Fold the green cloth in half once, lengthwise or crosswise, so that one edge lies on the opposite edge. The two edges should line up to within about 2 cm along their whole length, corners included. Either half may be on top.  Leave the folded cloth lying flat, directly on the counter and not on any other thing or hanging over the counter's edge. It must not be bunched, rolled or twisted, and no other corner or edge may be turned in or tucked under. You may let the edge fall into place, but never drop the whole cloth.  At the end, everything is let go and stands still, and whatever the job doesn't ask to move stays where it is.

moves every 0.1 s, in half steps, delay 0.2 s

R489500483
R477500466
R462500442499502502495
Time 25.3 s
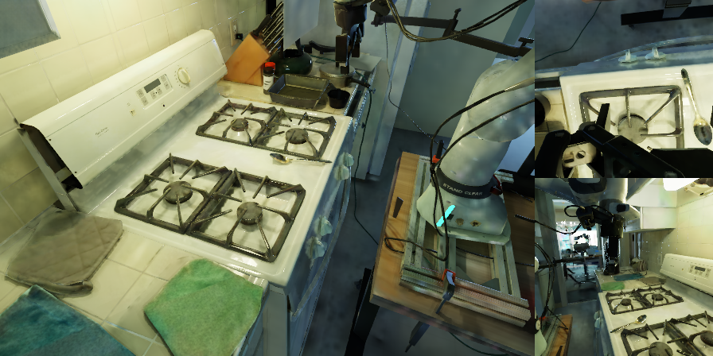C540 R559577453518598507453515413092e645492381

R451500425499504502495
R446502416498504504493
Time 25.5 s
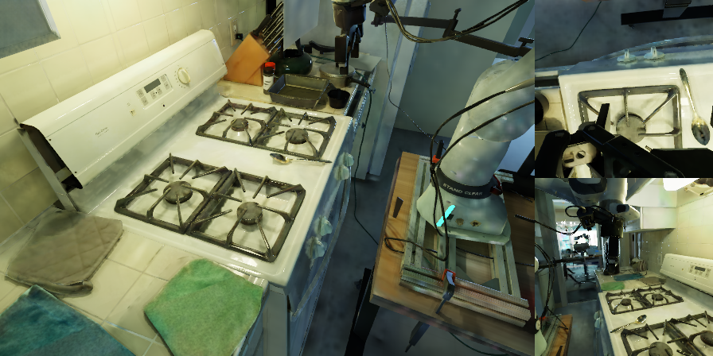C540 R557577450518598507454515413091e645492381

R446502416
R446502416497506501494
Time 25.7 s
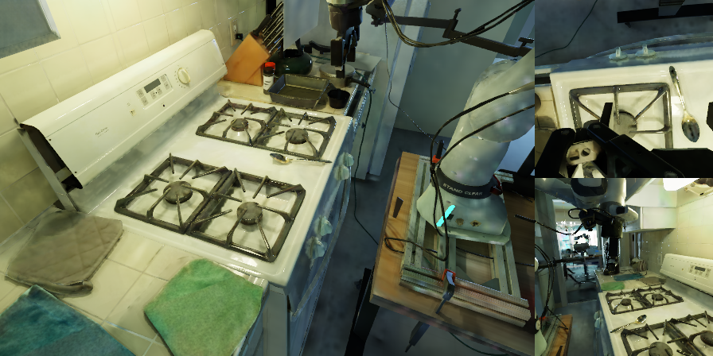C540 R553577444517598508454515413086e645492381

R445500418497506501500
R443500419497506501493
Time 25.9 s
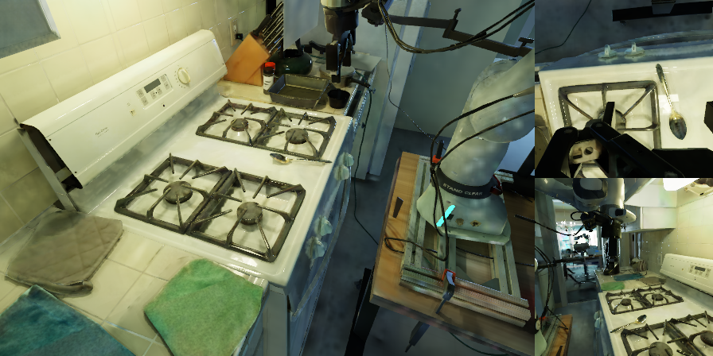C540 R549578438517598508454515413083e645492381

R440498420496506503500
R438498419496506503494
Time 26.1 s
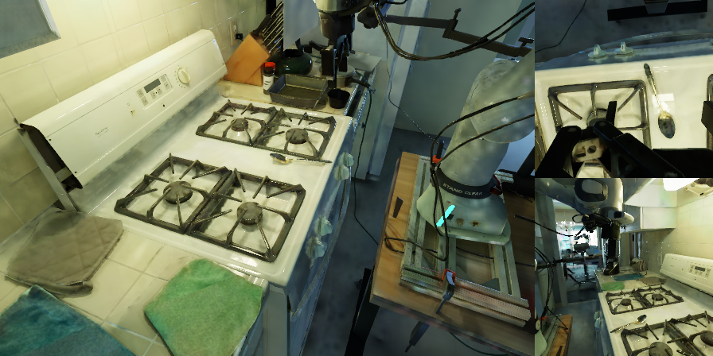C540 R546578432516598508453514413079e644492381

R435498420496506503500
R435498420496506503494
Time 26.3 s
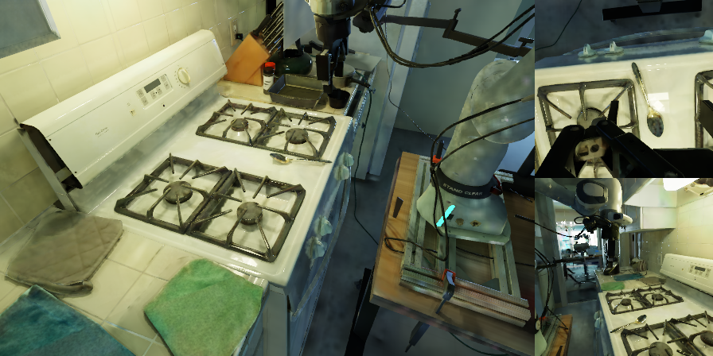C540 R542578426516599507453514413077e643492382

R434500419496506503500
R432500418496506503494
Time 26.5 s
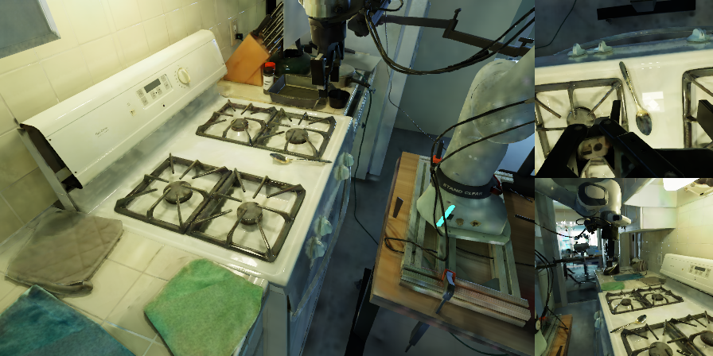C540 R538579420515599507452513413073e642491382

R432502418496506503500
R430502417496506503494
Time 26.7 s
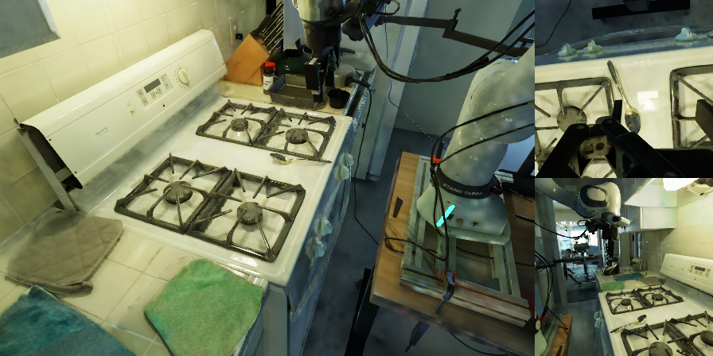C540 R534579414515599506452513413070e640491383

R430504417496506503500
R430504417496506503494
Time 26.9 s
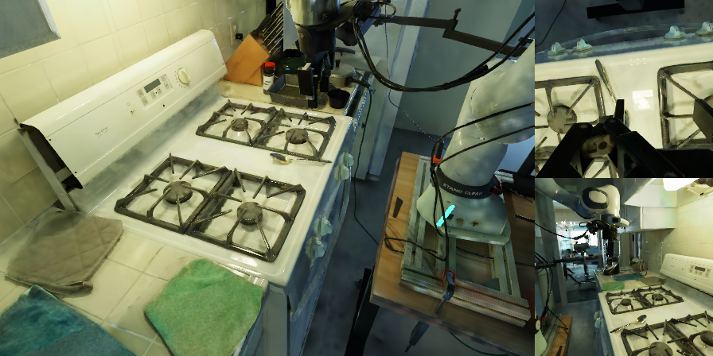C540 R530579408514599506451513414067e637490383

R430506417496506503500
R430506417495506504492
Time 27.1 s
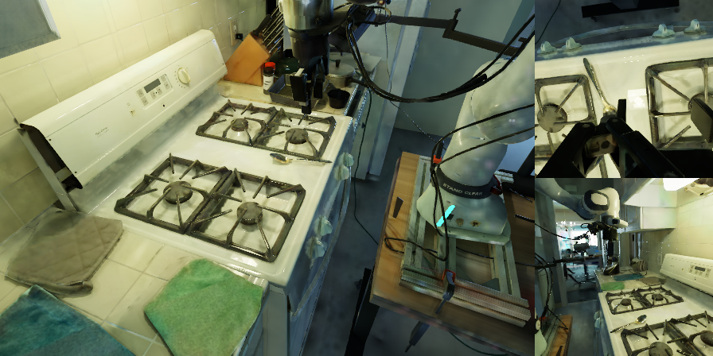C540 R526580403514599506451512414064e634489384

R431506415495506504500
R431508415496506503493
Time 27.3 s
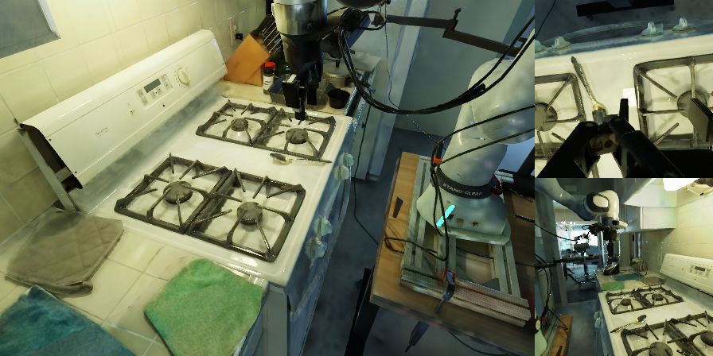C540 R522581397513599506450512414059e631489385

R432508414495506502500
R432508414495506502494
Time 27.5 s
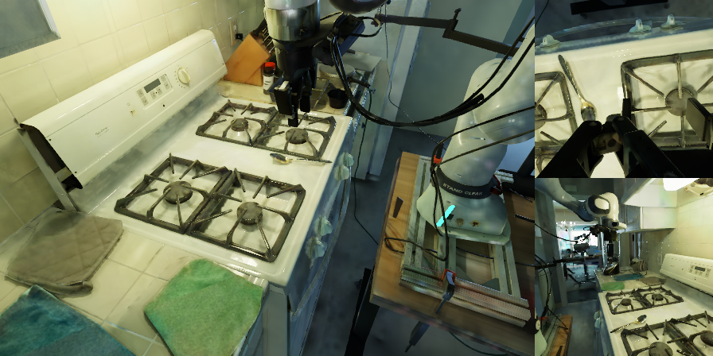C540 R518581391512599506449511414055e628489385

R432510414495506502500
R431510415496506503492
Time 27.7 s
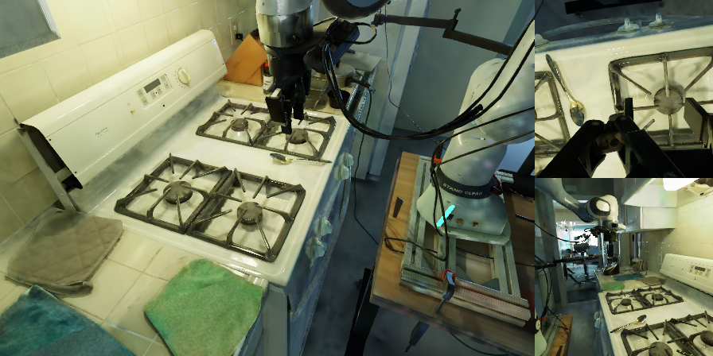C540 R514582385511599506449511415052e624489386

R431512415496506503500
R430512417496506503492
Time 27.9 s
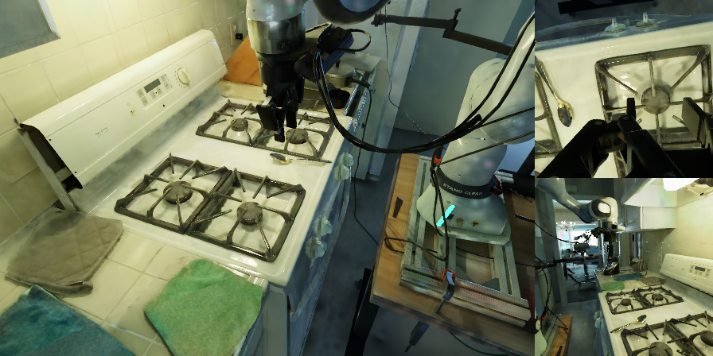C540 R510583379511599505448509415048e620489387

R430514422498506504500
R429514423501504503493
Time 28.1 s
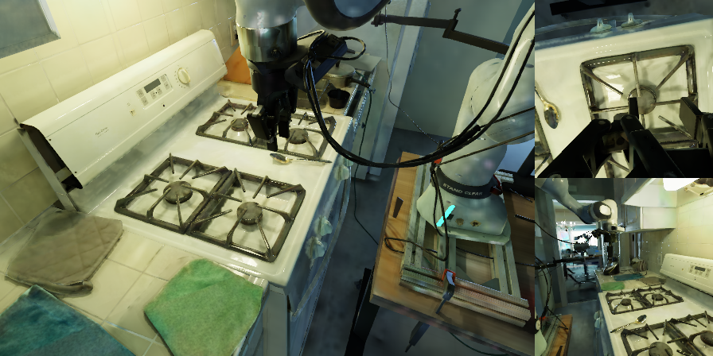C540 R507584372510599503447508415043e615489388

R429516423501504503500
R428518421501504503492
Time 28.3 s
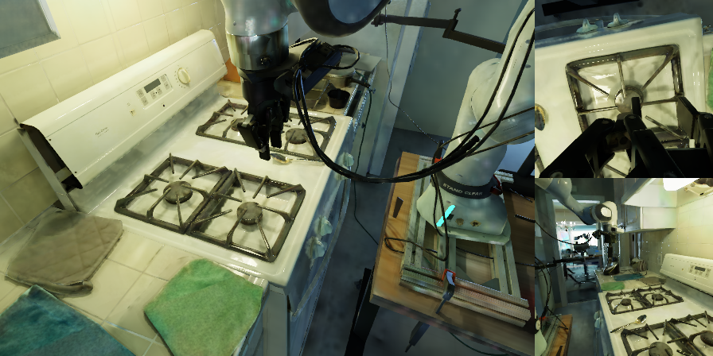C540 R503585367509600502447507416040e610489389

R428518421500506504500
R428520421500506504493
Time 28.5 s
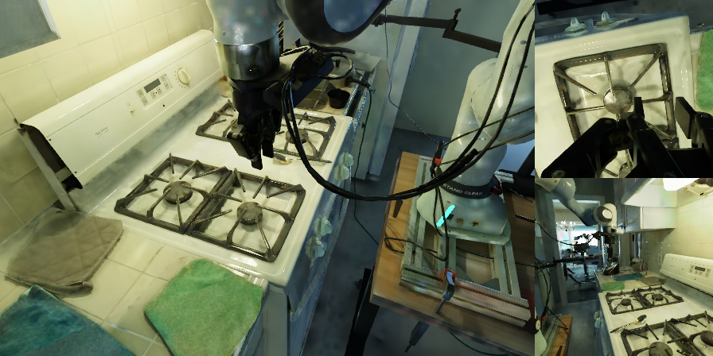C540 R499587361508600503446507416035e605490390

R428522421498506504500
R428522421
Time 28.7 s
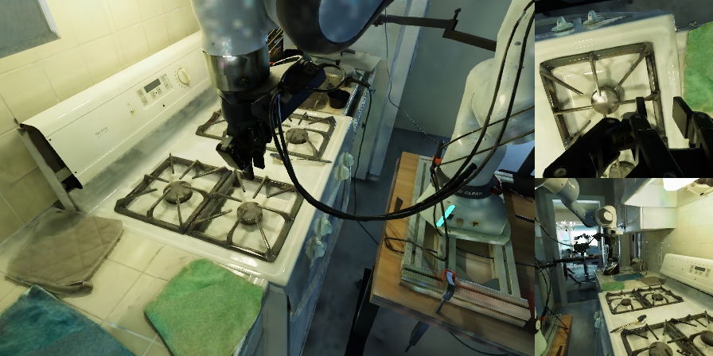C540 R495588355507600502445506416032e600492391

R428524421498504504500
R428526421498506504500
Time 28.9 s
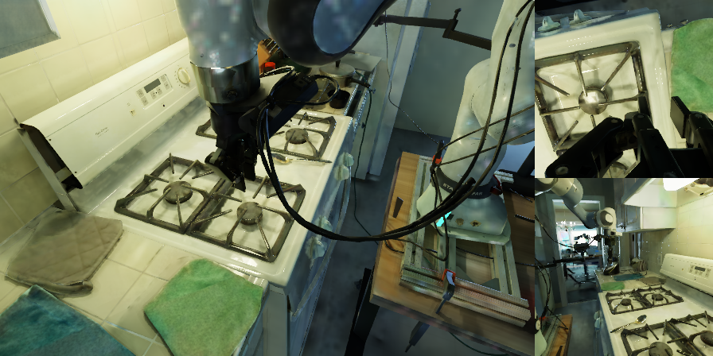C540 R491590350507600502445505417028e595494391

R428528421500506504500
R428528421500506504500
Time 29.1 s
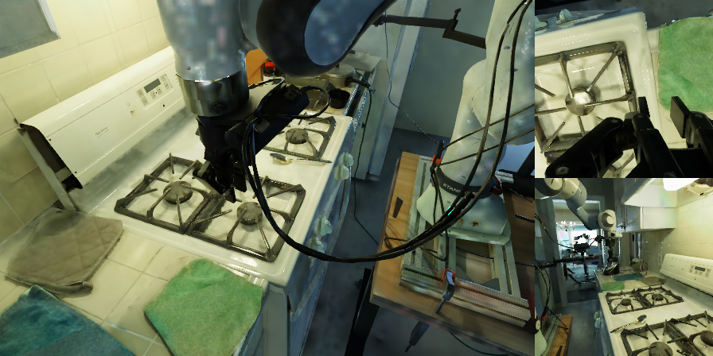C540 R487592344506600502444505417028e589496391

R428530421500506504500
R428532421498506504500
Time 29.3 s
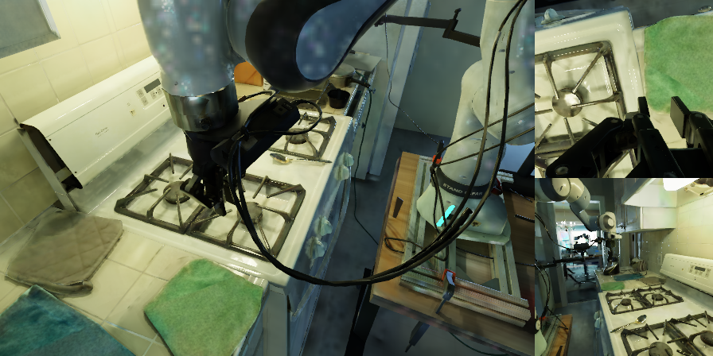C540 R483594339505600502444504417028e584499391

R429534423498506504500
R433534430500506504500
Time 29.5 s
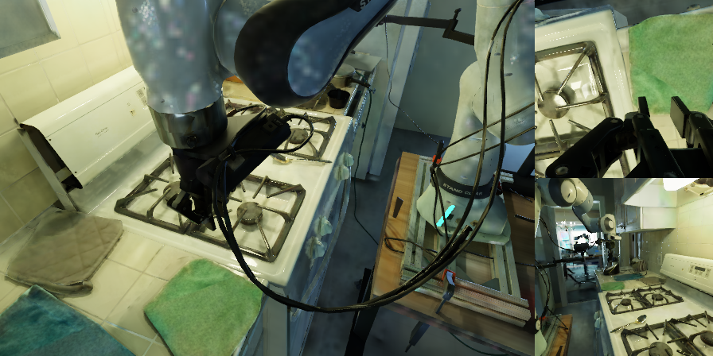C540 R480597333504600501443503418028e578502389

R439532440500506504500
R445528449500506504500
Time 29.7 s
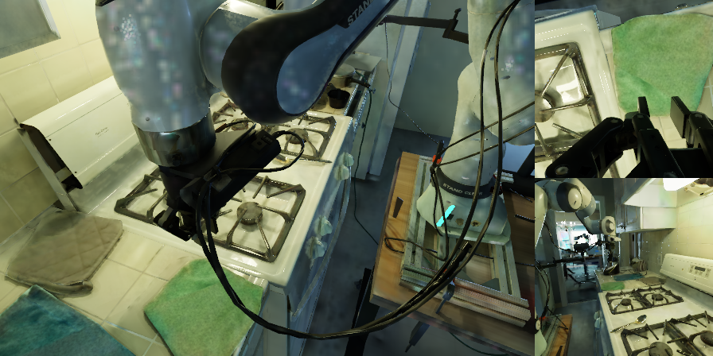C540 R476600327503600500443502418028e574506388

R456516467501504503500
R462512474503504504500
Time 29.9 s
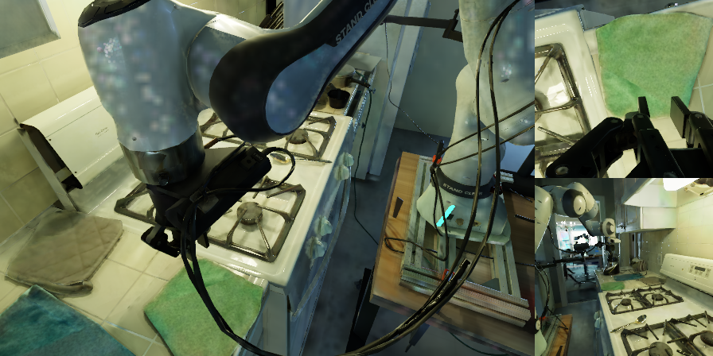C540 R473602323503600500442501419028e570509386

R465508480503504504500
R470508480503504504500
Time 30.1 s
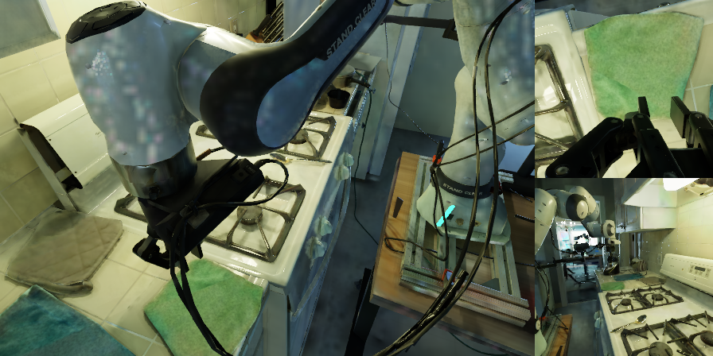C540 R471604321502600499442501419028e568511385

R473508482503504504500
R474508485503504504500
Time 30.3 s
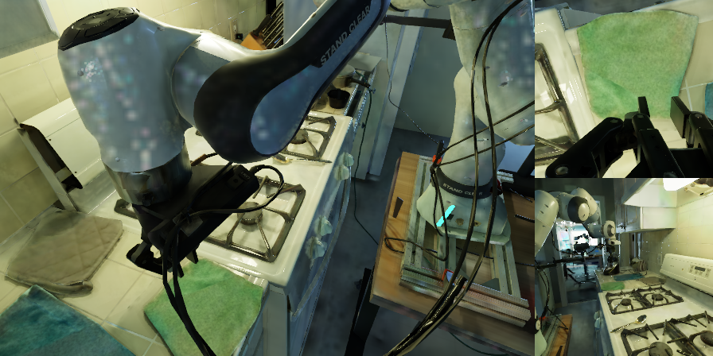C540 R470605319502600499442500419028e566513384

R475506487503504504500
R475506487
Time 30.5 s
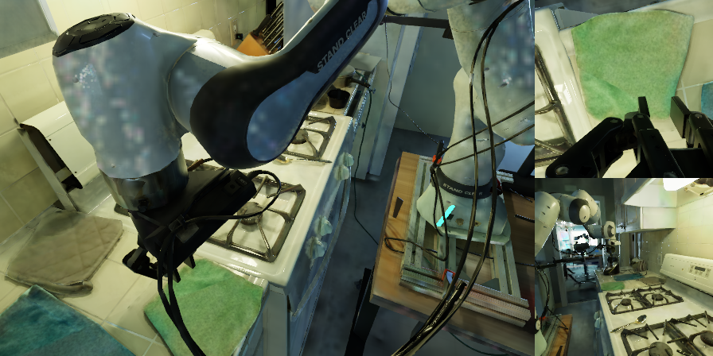C540 R469605318502600499441500419028e565514384

R475506487
R479504492
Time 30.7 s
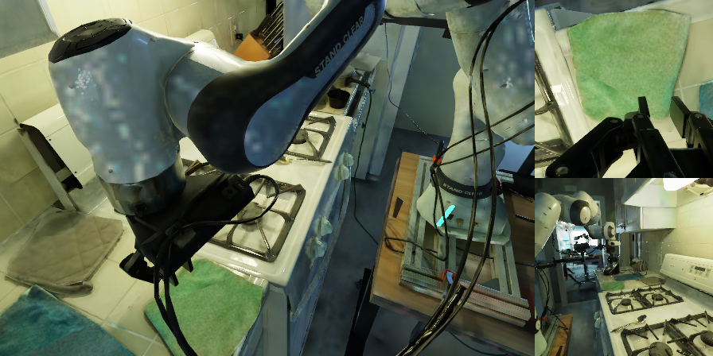C540 R468606317501600498441500419028e564515383

R482502495
R485498499
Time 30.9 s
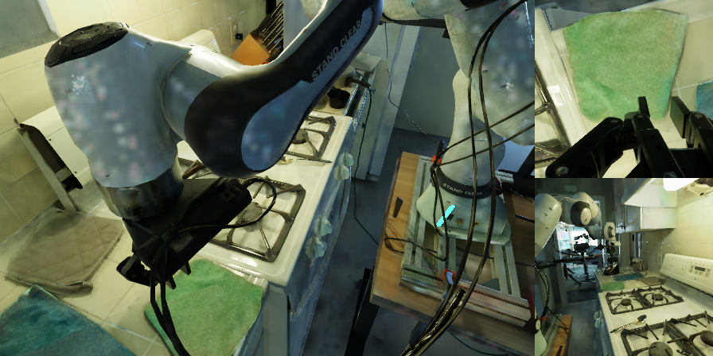C540 R467607316501600498441499419028e564516383

R487496500504504502500
R488496501504504502500
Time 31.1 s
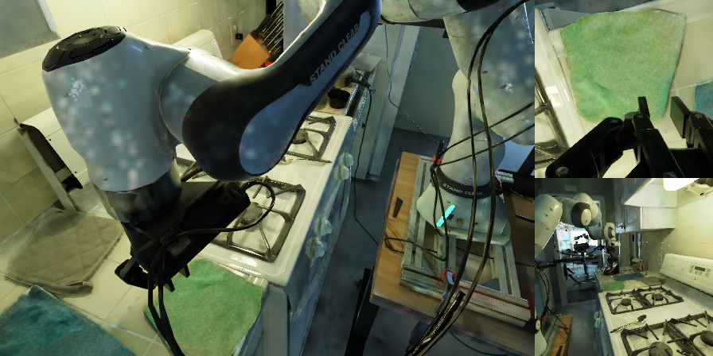C540 R467607315501600498441499419028e563516382

R488496501505504503500
R492498503
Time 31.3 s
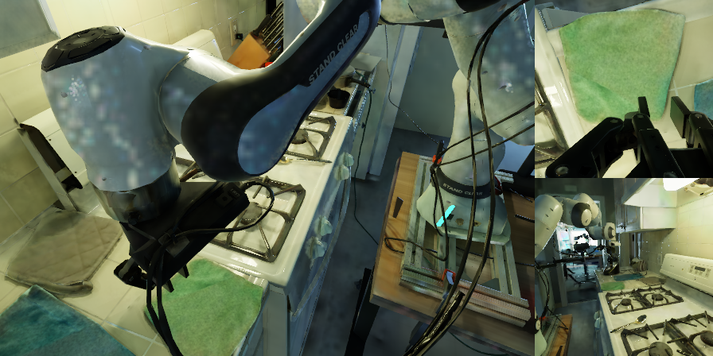C540 R466607315501600498441499420028e563516382

R496498503
hold
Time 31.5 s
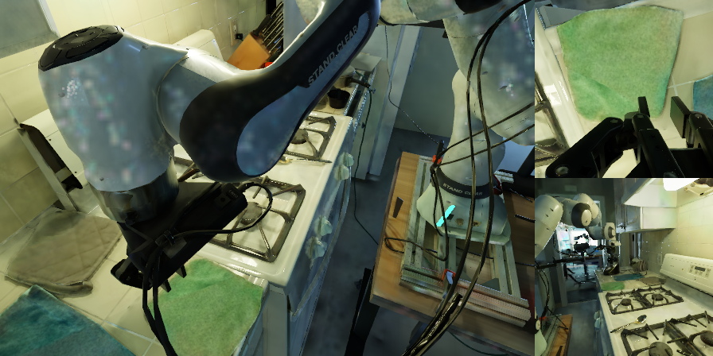C540 R465607315500600499440499420028e563517382

hold
hold
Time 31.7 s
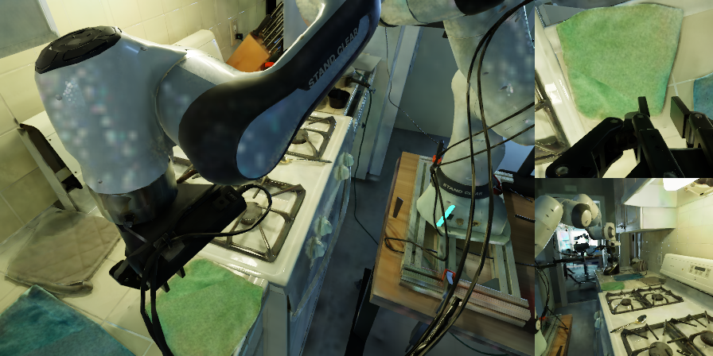C540 R465607315500600500440500420028e563517381

hold
hold
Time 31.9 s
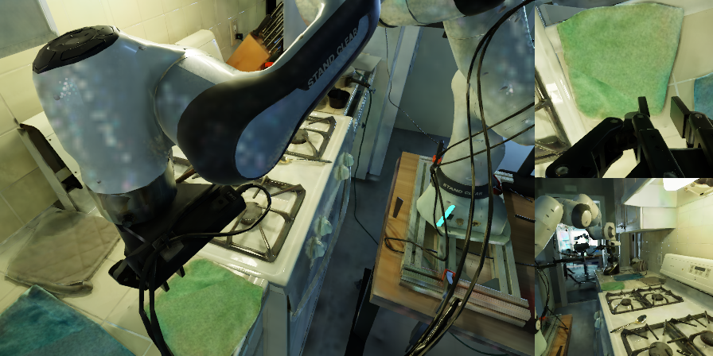C540 R465607316500600500440500420028e563517381

hold
R496514494
R490528488498502499500
R481550479498506499500
R473566473498510499500
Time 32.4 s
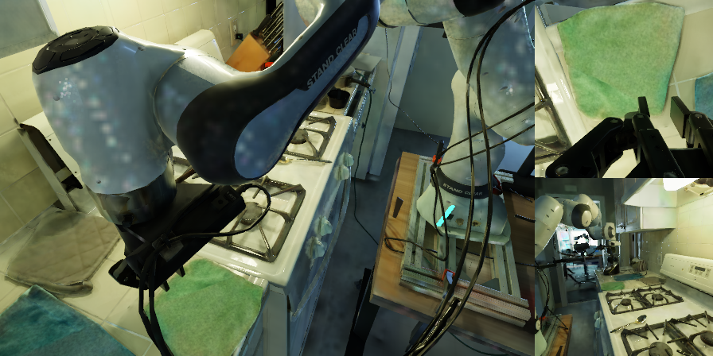C540 R465608315500600501439501420028e562518381

R468576470499510502500
R465580467498510504500
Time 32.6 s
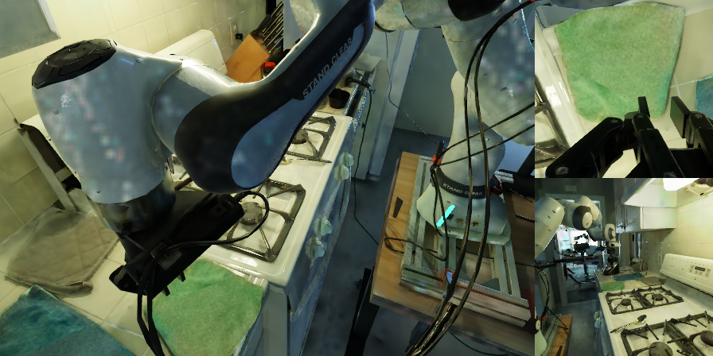C540 R465612315501600501438502422028e561520380

R465580467496512503500
R464580468496512503500
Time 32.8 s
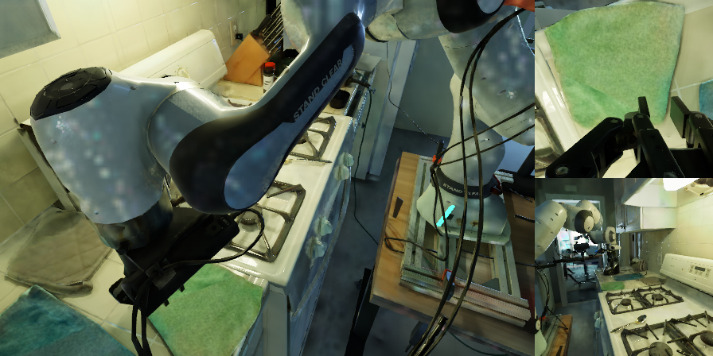C540 R463618313502600502436503423028e558524378

R467576472495512504500
R470570476495512504500
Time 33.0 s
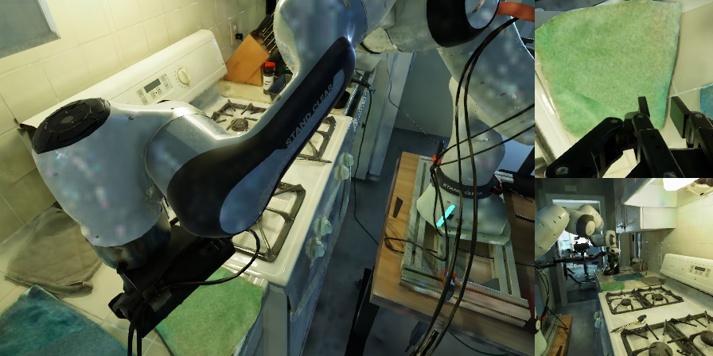C540 R462624311502600502434503425028e556528376

R474556480495510504500
R477544484495508504500
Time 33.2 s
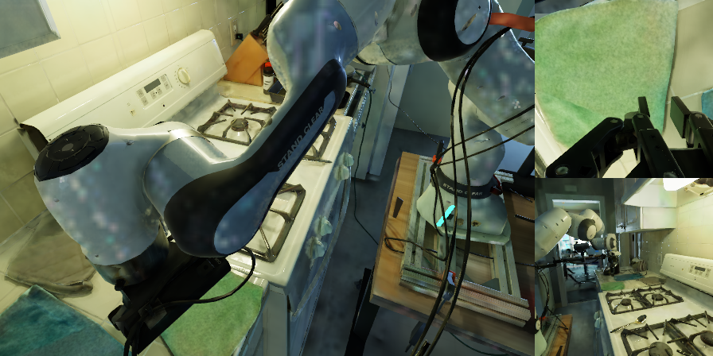C540 R461630310502600502431503427028e554532374

R480534487495504504500
R481528488495504504500
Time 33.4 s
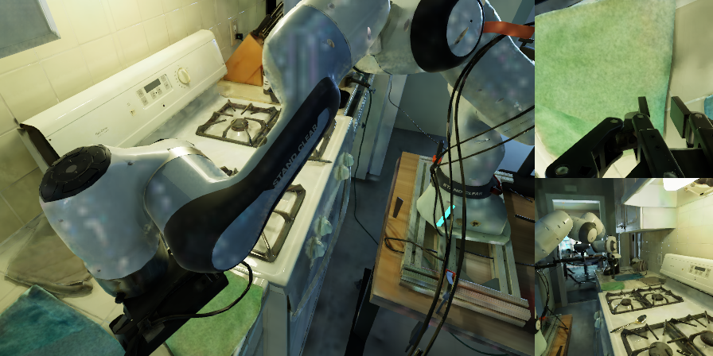C540 R460634309503600502430503429028e553535373

R485524490497502505500
R485520490497502505500
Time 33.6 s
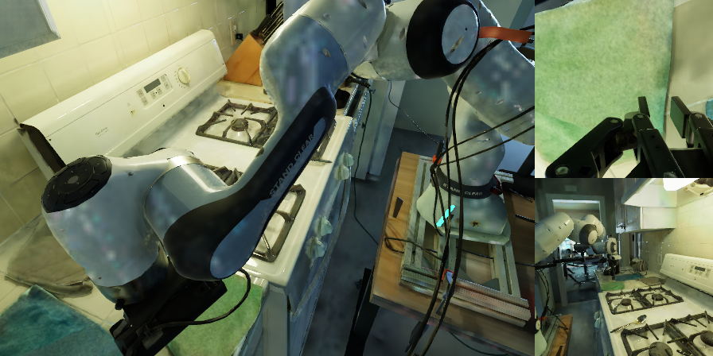C540 R459637309503600502429503429028e553536373

R487518491
R487518491
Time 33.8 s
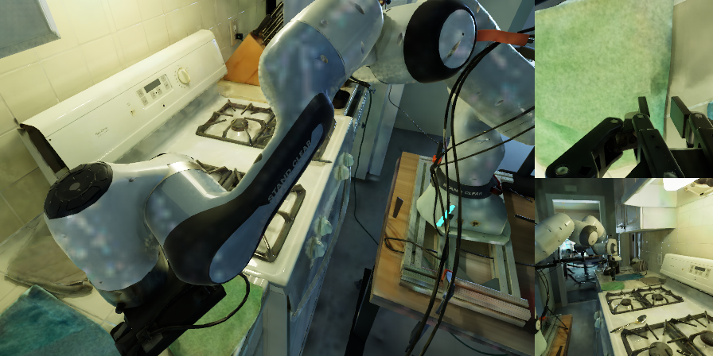C540 R459638309502600502429503429028e552538372

R488518492
R488516494
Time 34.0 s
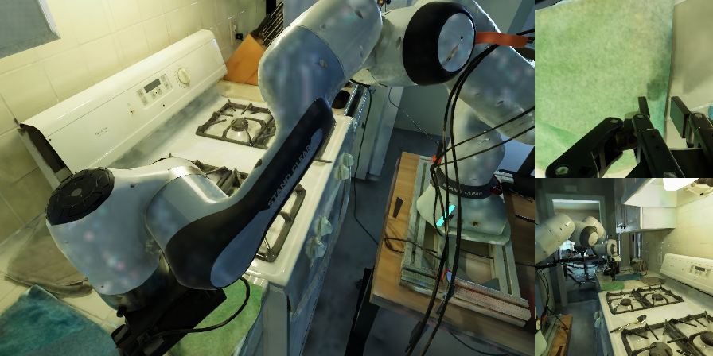C540 R459640309502600502429503430028e552538372

R488510494
R488504494
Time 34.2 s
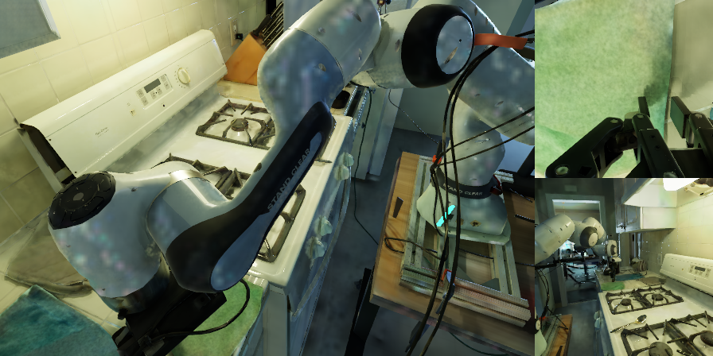C540 R459641308502600502429503430028e552539372

R488502492
R488500492
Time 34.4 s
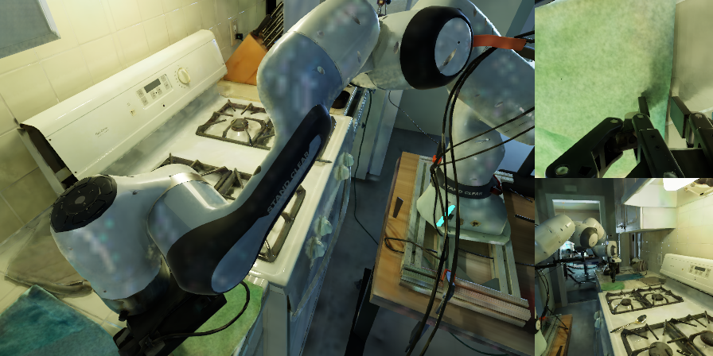C540 R459642309502600502429503430028e552539372

R490500493
R491500495
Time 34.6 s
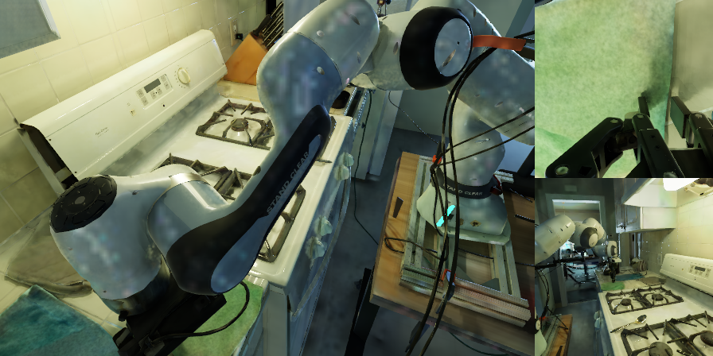C540 R459642308502600502429502430028e552539372

R495500497
hold
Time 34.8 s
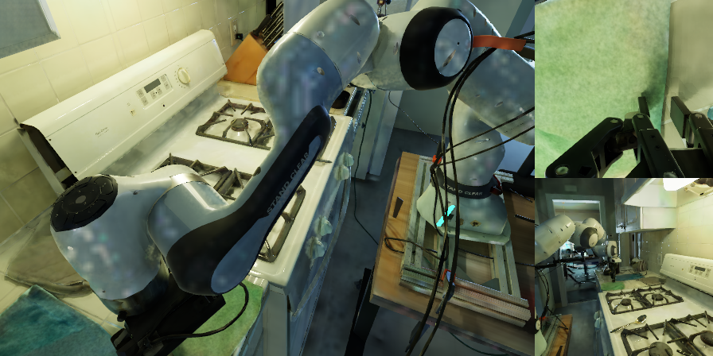C540 R458641308501600501429501430028e552539372

hold
hold
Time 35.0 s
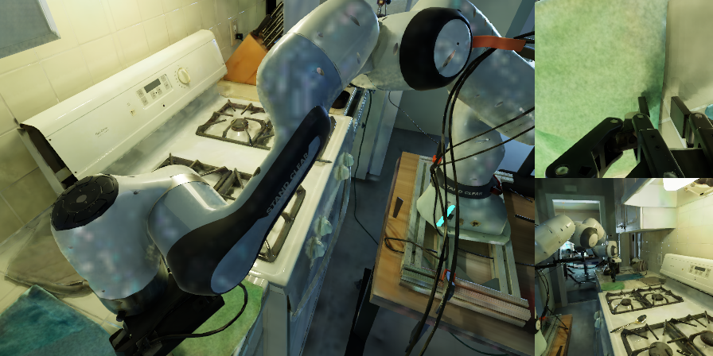C540 R457642308500600501429500430028e552539372

hold
R502500501498500499472
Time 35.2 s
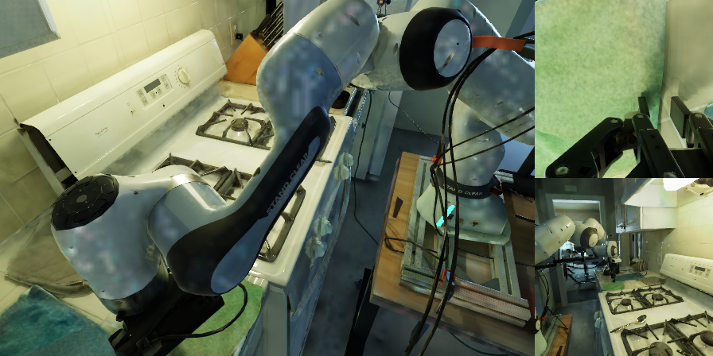C540 R457642308500600500429500430028e552540372

R502500501498500499472
R502500501498500499475
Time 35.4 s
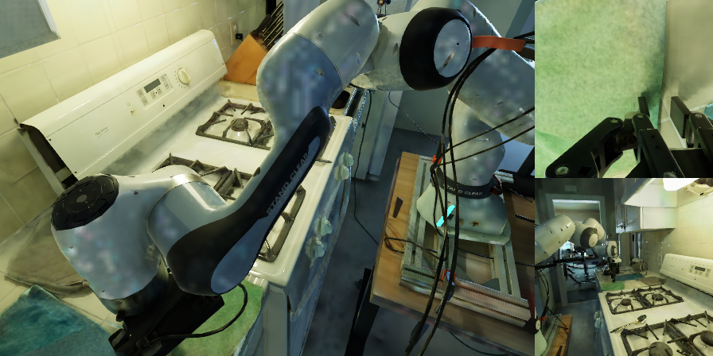C540 R457642308500600500429500430025e552540372

R502500501500500500485
R504500502500500500491
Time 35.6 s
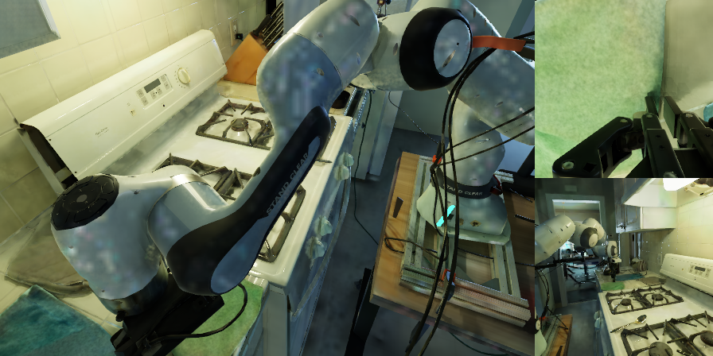C540 R457642308500600500429500430008e552540372

R504500502501500498491
R504502502501500498491
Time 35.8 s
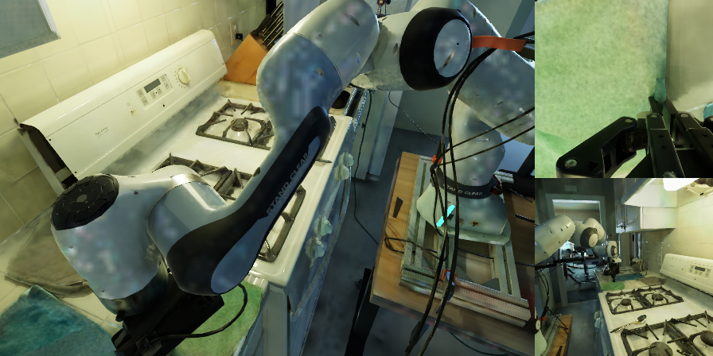C540 R457641308500600500429500430008e551540372

R504500502
R504500502
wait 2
R487498503
R473498504
R474496502
R466498501498496499491
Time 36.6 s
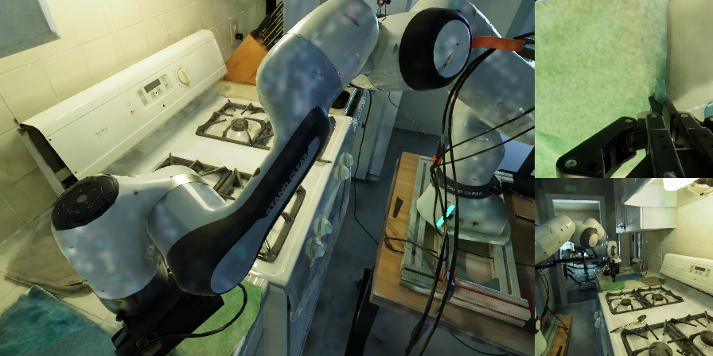C540 R456642308500600501428501430008e551540372

R467498499
R467498499498494499491
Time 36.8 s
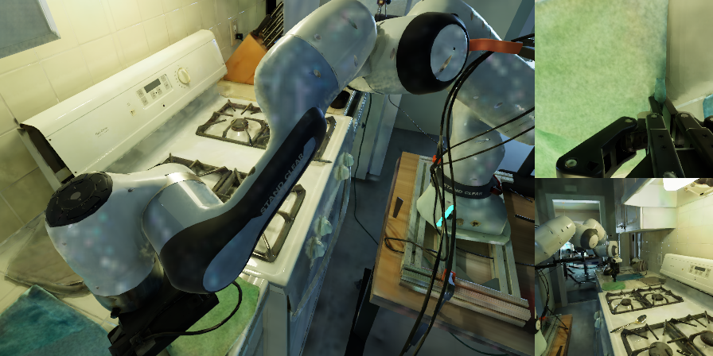C540 R455641309500600501428500431008e551542371

R468498497
R471498496
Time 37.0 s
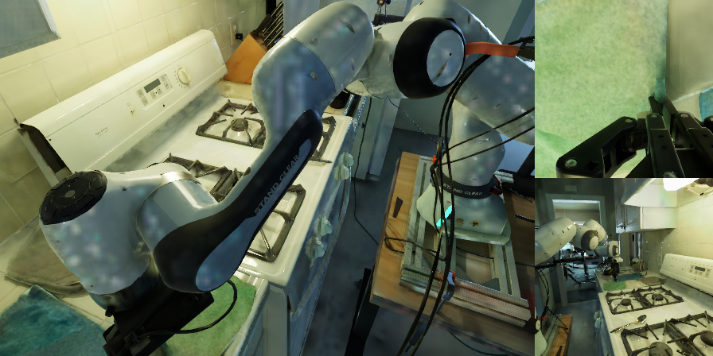C540 R453641309500600500428500431008e550544371

R473498495499494497491
R473498495499494497491
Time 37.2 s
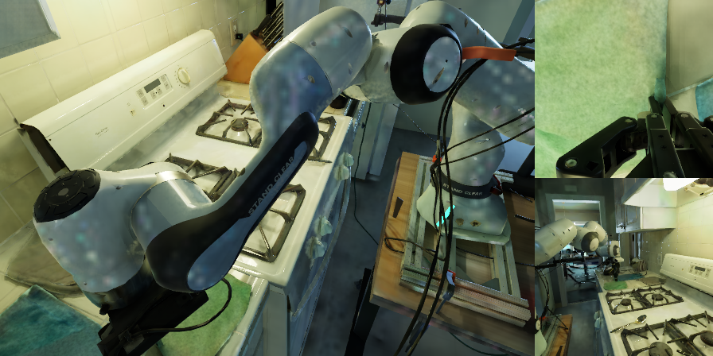C540 R451641310500600500428500431008e550546370

R475498496
R480500494
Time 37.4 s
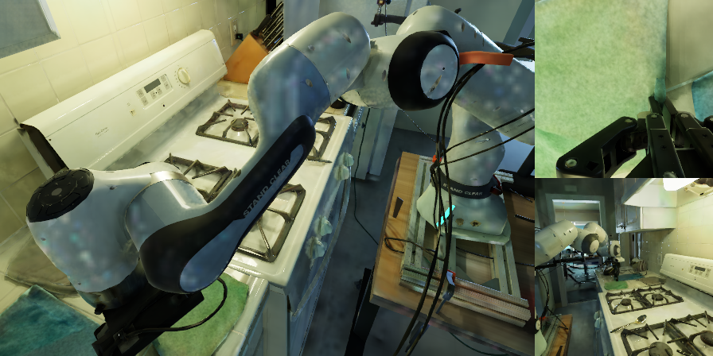C540 R449641310500600501428500430008e549548370

R487500495
R491500495
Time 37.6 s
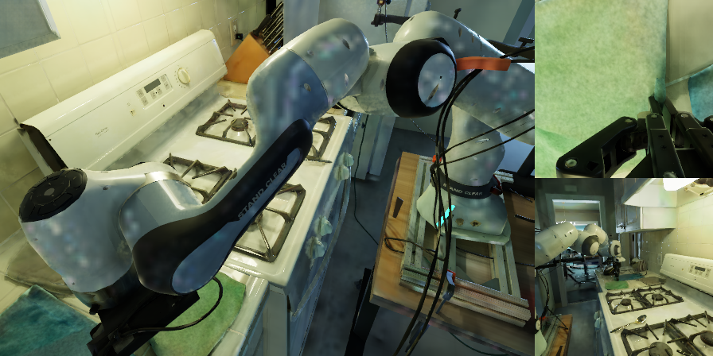C540 R448641310500600501428500430008e549550369

R493498496
R495498497
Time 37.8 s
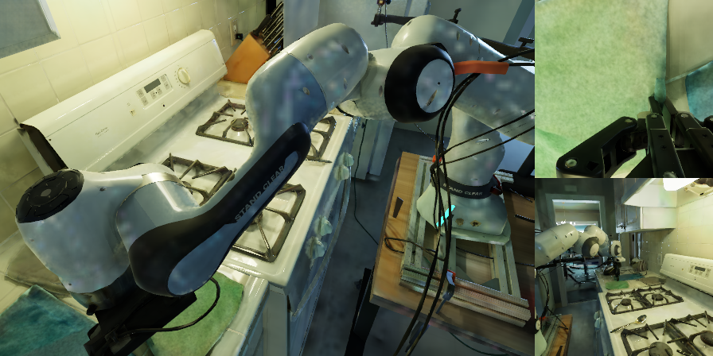C540 R447641309500600501428500430008e549551368

R497498496
R497498496
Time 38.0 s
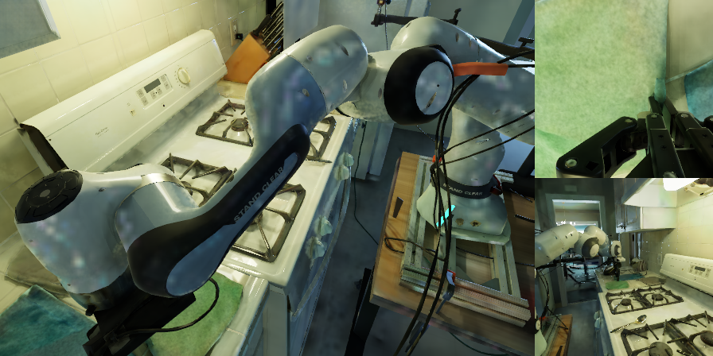C540 R447641309500600501429500430008e549552368

hold
hold
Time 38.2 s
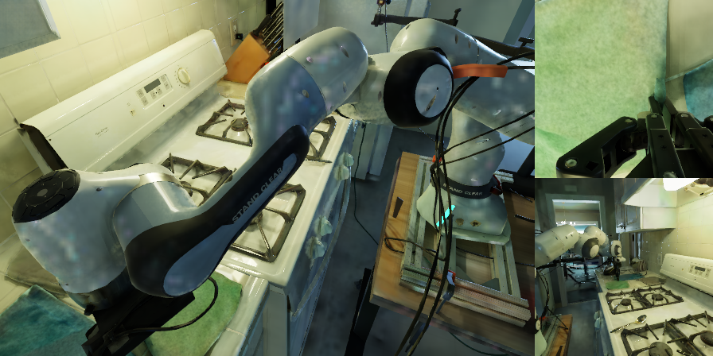C540 R447641309500600500430501429008e549553368

hold
hold
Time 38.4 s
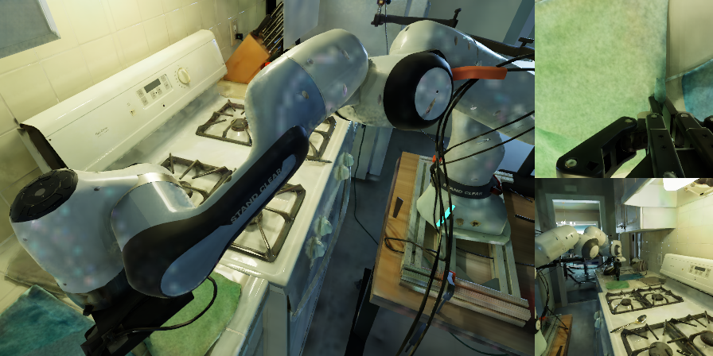C540 R447641309501600500430500429008e549553367

hold
hold
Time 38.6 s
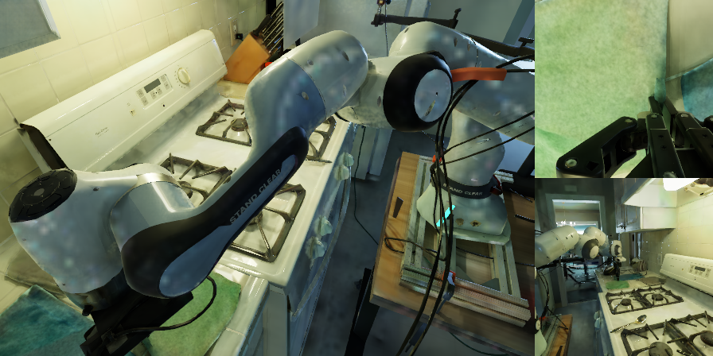C540 R447641309501600500430500429008e549554367

hold
R501488498487500509491
R497476496474500516491
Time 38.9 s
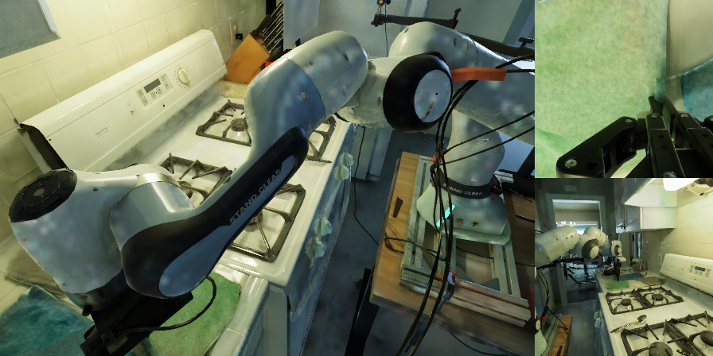C540 R447641309501600500430500429008e549554367

R501462498461500523491
R515450510459498524491
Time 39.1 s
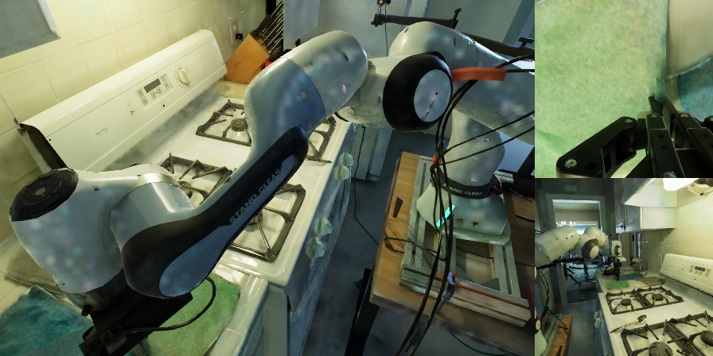C540 R444641307497600495430494429008e549552369

R532440516459498524491
R545436516460496525491
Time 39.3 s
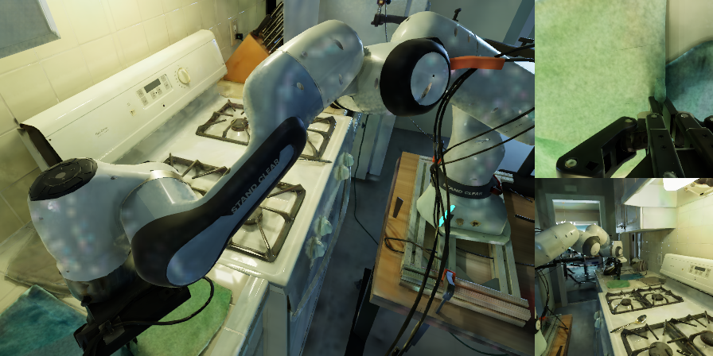C540 R441639306490598484430481431008e548546375

R554436512460496527491
R555436510460494527491
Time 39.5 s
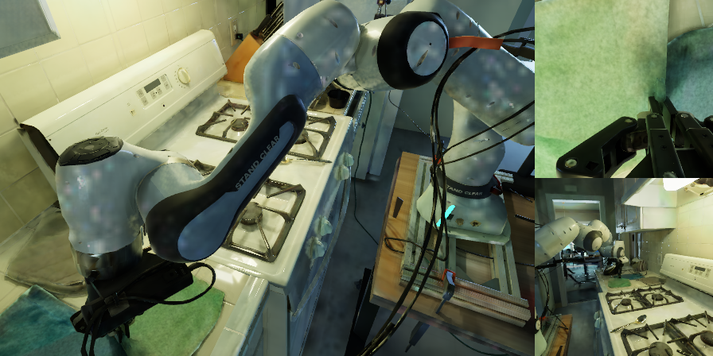C540 R439635307483595473432469434008e549539382

R561440517460494527491
R564442524460492527491
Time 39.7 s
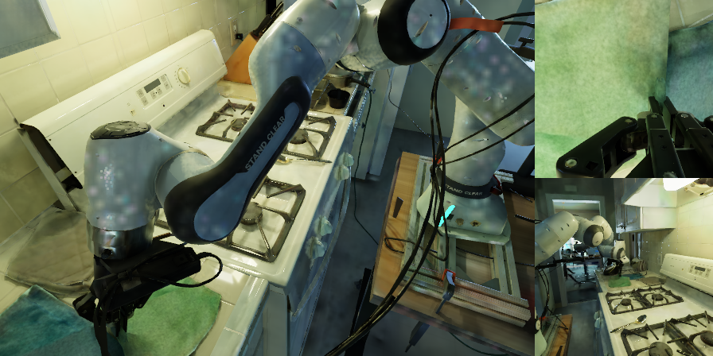C540 R440630307477590463435457438008e551534388

R572450535459490528491
R576454541459488528491
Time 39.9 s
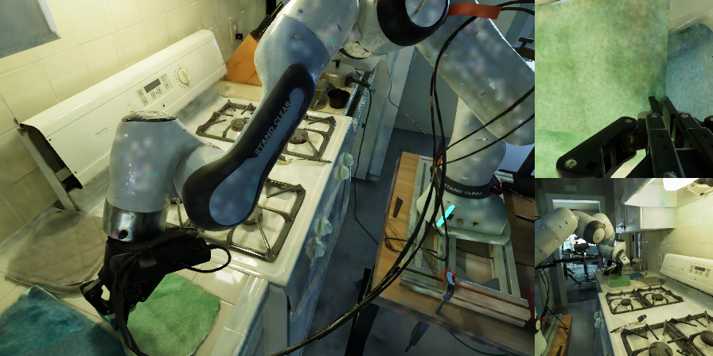C540 R441627309471583453438446442008e552531396

R584464552460486529491
R585470554460486529491
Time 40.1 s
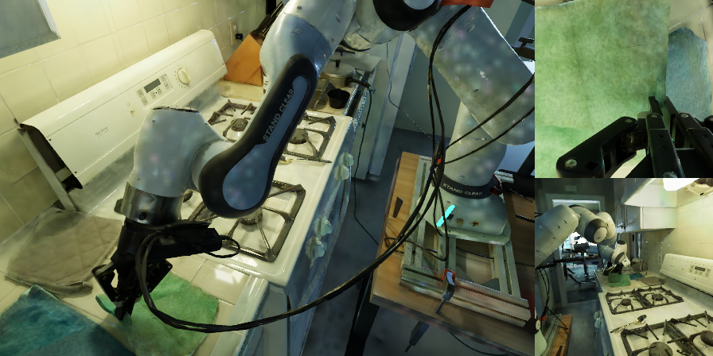C540 R444624313467576444443437447008e553530405

R583484553465484529491
R578490549468484528491
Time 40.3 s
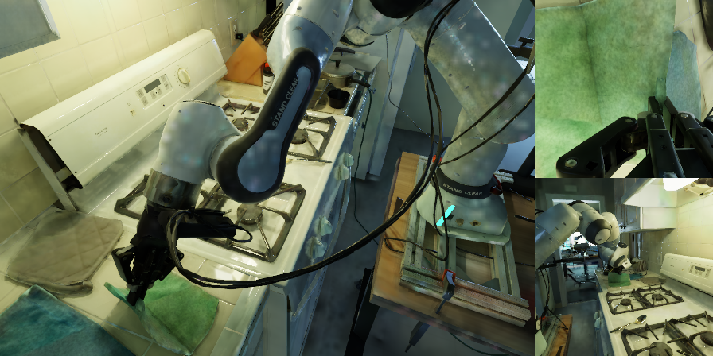C540 R448624318465569437449429451008e555532417

R575498543476486526491
R571500536480490521491
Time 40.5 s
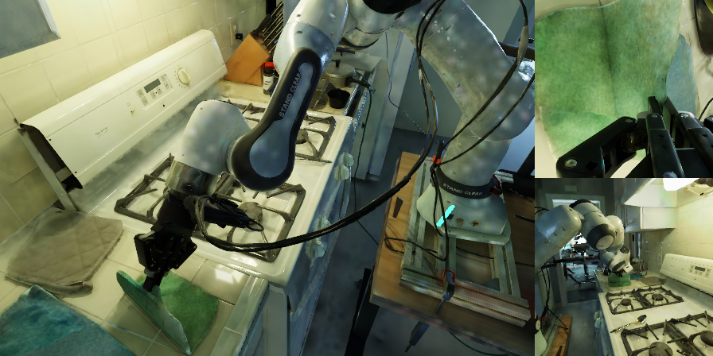C540 R453625325464563432454424454008e557536428

R567506532486492518491
R562504525491494513491
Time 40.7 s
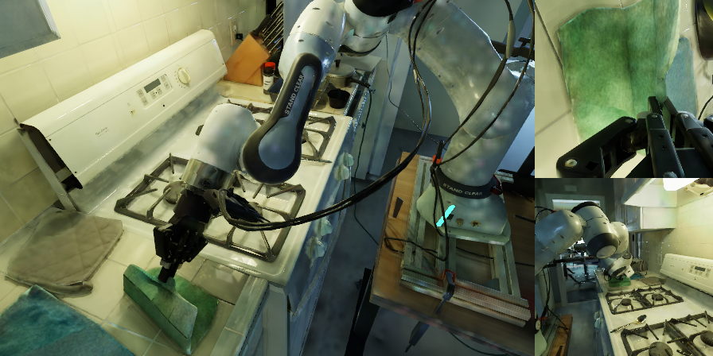C540 R457629330463559428457421457008e559541436

R550492512492496512491
R543488508500496509491
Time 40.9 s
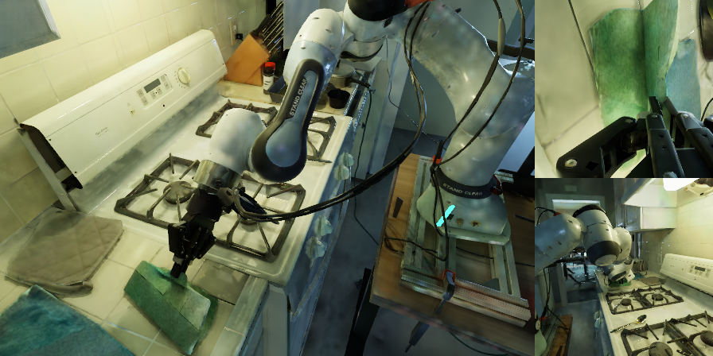C540 R460633334463557427459419458008e561545441

R539488507505494507491
R538488506511492505491
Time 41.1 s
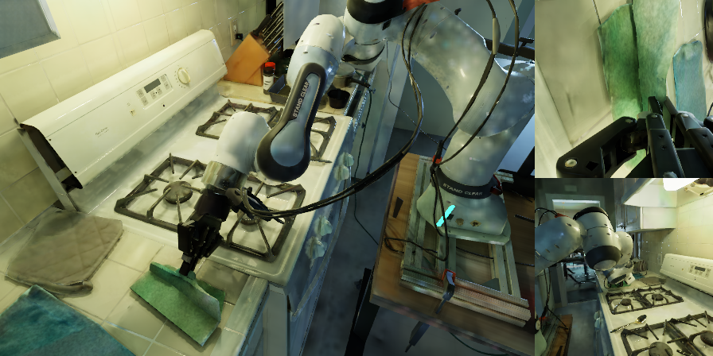C540 R462635336464557426459419458008e562547444

R537492507513492505491
R536490509513492505491
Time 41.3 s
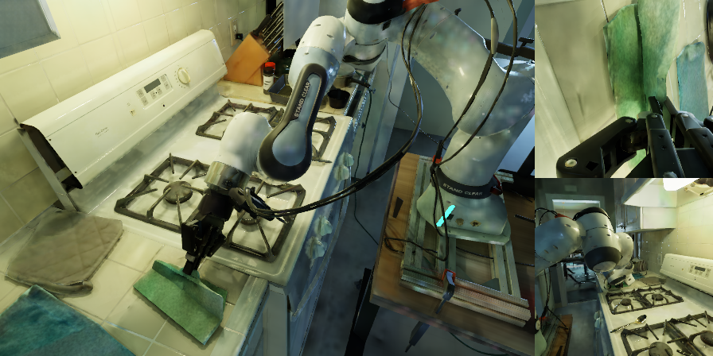C540 R463635336464557426459419458008e563547445

R536492509517492502491
R534494508521490499491
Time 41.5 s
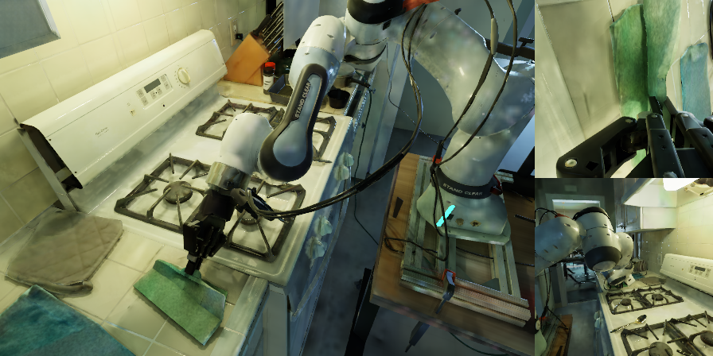C540 R464636337464558427459420456008e563546445

R534496508525490499491
R531496505528490498491
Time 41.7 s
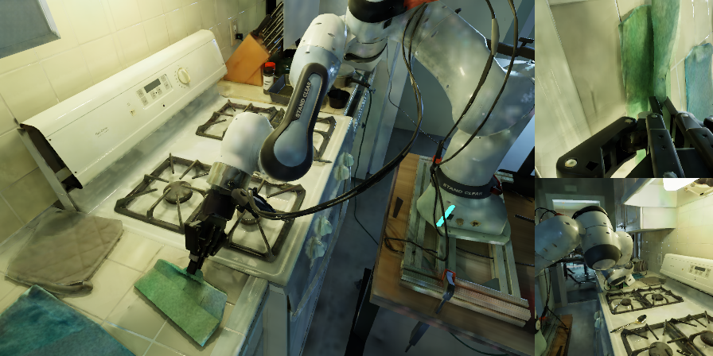C540 R465637338466560428459421454008e563545444

R529496504528490498491
R527492500523494498491
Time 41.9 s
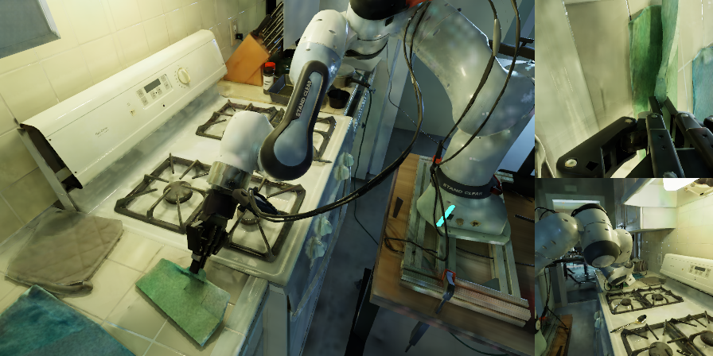C540 R466639339468563429460423450008e563542443

R522488500516496499491
R519484498512498499491
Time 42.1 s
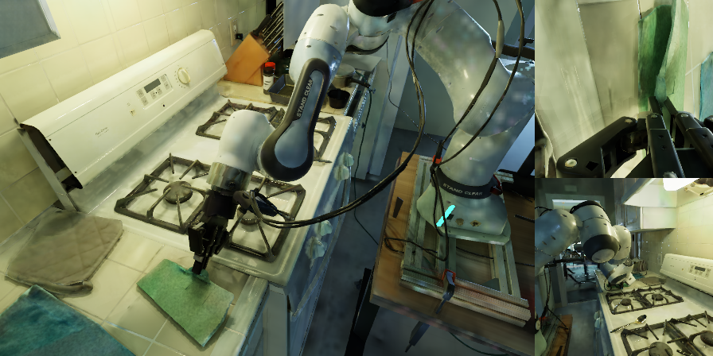C540 R467639339470567432461426445008e563539441

R519484498510500498491
R517486497507500499491
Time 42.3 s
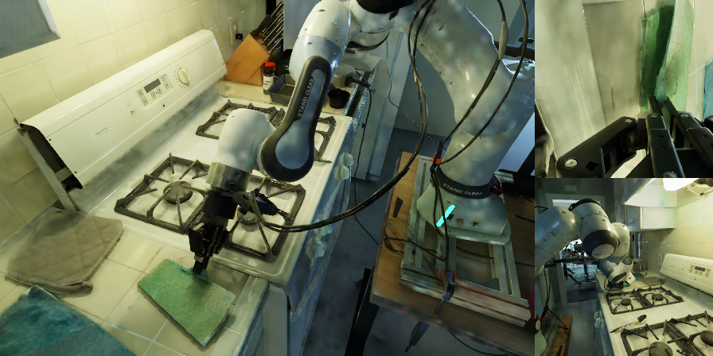C540 R467639340470568433461427443008e563538440

R518486496507500499491
R518486496507500499491
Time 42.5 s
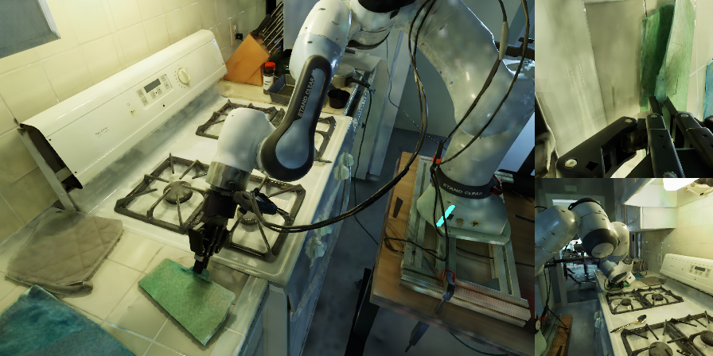C540 R467639340470568433461428443008e563537439

R515488497
R511492501
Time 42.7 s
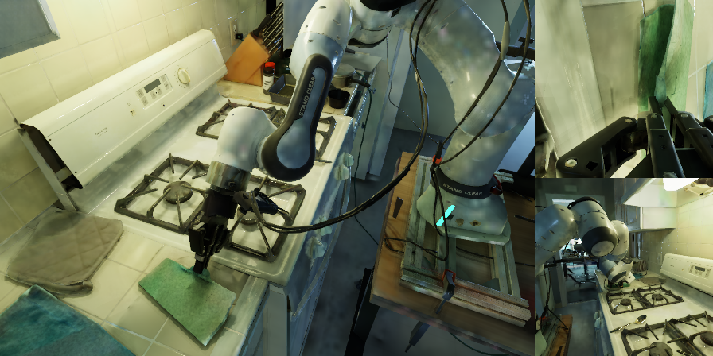C540 R468639339470569434461428442008e563535438

R505498503
hold
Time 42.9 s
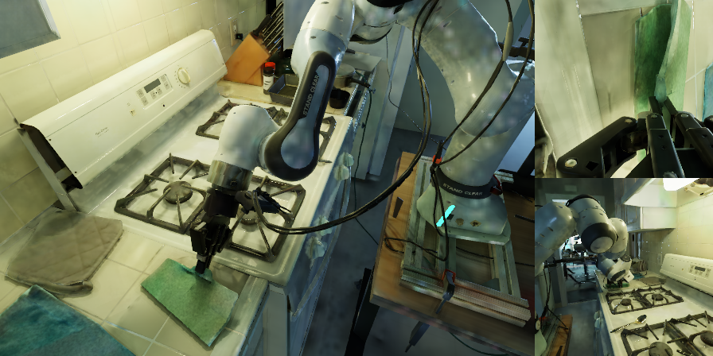C540 R469637339471571435461430441008e564533437

hold
R496502498
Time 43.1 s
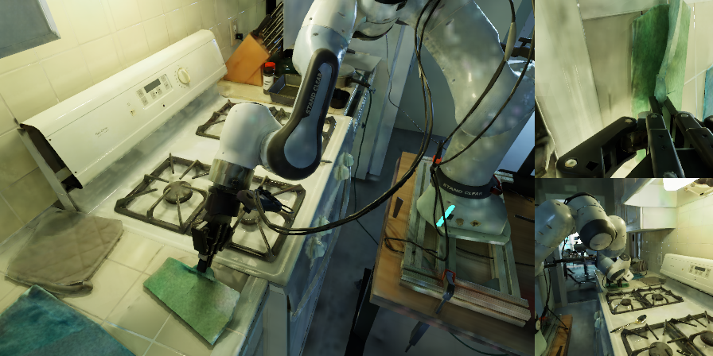C540 R469637340471571436461430440008e564532437

R496500495
R496498495
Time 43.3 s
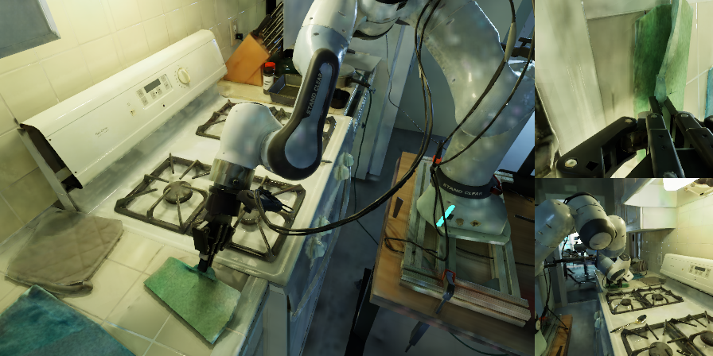C540 R469638340471572437461431440008e564532437

R496498495
R496498495
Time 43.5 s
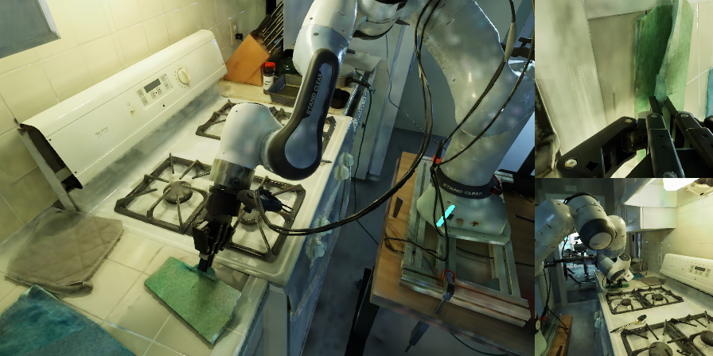C540 R469638340471572437461431440008e564532437

R496498495
R496498494
R496498494
R497498496
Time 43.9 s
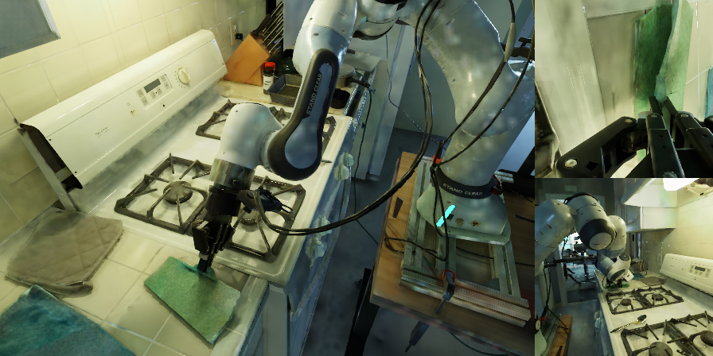C540 R469638340470571436460430440008e564532437

R497498496
R496496498
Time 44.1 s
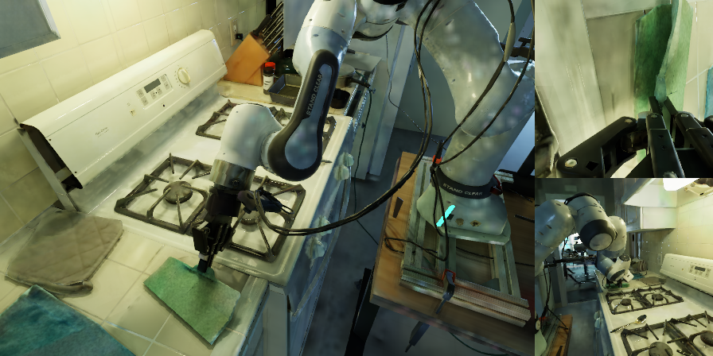C540 R469638340470571436460430441008e564533437

R496496498
hold
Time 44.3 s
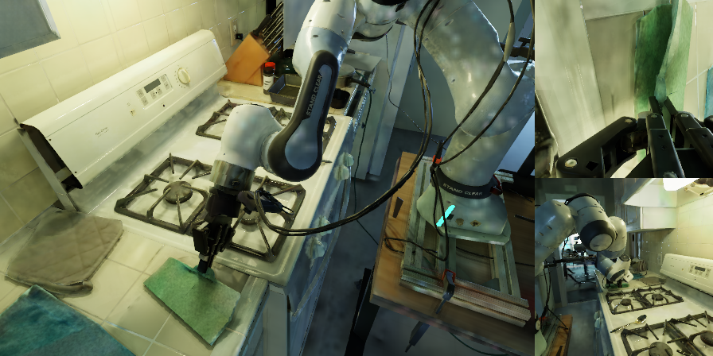C540 R469638339470571436460430441008e564533437

hold
hold
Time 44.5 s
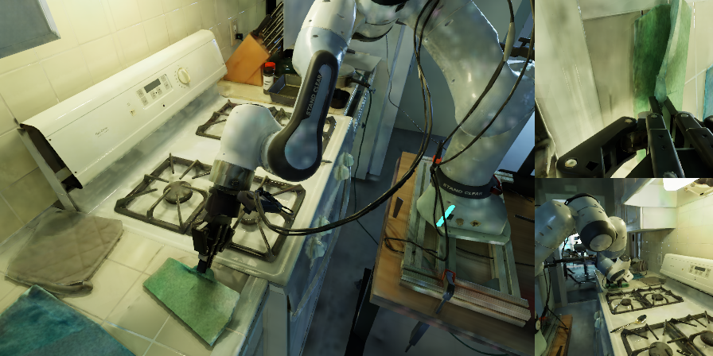C540 R469637339470570436461429441008e564533437

hold
hold
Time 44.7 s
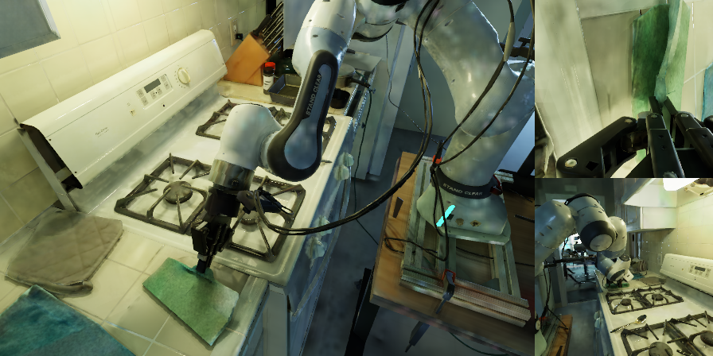C540 R469637339470570436461429441008e564533437

R502502501500498500519
R502502501500498500519
R502502501500498500519
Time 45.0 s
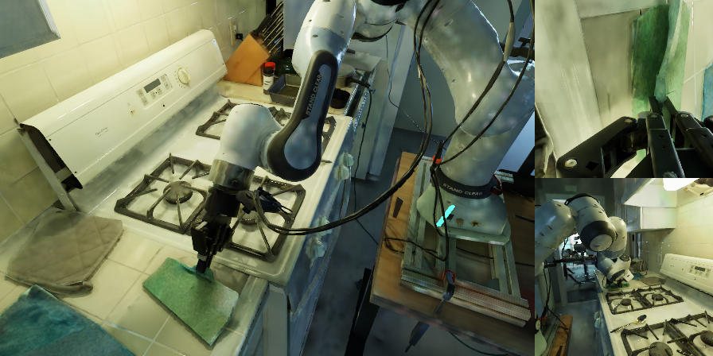C540 R469637339470570436461429441008e564533437

R501502503500498500510
hold
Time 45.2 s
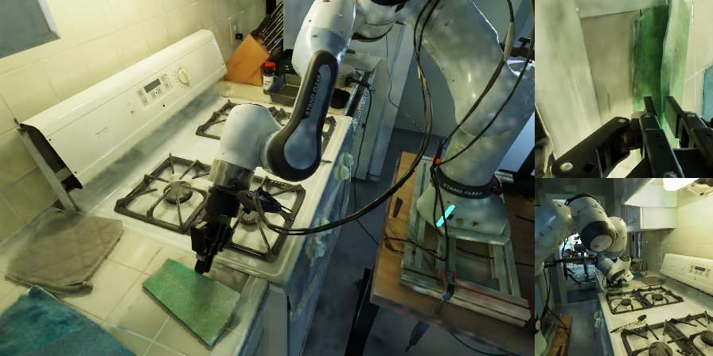C540 R469637339470570435461429441026e564533437

hold
hold
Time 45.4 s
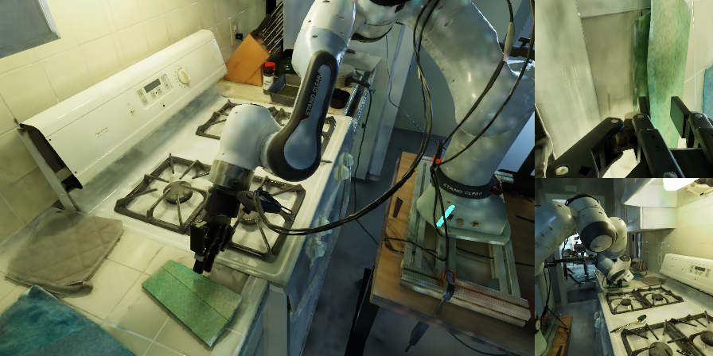C540 R469638339470570435461429441027e564533437

hold
hold
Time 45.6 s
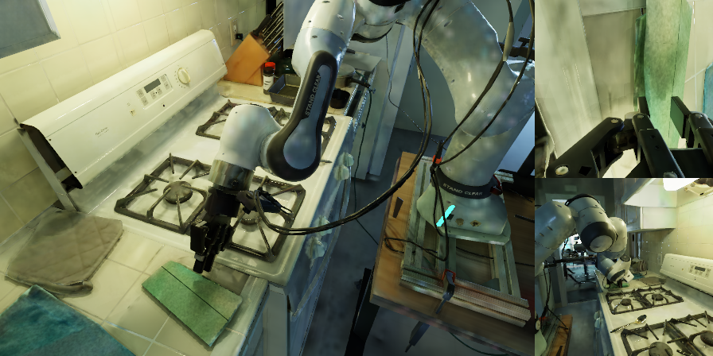C540 R469638339470570435461429441027e564534438

hold
hold
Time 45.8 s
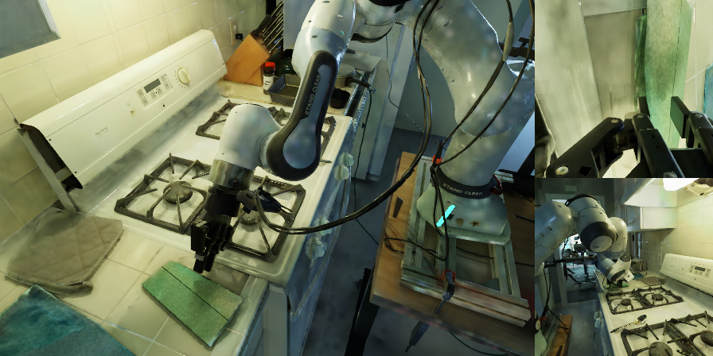C540 R469638339470570435461429441027e564534438

hold
R506484510506504496500
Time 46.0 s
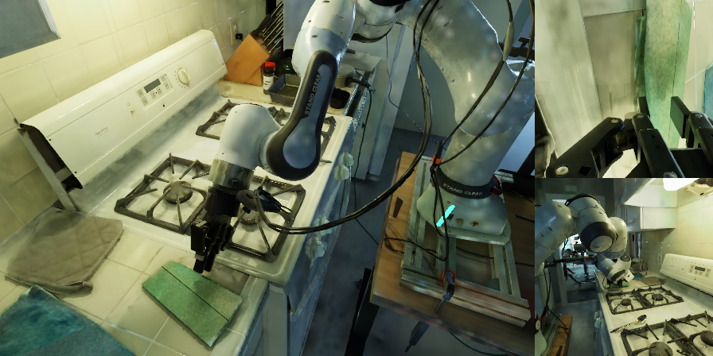C540 R469637339470570435461429441027e564533438

R511470519513506491500
R516444526523508485500
R522424531532512481500
R526408529538516479500
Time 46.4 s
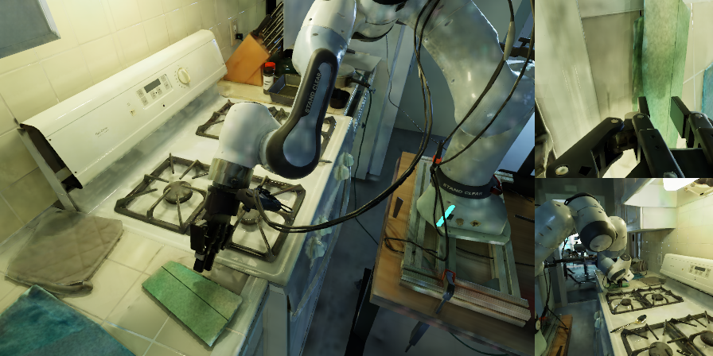C540 R469636340472572436460431439027e565530437

R528402525540518480500
R528402519540518480500
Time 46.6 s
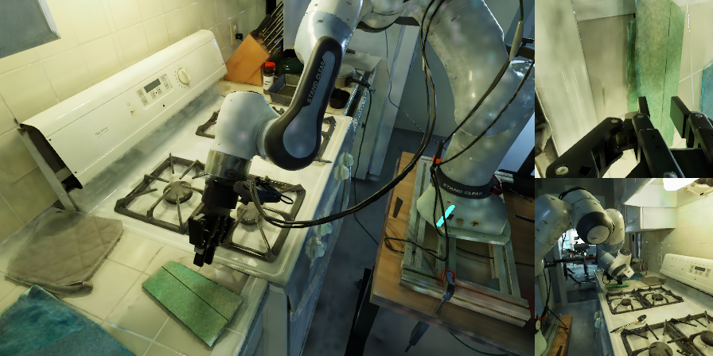C540 R470630341475577441457437436027e568523433

R528404512539518482500
R522406505535518484500
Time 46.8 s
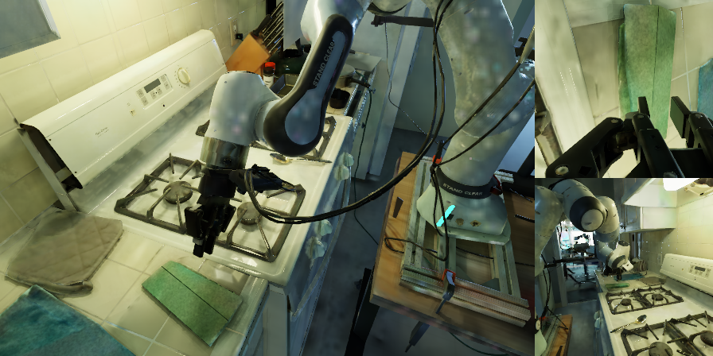C540 R471622341478582448453444432027e573515427

R518404496532518485500
R511430497523516489500
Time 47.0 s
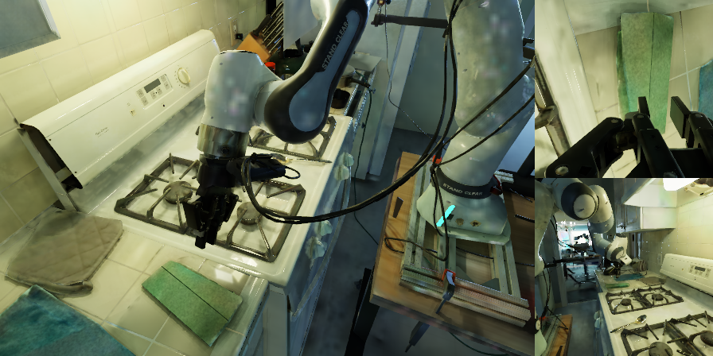C540 R473616342481587455449452428027e577508421

R505454498514514494500
R504478502508512497500
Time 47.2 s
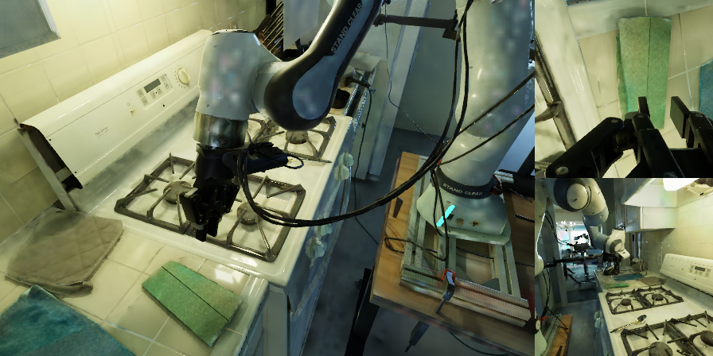C540 R474610341482591462446459426027e580504416

R504492502504510497500
R502496501501510498500
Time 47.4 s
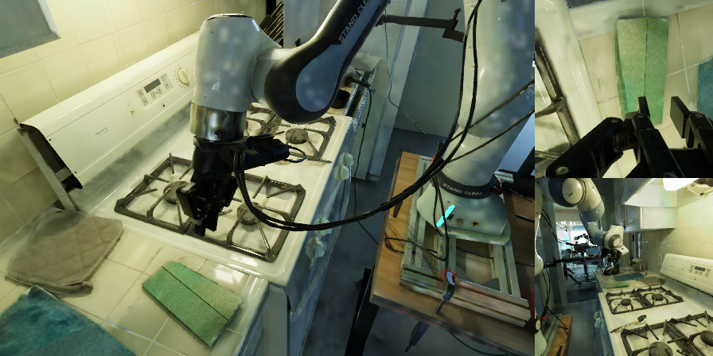C540 R474608341482592465445461426027e582502413

R502496501501508498500
R502496501501508498500
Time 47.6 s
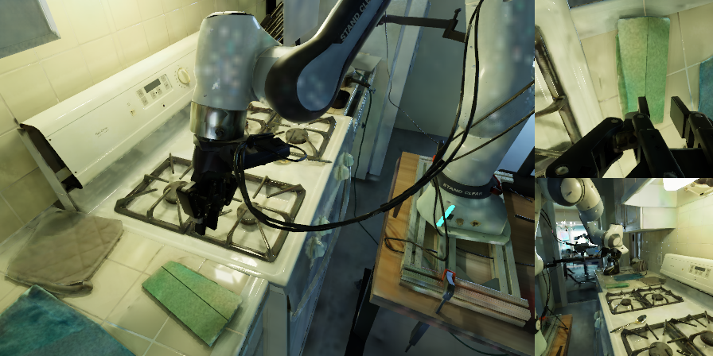C540 R474608341482592465444461426027e582501413

R501496498
R501496498
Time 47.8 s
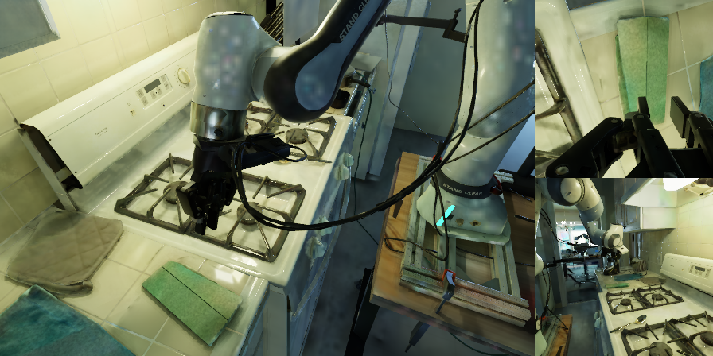C540 R474608341482592465443461428027e582501412

hold
hold
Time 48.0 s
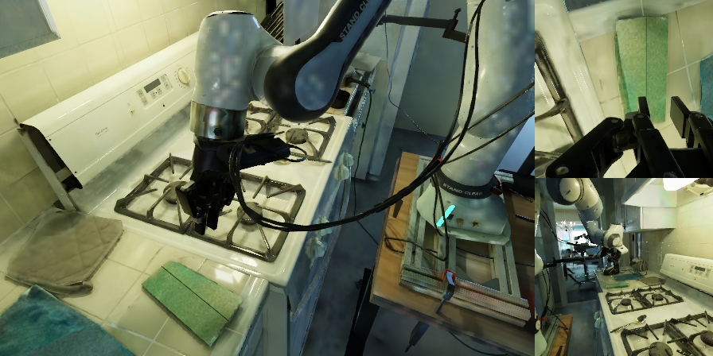C540 R474607341482592465442462428027e583501411

R501502503
R503504504
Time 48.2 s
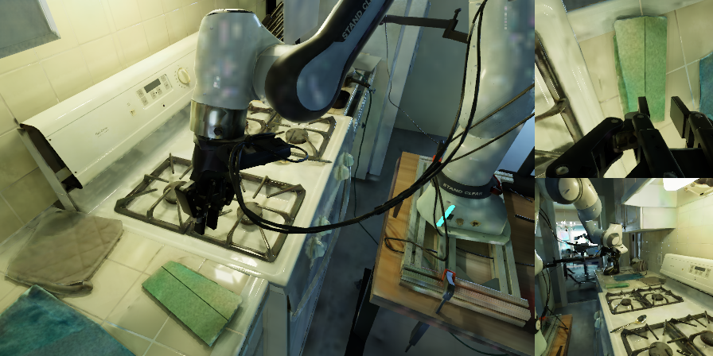C540 R474606341482592466442462428027e583500410

R504506502
R503504499
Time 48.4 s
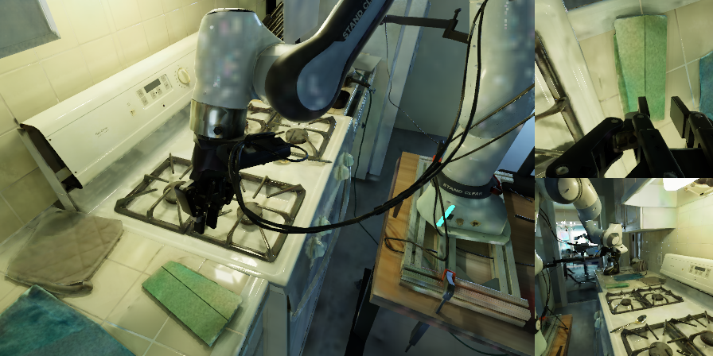C540 R474607341481592466441462428027e583500410

hold
hold
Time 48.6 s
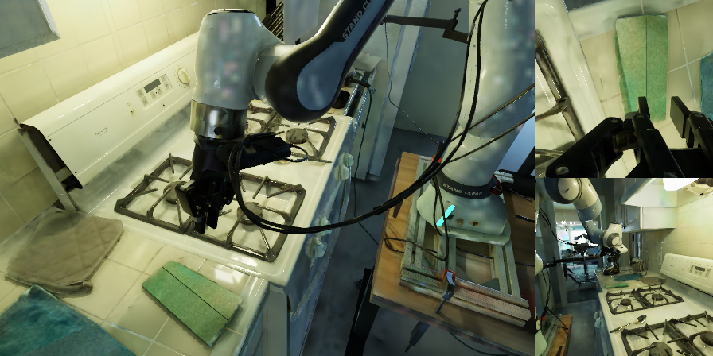C540 R475607341482592466441462428027e583500410

hold
hold
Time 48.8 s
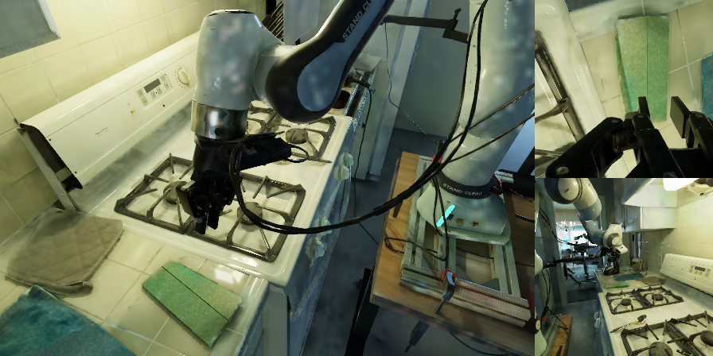C540 R475607341482592466441462428027e583500410

hold
hold
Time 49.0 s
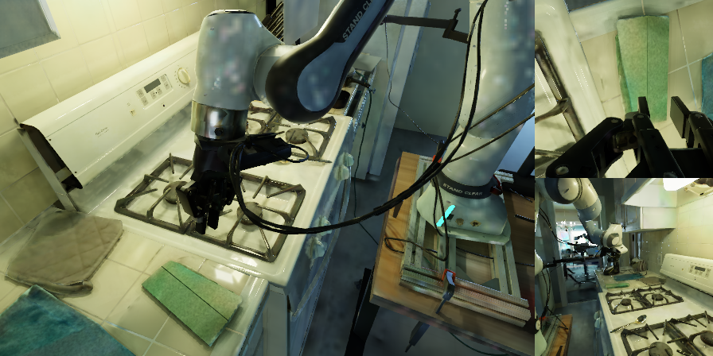C540 R475607341482592466441462428027e583500410

hold
hold
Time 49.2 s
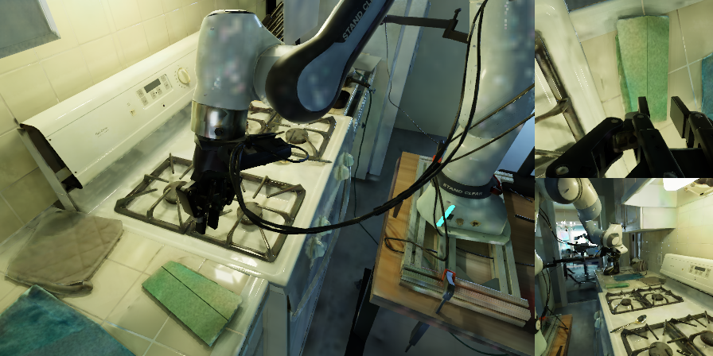C540 R475607341482592466441462428027e583500410

hold
hold
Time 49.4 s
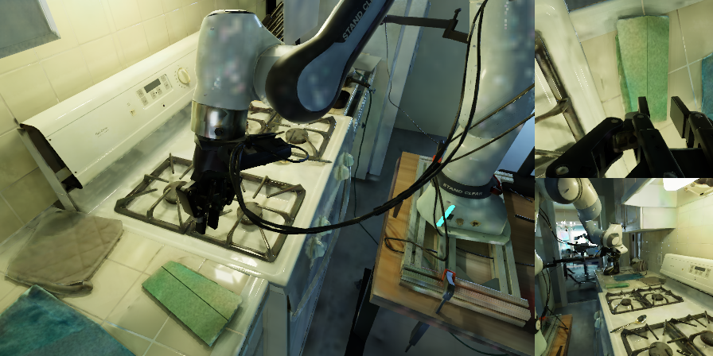C540 R475607341482592466441462428027e583500410

hold
hold
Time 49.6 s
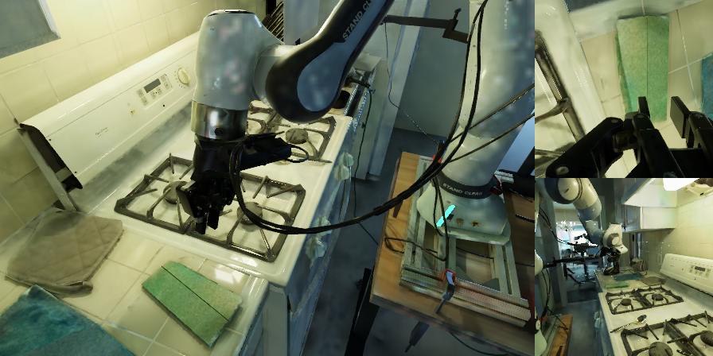C540 R475607341482592466441462428027e583500410

hold
hold
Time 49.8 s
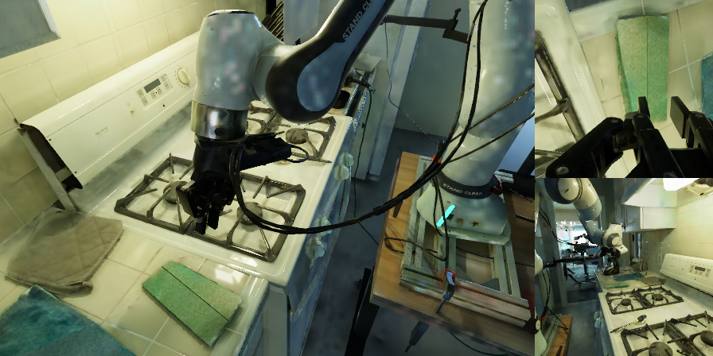C540 R475607341482592466441462428027e583500410

done
